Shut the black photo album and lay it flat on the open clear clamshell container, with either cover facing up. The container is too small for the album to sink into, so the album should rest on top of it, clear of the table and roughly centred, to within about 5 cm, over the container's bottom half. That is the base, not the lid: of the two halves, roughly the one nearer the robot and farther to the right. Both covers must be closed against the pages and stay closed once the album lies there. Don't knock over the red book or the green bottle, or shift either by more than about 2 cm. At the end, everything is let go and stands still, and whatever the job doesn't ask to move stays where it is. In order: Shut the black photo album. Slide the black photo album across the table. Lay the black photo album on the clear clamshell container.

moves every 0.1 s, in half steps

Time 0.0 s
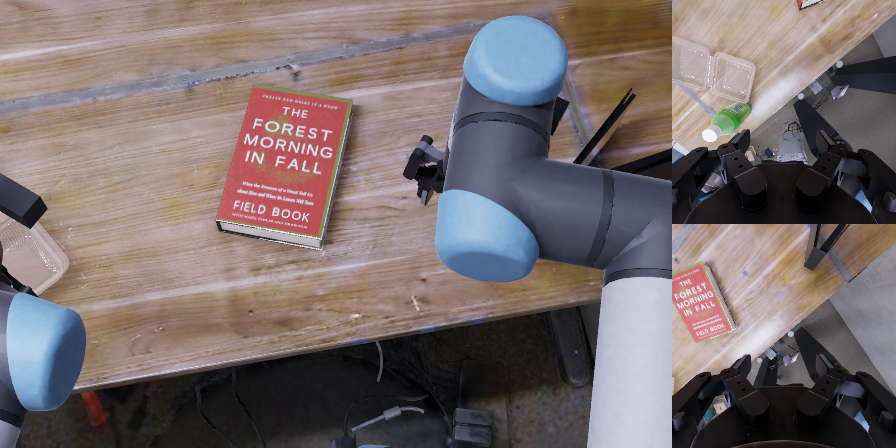C567 R535709339500600500587499450085 L412713314498600495586499450085

R511508516500504500500
R540528555500512500500
R585560605500524500500
R631594640500534500500
R667622647500542500500
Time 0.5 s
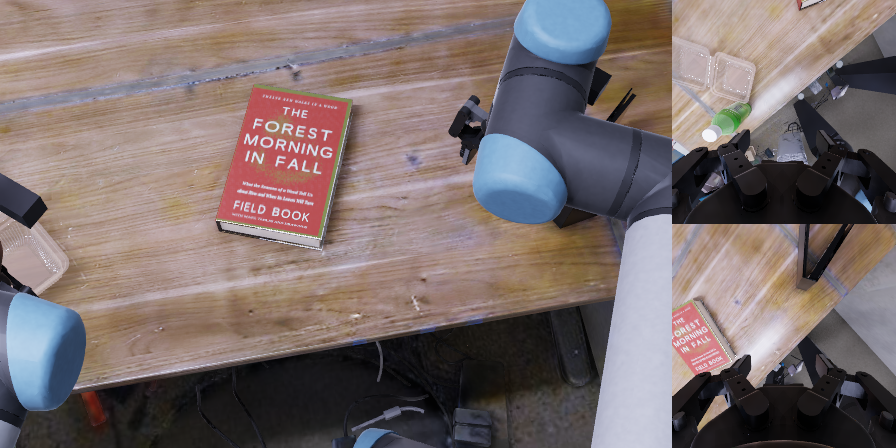C567 R552720358501600500578500437085 L412713314498600495586499450085

R684640630500544502500
R680642601500542502500
R654626567500534502500
R603586537498522500500
R546540513498510500500
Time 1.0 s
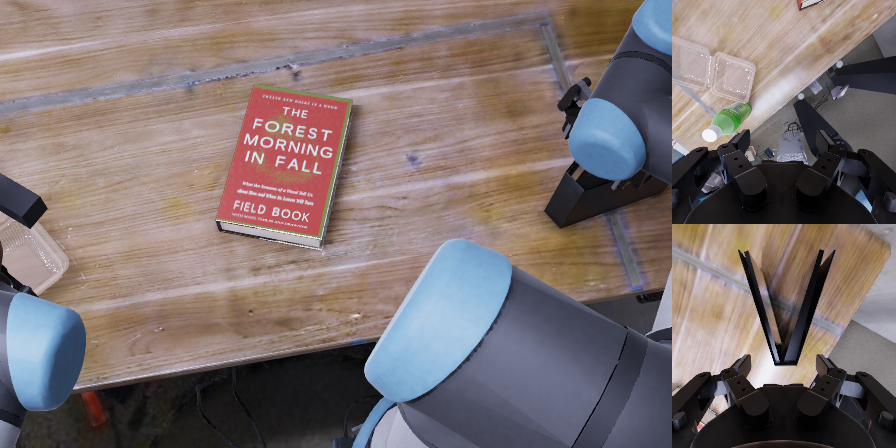C567 R584746376500600500559500420085 L412713314498600495586499450085

R510510502
hold
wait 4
R500512498
R503524496
R502534498
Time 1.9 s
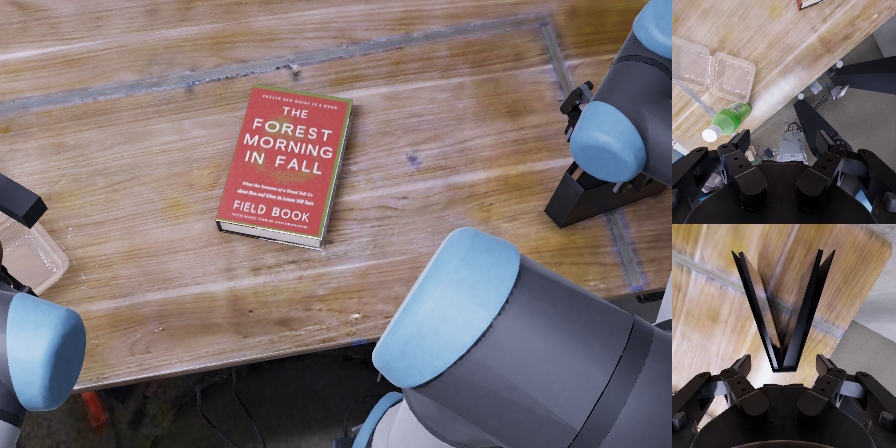C567 R586749376500600500558500419085 L412713314498600495586499450085

R500534498
R500534500
R500536498
R500532500
R498526498
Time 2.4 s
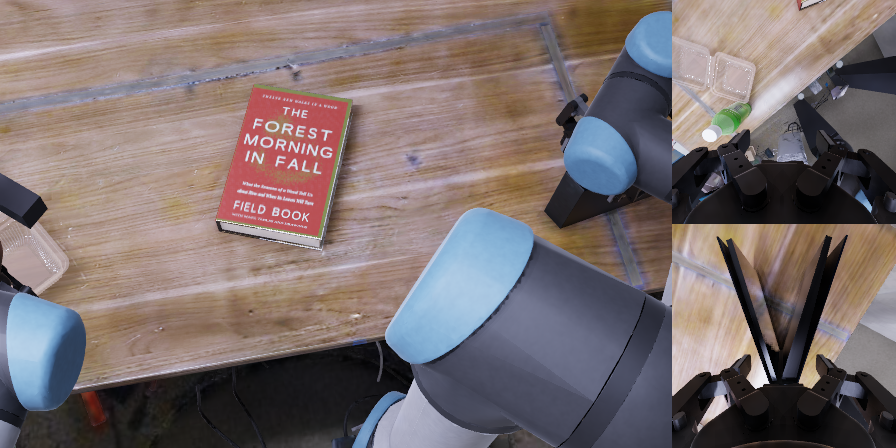C567 R586756376500600500558500419085 L412713314498600495586499450085

R498518500
R498516498
R498512500500498500485
R498508498500498500485
R498504500500498500469
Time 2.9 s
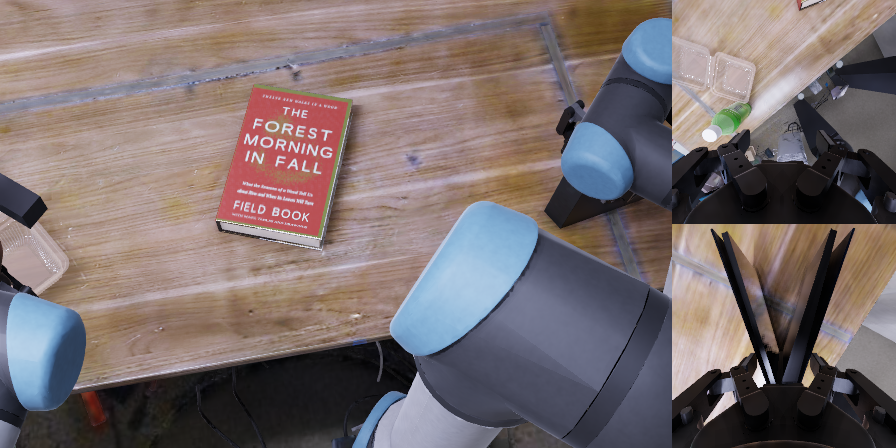C567 R586758376501600500559500419069 L412713314498600495586499450085

R498502500500500502482
R498500500500500502465
R498498500500500500480
R500498500500500500472
R500496500500500500486
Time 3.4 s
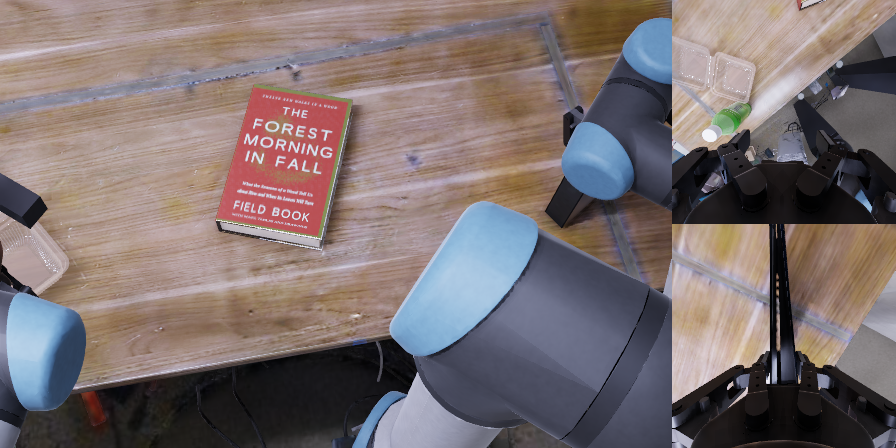C567 R586758376500600500558500419032 L412713314498600495586499450085

R500496500500500500490
R500496500500498500492
R500486502500498500492
R500476502500498500492
R500468502505498505490
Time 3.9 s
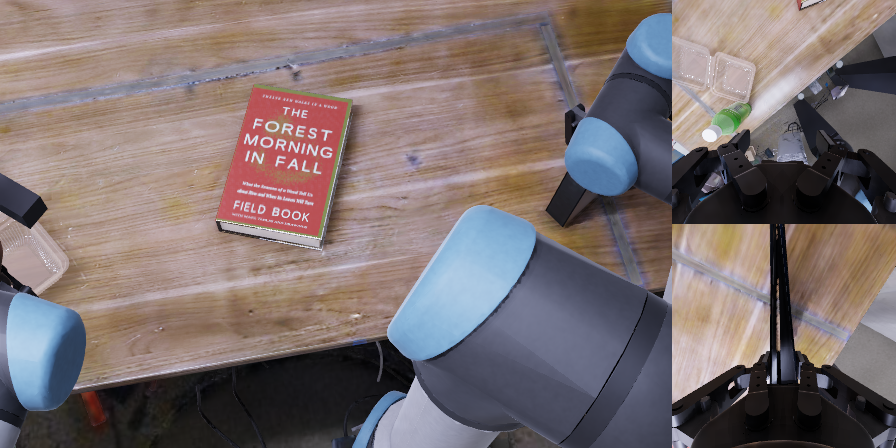C567 R586756376499600499559500419031 L412713314498600495586499450085

R500470502508494512490
R497472504514490523490
R497476504517486530490
R497476504518484532490
R500478502518484532490
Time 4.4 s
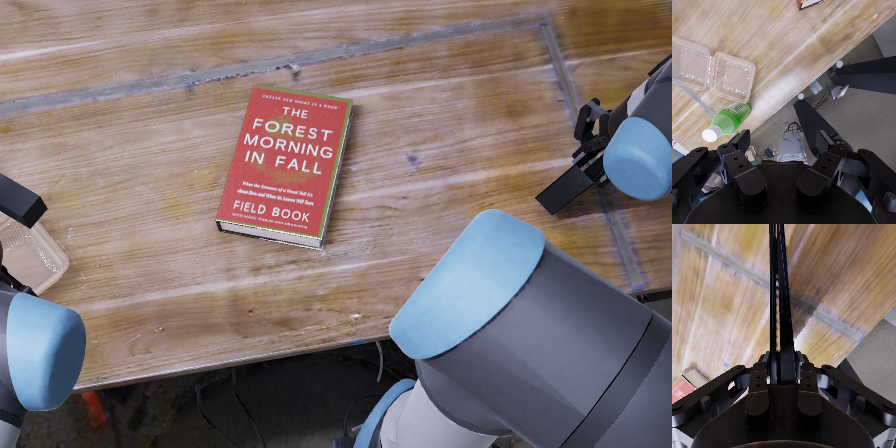C567 R585751376481598508563518425031 L412713314498600495586499450085

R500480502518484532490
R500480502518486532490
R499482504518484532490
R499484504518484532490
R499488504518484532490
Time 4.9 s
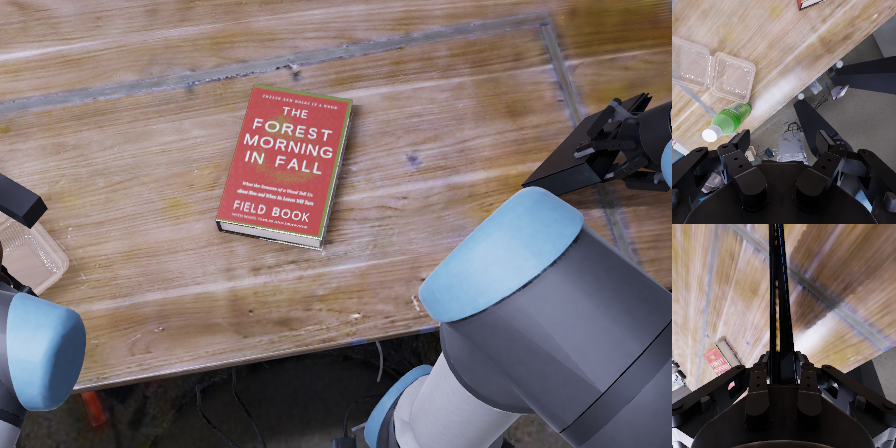C567 R584747376453587517563547438031 L412713314498600495586499450085

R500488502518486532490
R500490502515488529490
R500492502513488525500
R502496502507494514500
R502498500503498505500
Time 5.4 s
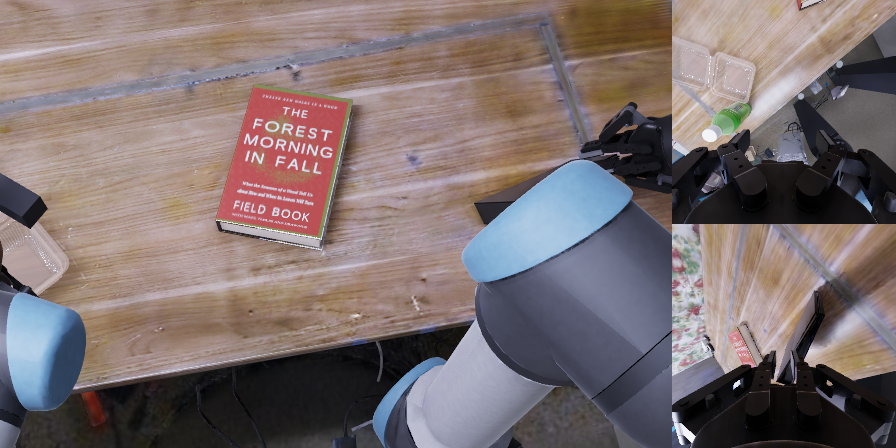C567 R584746377436574521557564449021 L412713314498600495586499450085

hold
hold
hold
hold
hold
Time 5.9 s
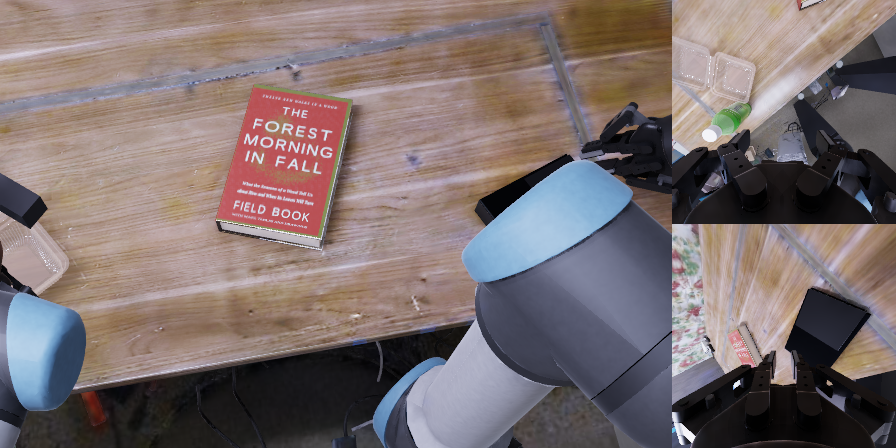C567 R584746376436574521557563448021 L412713314498600495586499450085

R495510503503492495500
R482534509506470481500
R464566515511442463500
R450592525514418448500
R444602536519402436500
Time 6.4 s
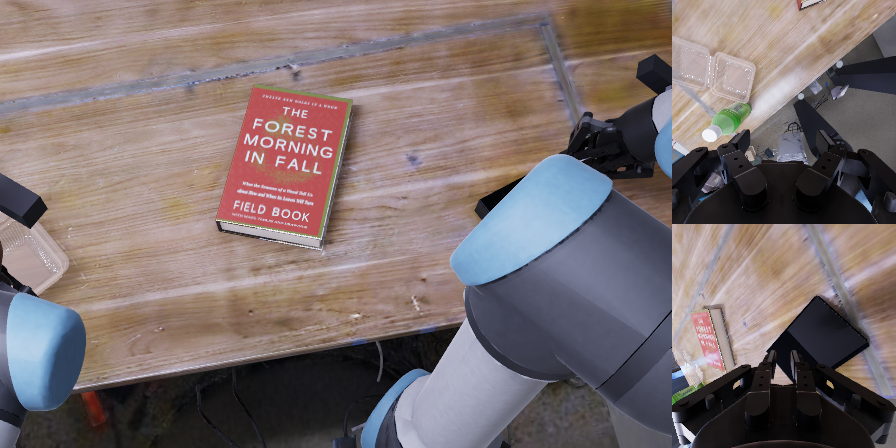C567 R578757380452588506585548480021 L412713314498600495586499450085

R442598548518394432500
R440584555517396434500
R442564556516408442500
R450544547513428454500
R466526530508454471500
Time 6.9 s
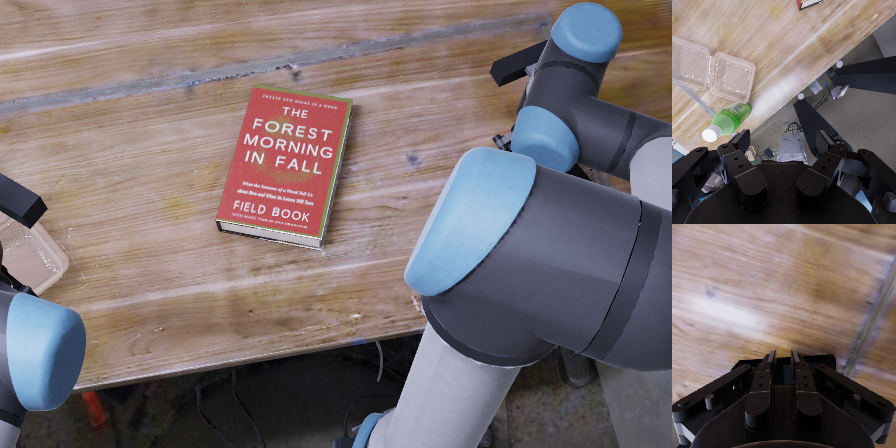C567 R566772392497600499587503549021 L412713314498600495586499450085

R481514513503480486500
R494506501500494498500
R496506497
R498504498
R498504498
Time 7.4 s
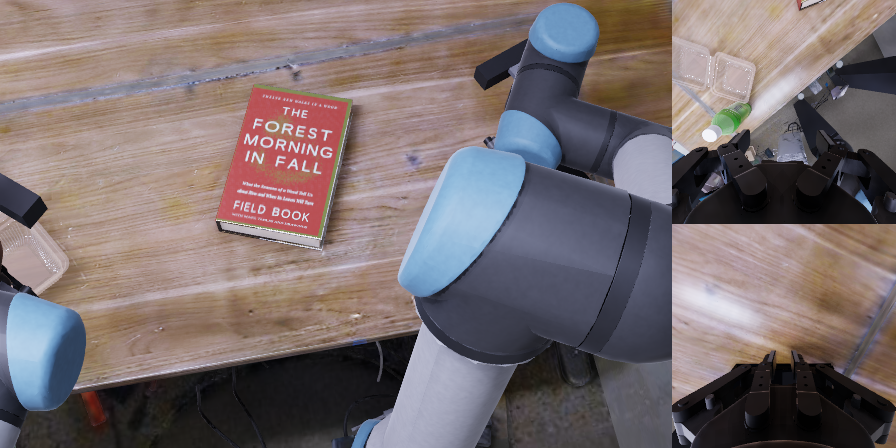C567 R565773393500600500584500554021 L412713314498600495586499450085

R498504498
R498504498
R498504498
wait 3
R498512500500500500519
R498522500500500500519
R500530498500500500534
R500530498500500500522
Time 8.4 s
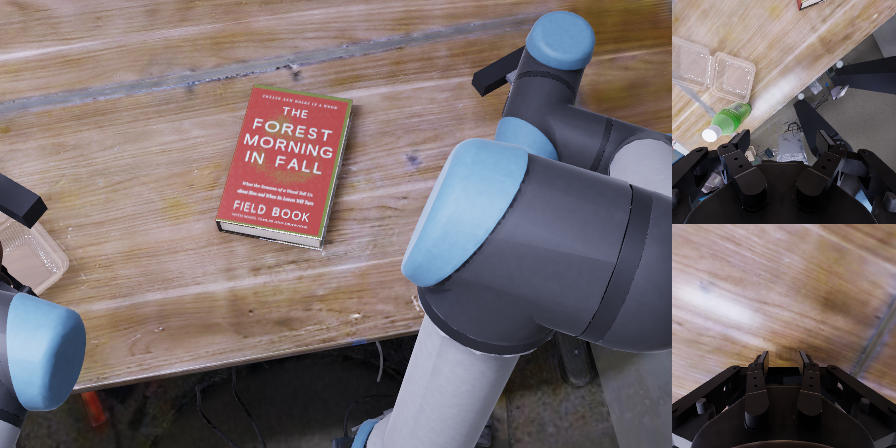C567 R565777393500600500584500554045 L412713314498600495586499450085

R503528495500500500522
R505526493500500500512
R509518487498500500506
R511512486
R511504484
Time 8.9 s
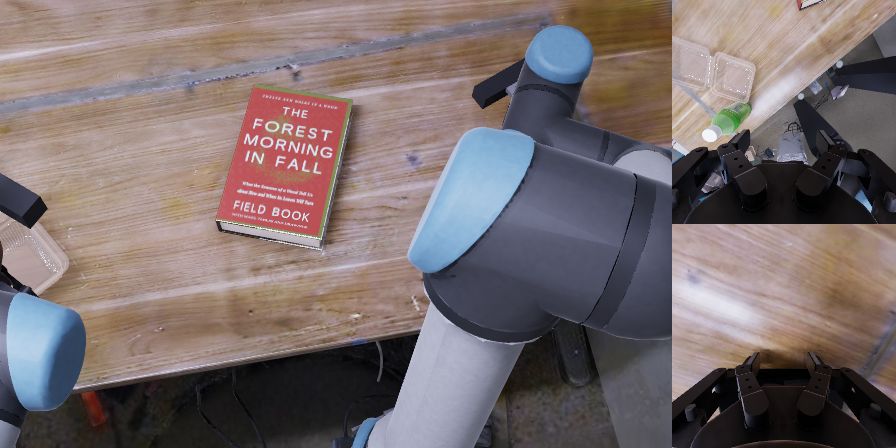C567 R566782390500600499584500554062 L412713314498600495586499450085

R511500484
R512498482
R513496478502498500500
R513496474502496500500
R514496470502494498500
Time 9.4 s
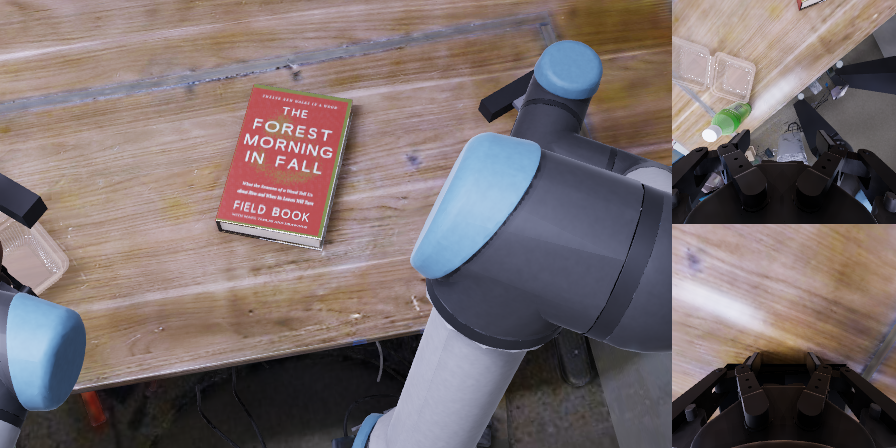C567 R568782385500600500583501556062 L412713314498600495586499450085

R510496480
R510496480
R512494480500498500500
R512494482
R512494482500496500500
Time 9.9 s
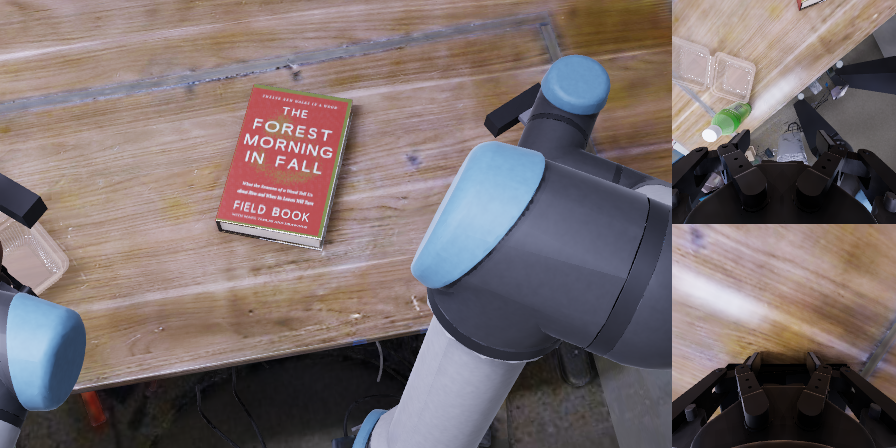C567 R570782380500600499582500558062 L412713314498600495586499450085

R511496476502496500500
R510496480
R510496480502496500500
R510496480
R510496482
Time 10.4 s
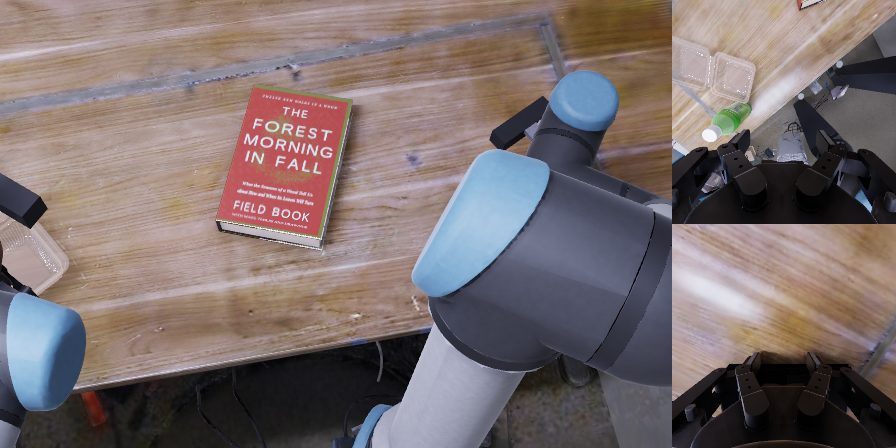C567 R571782376500600500580500560062 L412713314498600495586499450085

R510494482500498498500
R513494478500496498500
R510496480
R510496480500496500500
R511496478
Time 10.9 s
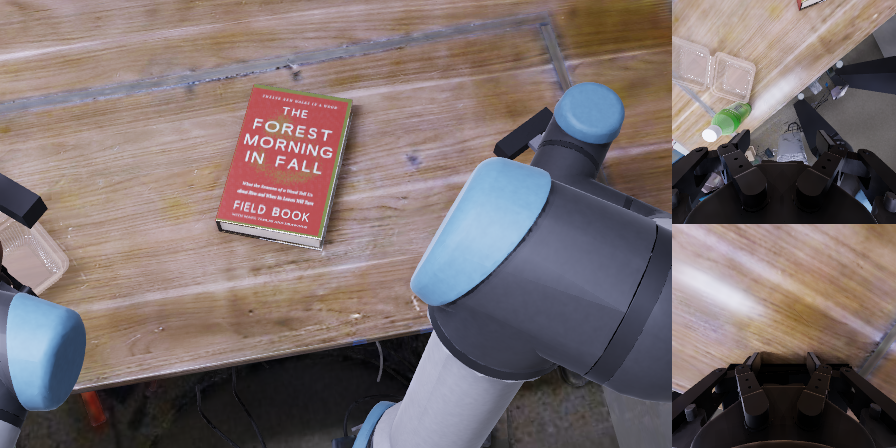C567 R573782371500600499578500563062 L412713314498600495586499450085

R510496480
R510496482502498500500
R512496480502496500500
R512496480
R509496485
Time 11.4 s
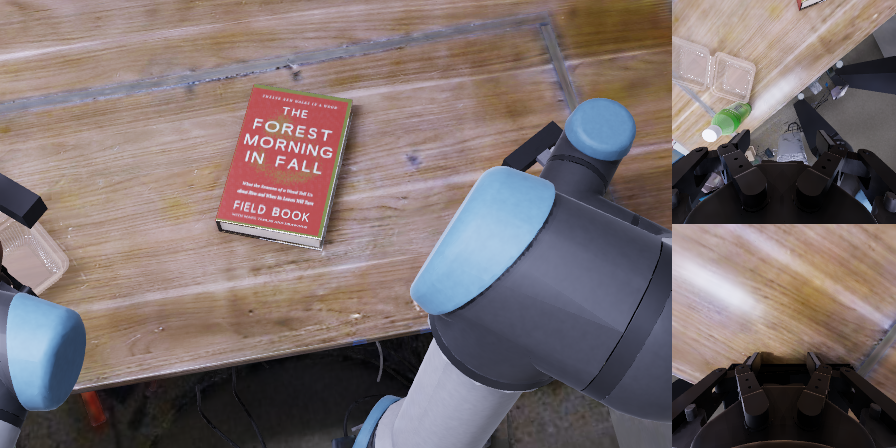C567 R575782366500600500576500565062 L412713314498600495586499450085

R507496487500498498500
R506496491
R505496497
R499492506
R496488509
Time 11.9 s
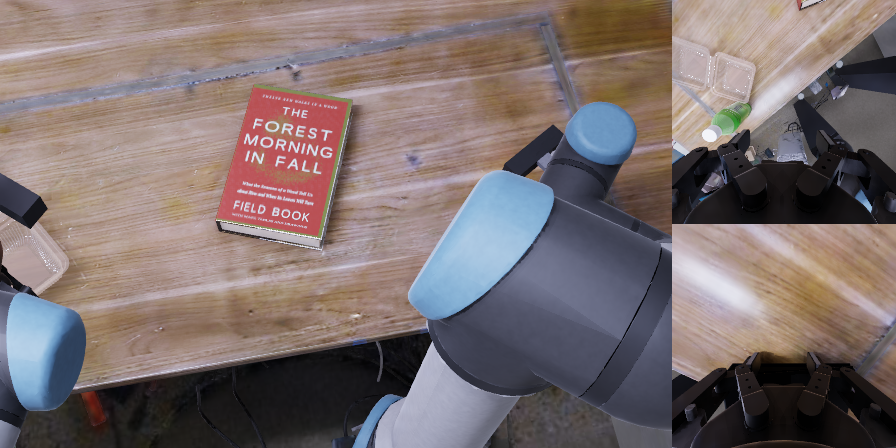C567 R575781365500600500576500565062 L412713314498600495586499450085

R494478511
R496470507
R499464506
R499464504
R501476504
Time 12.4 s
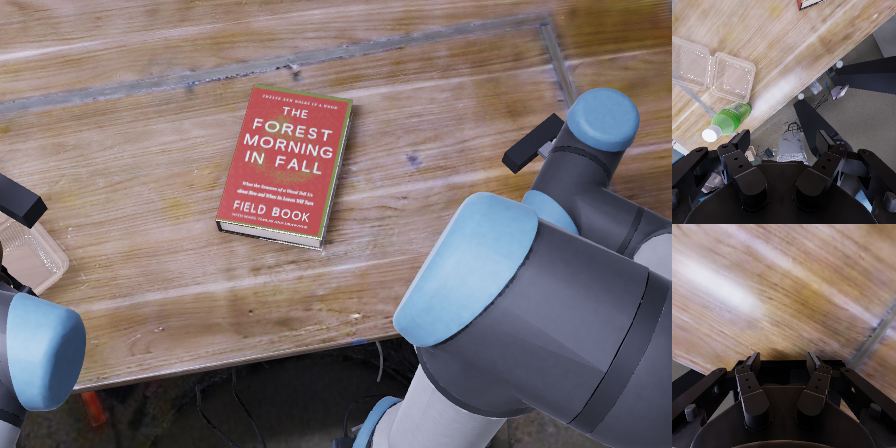C567 R574776366500600499576500565062 L412713314498600495586499450085

R502476502
R502474500
R502476500
R504488501
R504496503
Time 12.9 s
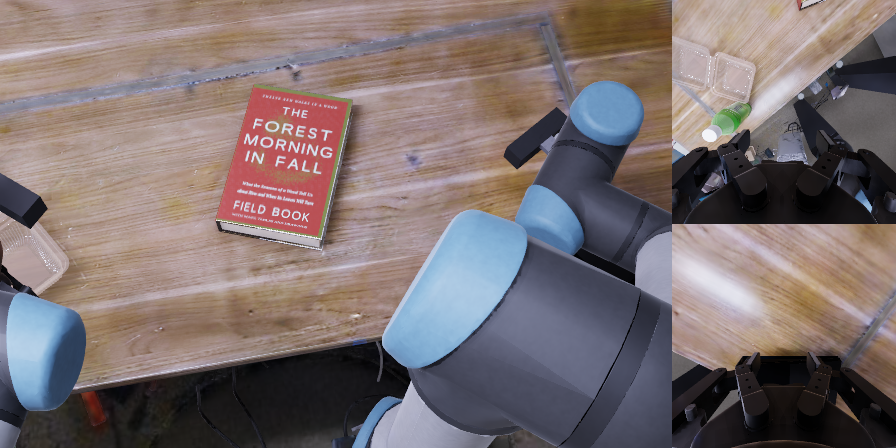C567 R574772365500600500576500565062 L412713314498600495586499450085

R504496503
R502496502
R502496500
R502496500
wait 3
R507500493498502502500
R524500472493506507500
R544498443487514516500
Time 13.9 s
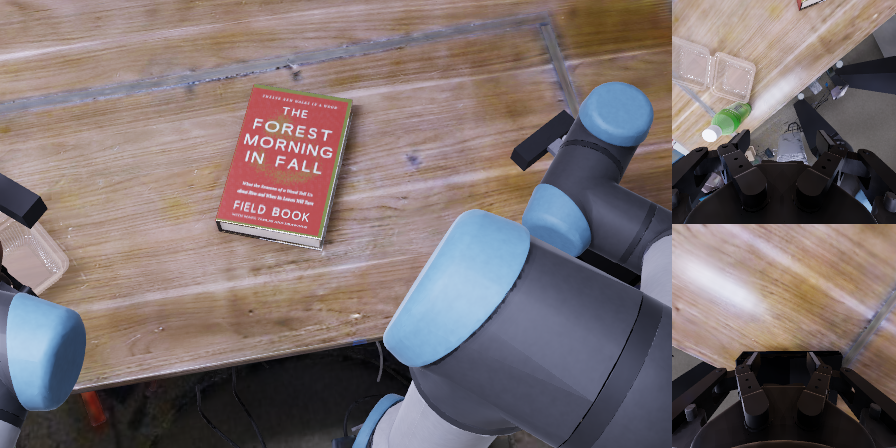C567 R577772362498600497577504563062 L412713314498600495586499450085

R558494414481520525500
R560490392477526532500
R555482378479528537500
R541474376482532539500
R526466381488532542500
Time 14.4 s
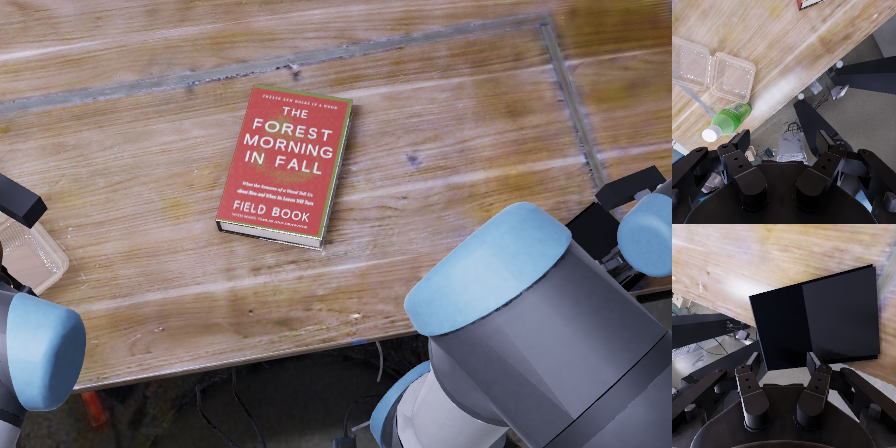C567 R588768337469594484583535543062 L412713314498600495586499450085

R511464394490532541500
R501464413495528538500
R498468436498522528500
R497478463500514518500
R499490485501506506500
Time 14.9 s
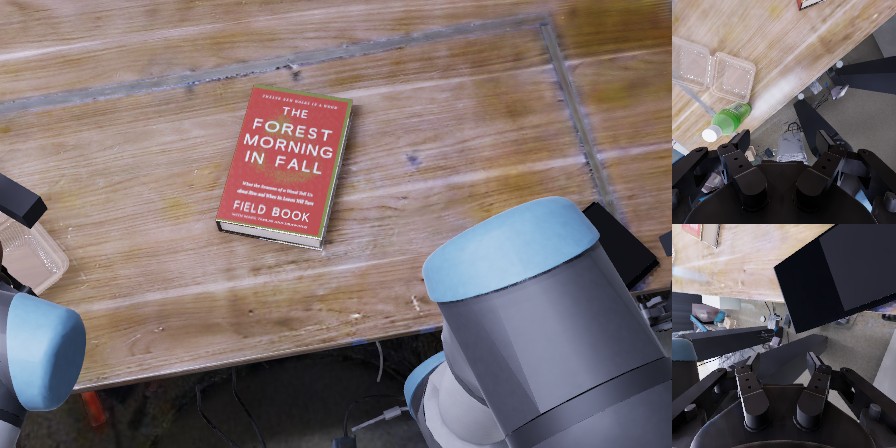C567 R588762321445583489579555527062 L412713314498600495586499450085

hold
hold
hold
hold
R500506500501504506500
R494522499500516518500
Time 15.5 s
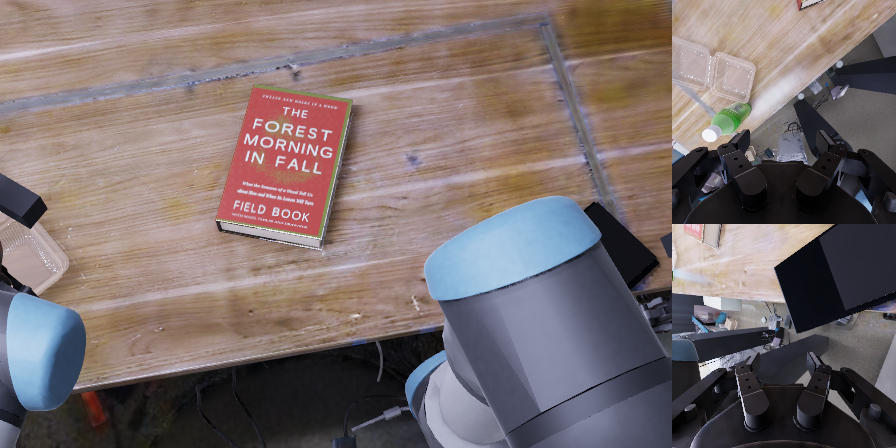C567 R588762321443582490578557526062 L412713314498600495586499450085

R488540498501534537500
R482554500503550556500
R483558505507564569500
R487554514509576577500
R498542520511582580500
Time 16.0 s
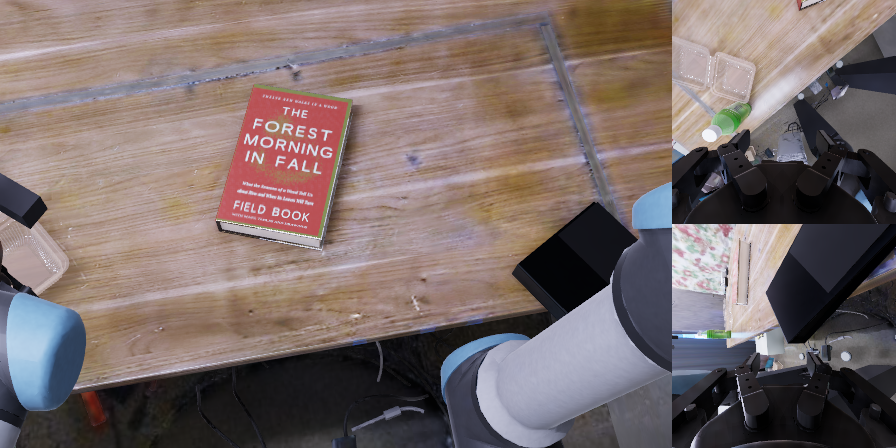C567 R586773322416547527549587499062 L412713314498600495586499450085

R511532525511584578500
R524522525512580572500
R532516523510570563500
R531510516509556549500
R523506509504534531500
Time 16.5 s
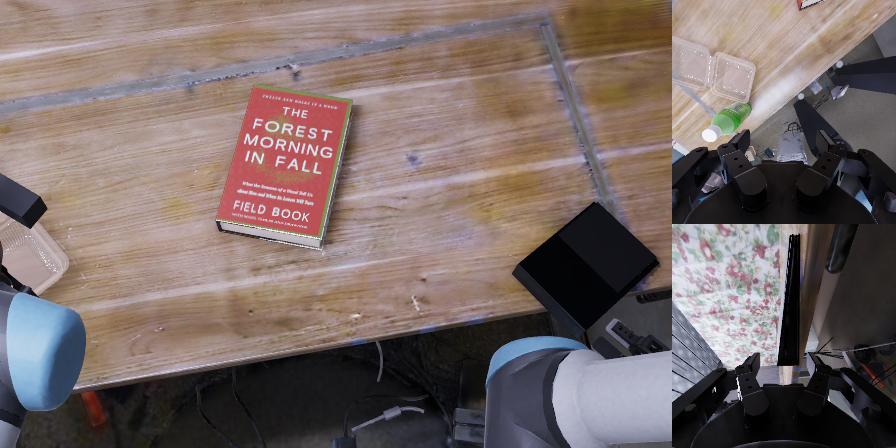C567 R591778327430505571501600494062 L412713314498600495586499450085

R509502504503516515500
R502500500501504504500
hold
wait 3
R492504509
R484508517
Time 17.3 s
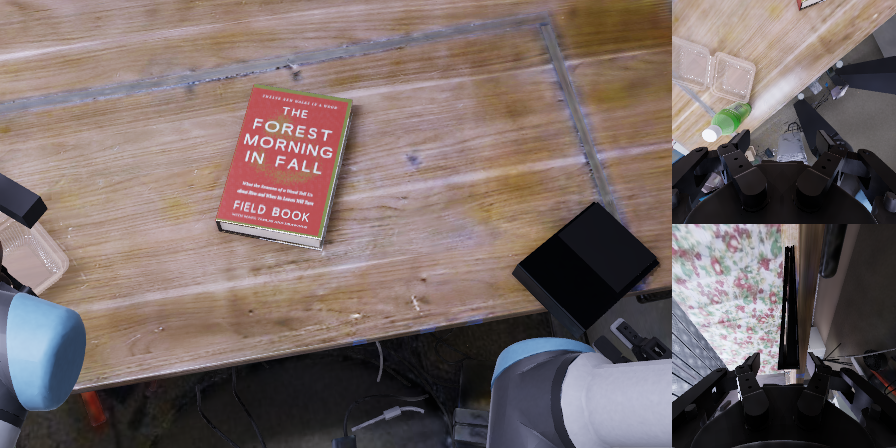C567 R592778328435500576495600495062 L412713314498600495586499450085

R479508524
R479508524
R479504524
R477504524
R480502520
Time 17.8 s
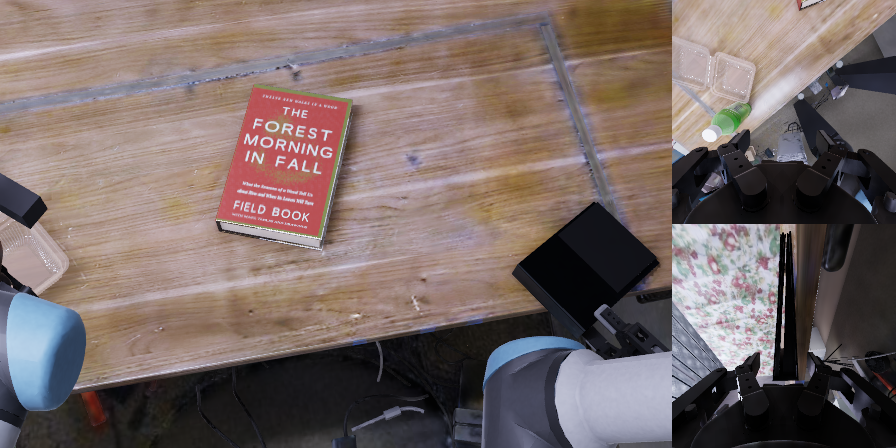C567 R588779333435500576495600495062 L412713314498600495586499450085

R482502517
R487500512500498502488
R490500510500498502488
R493500507500498500474
R495500505500500500485
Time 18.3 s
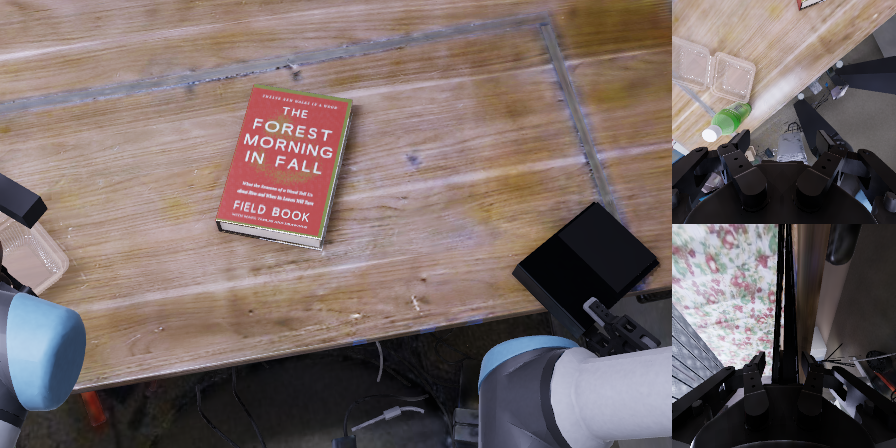C567 R586779335435500576494600495048 L412713314498600495586499450085

R498500502500500500475
R498500502500500500488
R498500502500500500489
R498500502500500500492
R500500500500500500492
R500500500500500500492
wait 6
R500494500
R500488500
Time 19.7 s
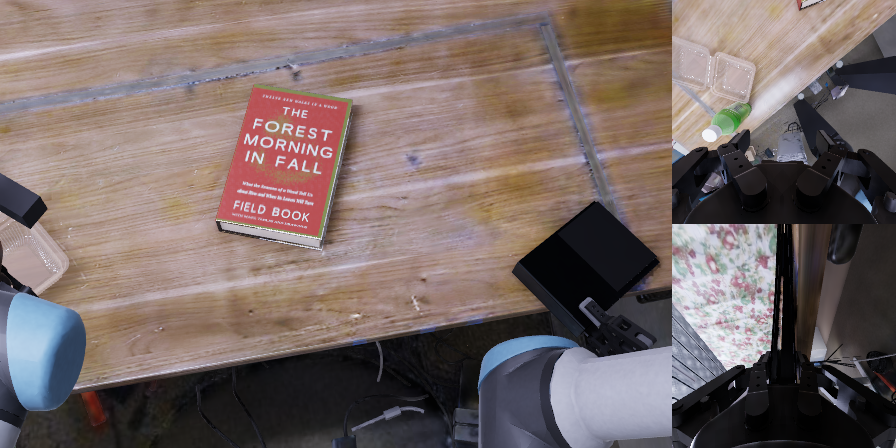C567 R585779335435500576494600495031 L412713314498600495586499450085

R500480500
R498474500
R498470502496500497490
R495468503493500495490
R497480504495500495490
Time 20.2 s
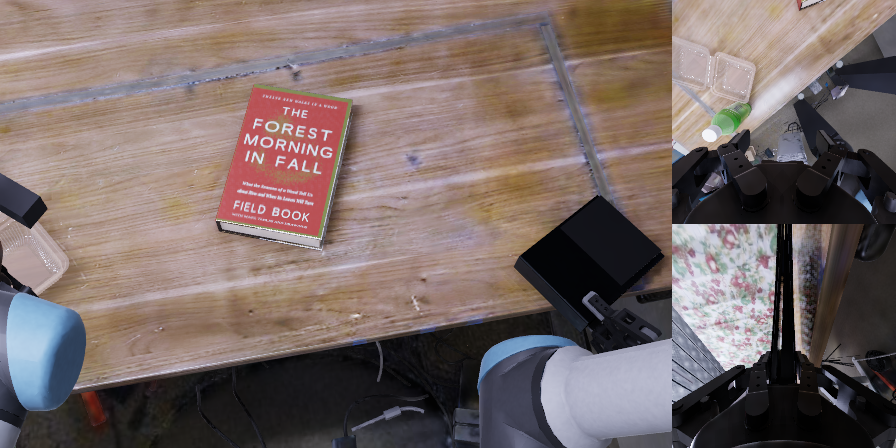C567 R585773336435503576496600492031 L412713314498600495586499450085

R495480505493498493490
R493478507489498492490
R493478505489500492490
R493478505489500492490
R493478505488500489490
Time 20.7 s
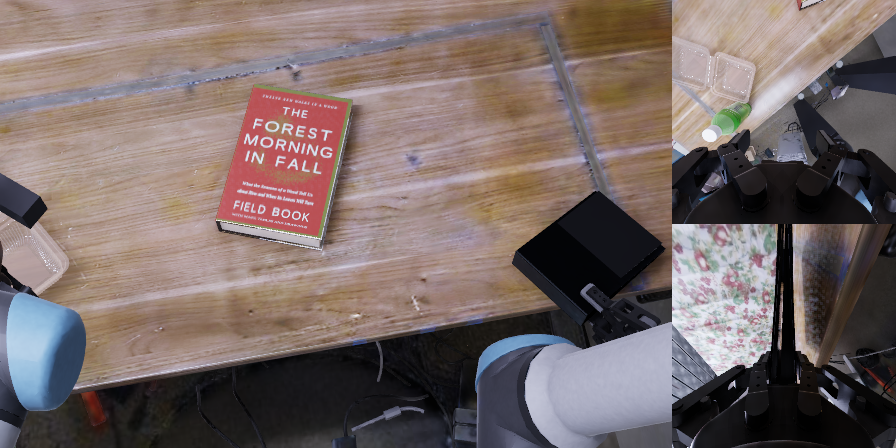C567 R584769337435512575502599485031 L412713314498600495586499450085

R493480505490500490490
R493480505490500490490
R493478507488500489490
R495480507488500489490
R493480507488500489490
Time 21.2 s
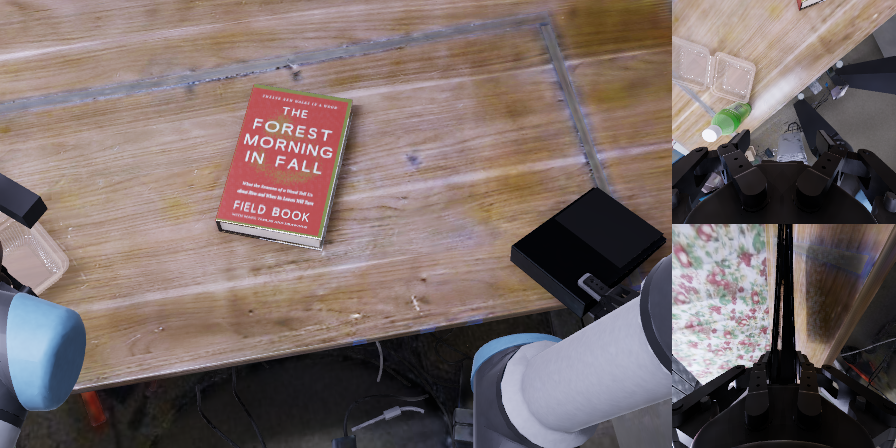C567 R582764338437524574510597476031 L412713314498600495586499450085

R493476507488500489490
R493478505490500490490
R493482505491500492490
R493482505489500492490
R493486505491500492490
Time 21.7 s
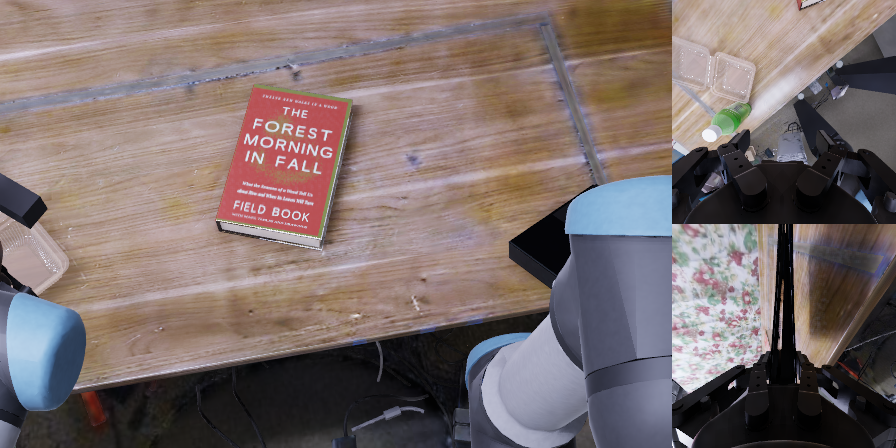C567 R581759339439535571516593468031 L412713314498600495586499450085

R498494502
hold
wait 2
R500498502500498500490
R499494506502494502490
R497490514502488502490
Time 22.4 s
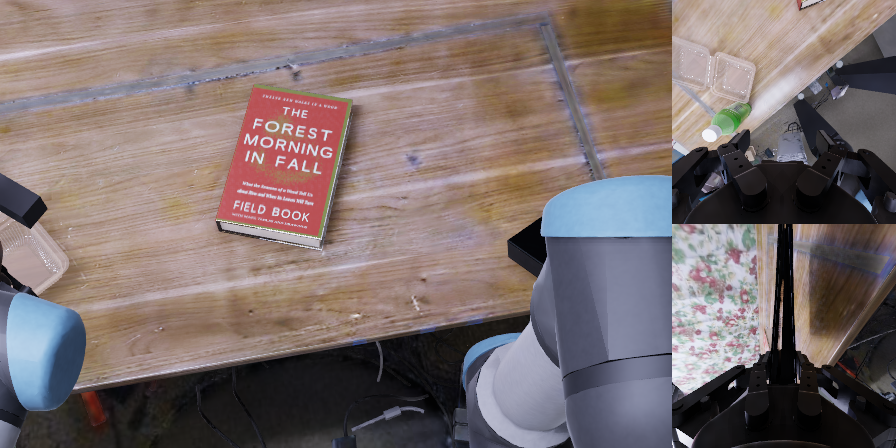C567 R580759340438536570518593468031 L412713314498600495586499450085

R497486524502480502490
R495482534502474502490
R491478545504468503490
R485476556504464503490
R476474569503460505490
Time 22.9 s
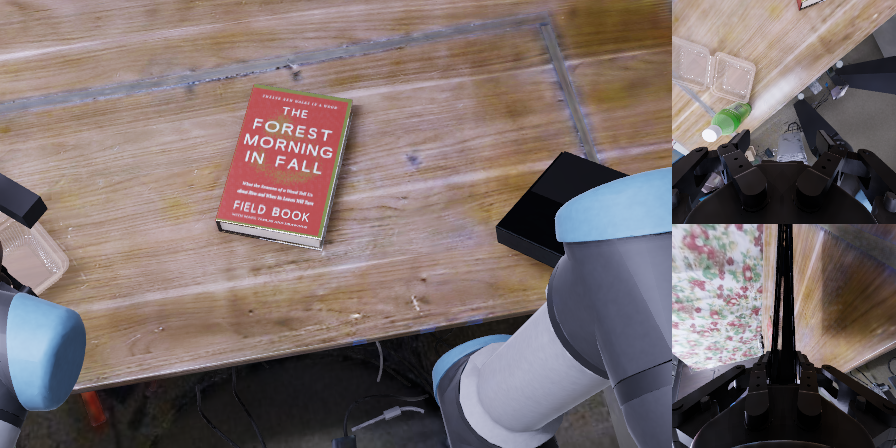C567 R578754349423533554522594475031 L412713314498600495586499450085

R466474581501456504490
R449476594503452507490
R430478604503448507490
R409480610503444507490
R386484614501442506490
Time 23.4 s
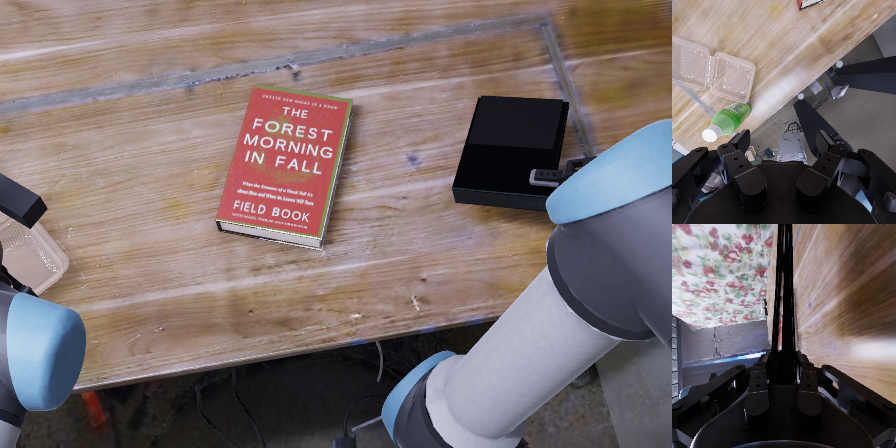C567 R563749371406528520526596486031 L412713314498600495586499450085

R359488613501442506490
R334492608498442508490
R308496596498440508490
R284502580498440508490
R262506559498440508490
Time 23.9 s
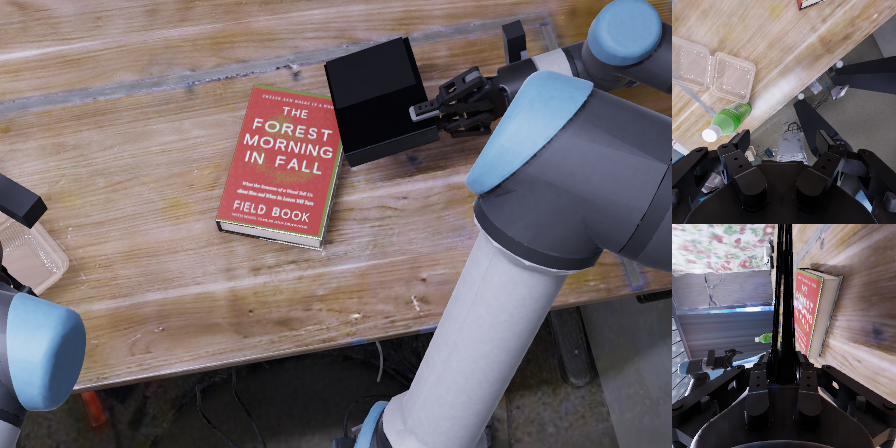C567 R522747393406522474524597497031 L412713314498600495586499450085

R249510532496442507490
R242514506497442505490
R239518479497444505490
R242520453495446505490
R253522431495450505490
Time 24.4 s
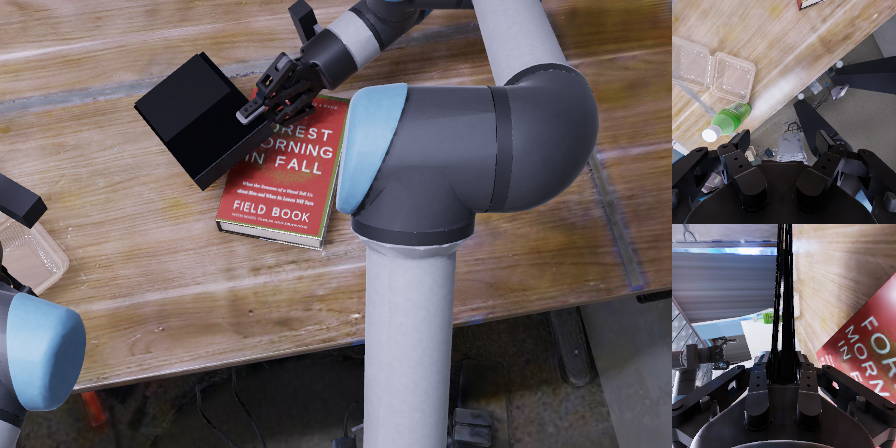C567 R469750392423518438520598504031 L412713314498600495586499450085

R271522412495452503490
R292522400495456503490
R313522392496460501490
R340522391496466501490
R367518398498472502490
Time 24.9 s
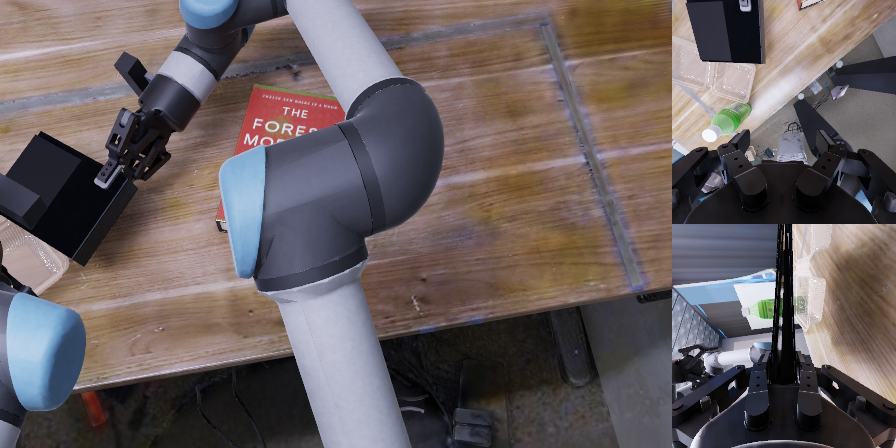C567 R420755368450514415516599506031 L412713314498600495586499450085

R397516412498478502490
R426512432498484502490
R457508459498490500490
R481504482
R495502495
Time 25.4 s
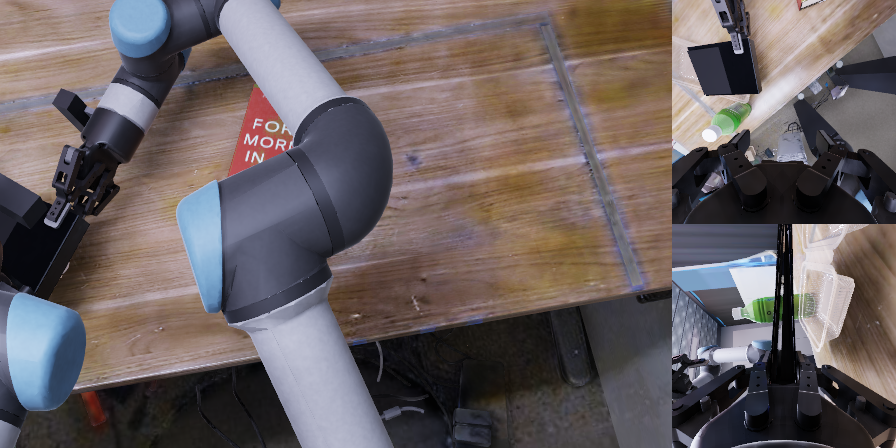C567 R407757356458512410515599507031 L412713314498600495586499450085

hold
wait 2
R498512500
R500522500
R500528500
R500528500
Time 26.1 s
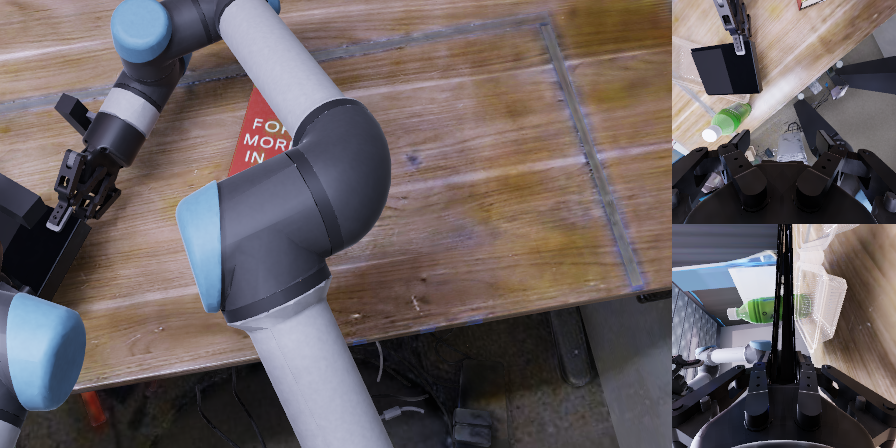C567 R407760356458512410515599507031 L412713314498600495586499450085

R500526500
R500524500
R500518498
R500516498
R500510498
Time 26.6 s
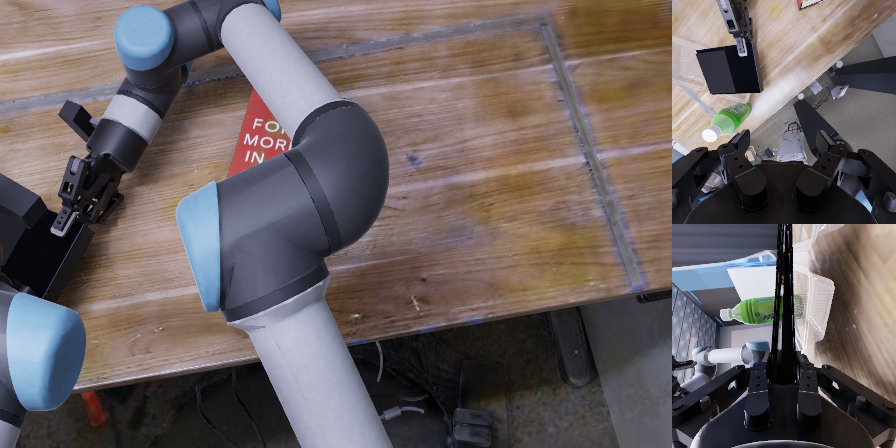C567 R407764356458512410515599507031 L412713314498600495586499450085

R500508500
R500506498500500500514
R499508496500500500514
R497510493500500500529
R495508493500500500520
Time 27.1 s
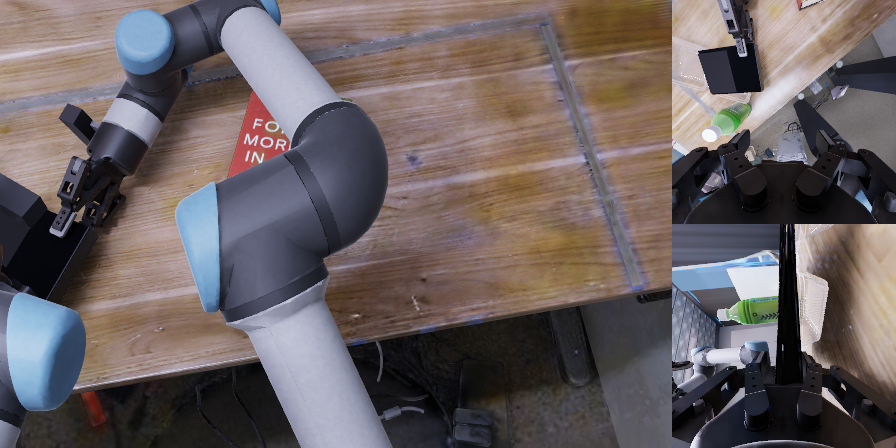C567 R407766356458512410515599507050 L412713314498600495586499450085

R497508493500500500523
R497508493500500500513
R499504496500500500508
hold
R504500509
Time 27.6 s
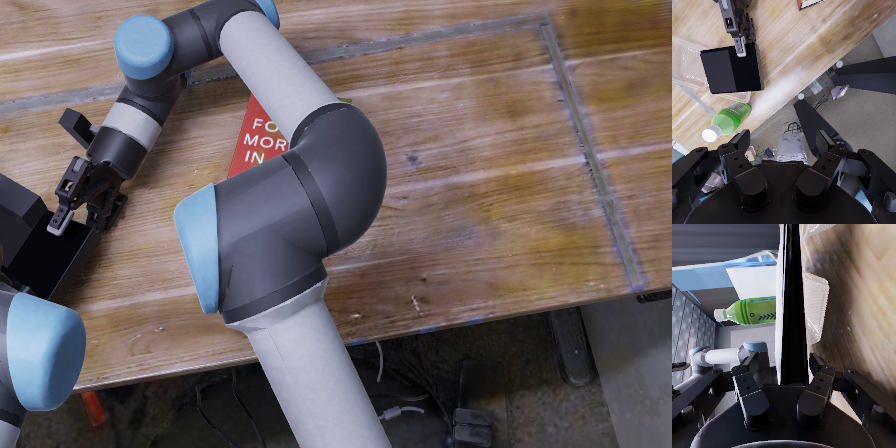C567 R407767355458512410515599507068 L412713314498600495586499450085

R510500520
R508500520
R510500522
R511500525
R516500532
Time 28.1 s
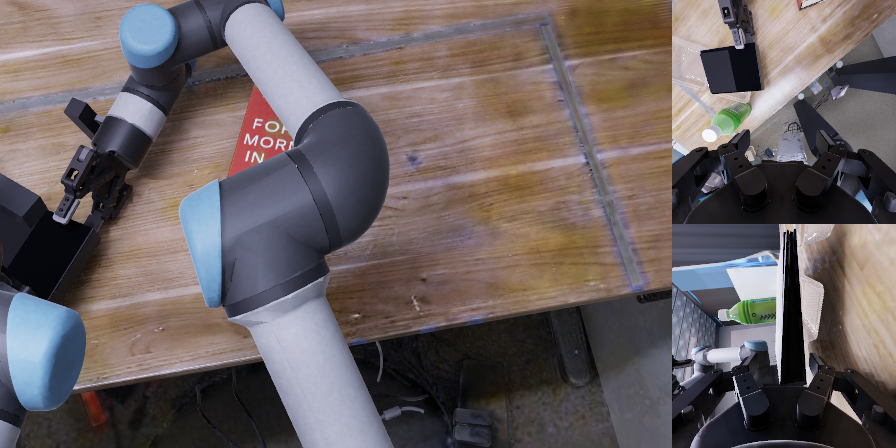C567 R408766359458512410515599507068 L412713314498600495586499450085

R515500529
R513498527
R511498525
R512496523
R512496521
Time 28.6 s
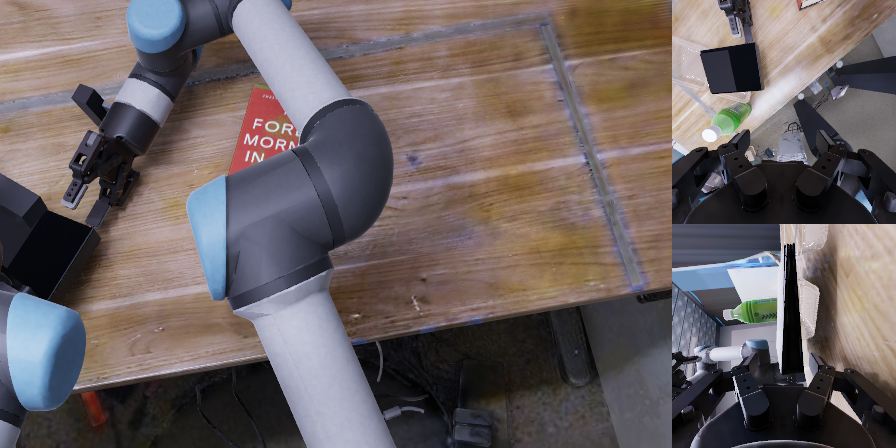C567 R411765364459512410515599507068 L412713314498600495586499450085

R512490521
R512484523
R509486518
R507482514
R506478509
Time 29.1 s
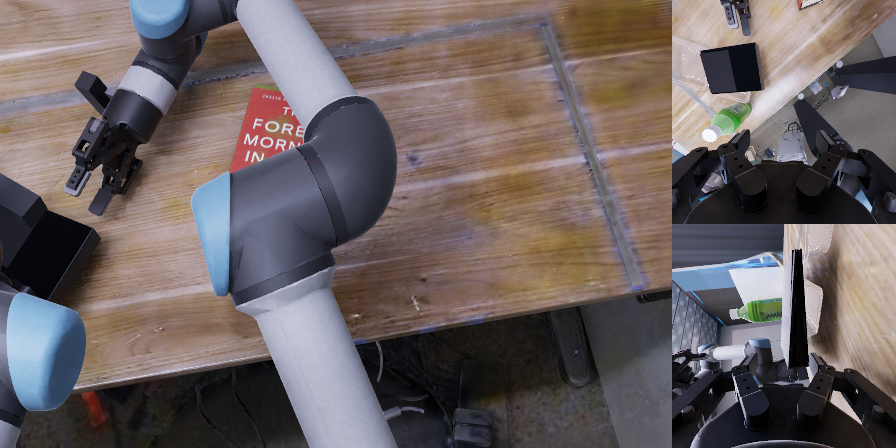C567 R412762367459512410515599507068 L412713314498600495586499450085

R508472512
R506480509
R505490507
R503494505
R503494505
R503494505
R503494505
R503494505
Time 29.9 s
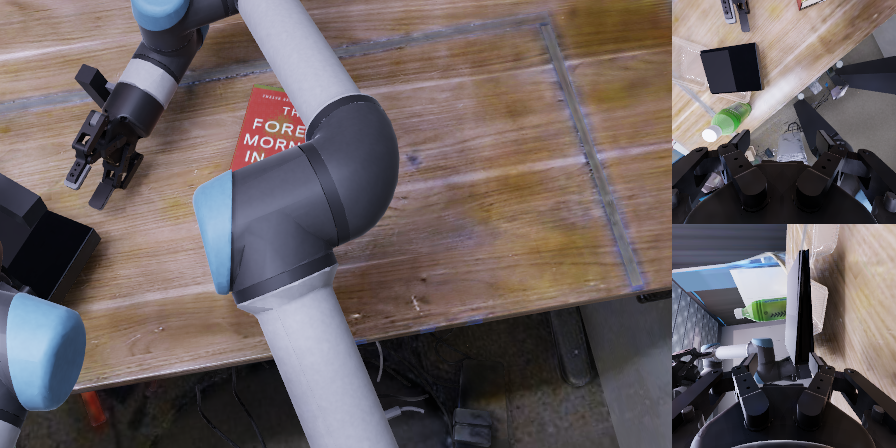C567 R413759368458512410515599506068 L412713314498600495586499450085

R502496502
hold
hold
hold
hold
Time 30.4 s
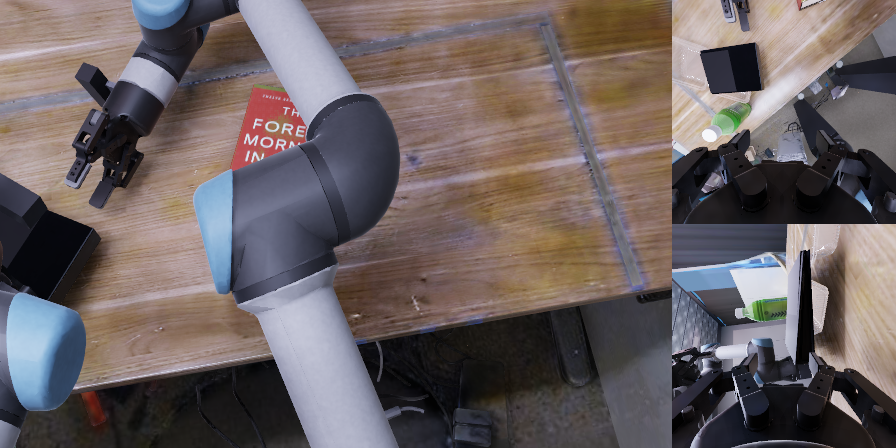C567 R413759368458512410515599507068 L412713314498600495586499450085

hold
hold
hold
hold
hold
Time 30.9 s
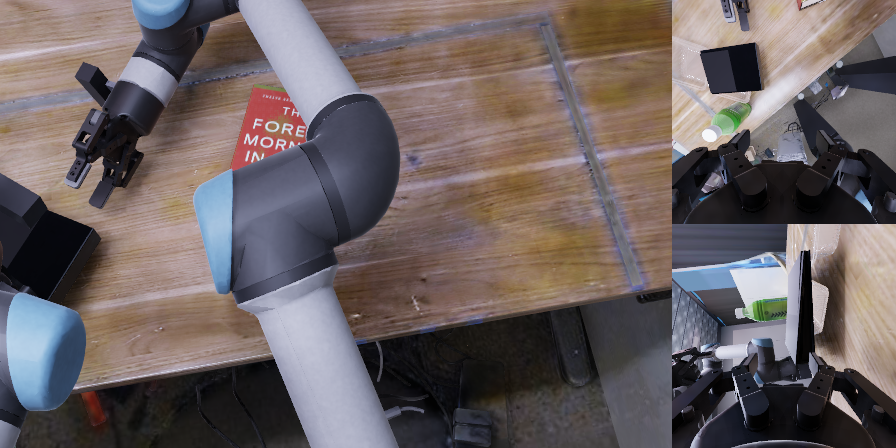C567 R413759368458512410515599507068 L412713314498600495586499450085

hold
hold
hold
hold
hold
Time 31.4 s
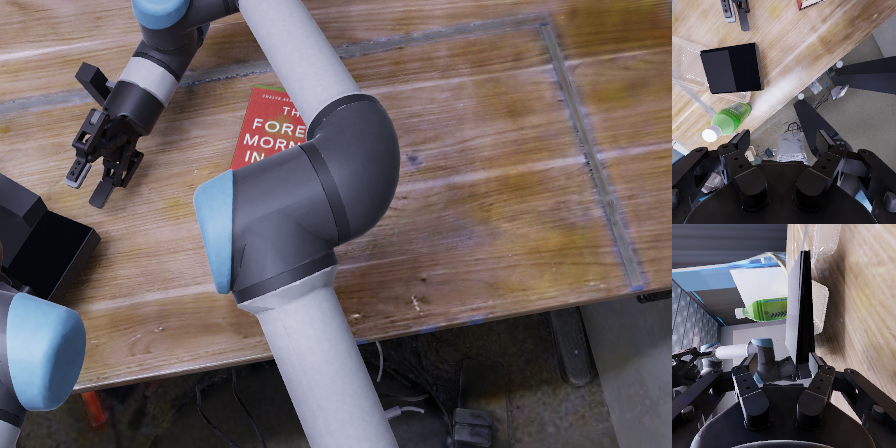C567 R413759368458512410515599507068 L412713314498600495586499450085

done
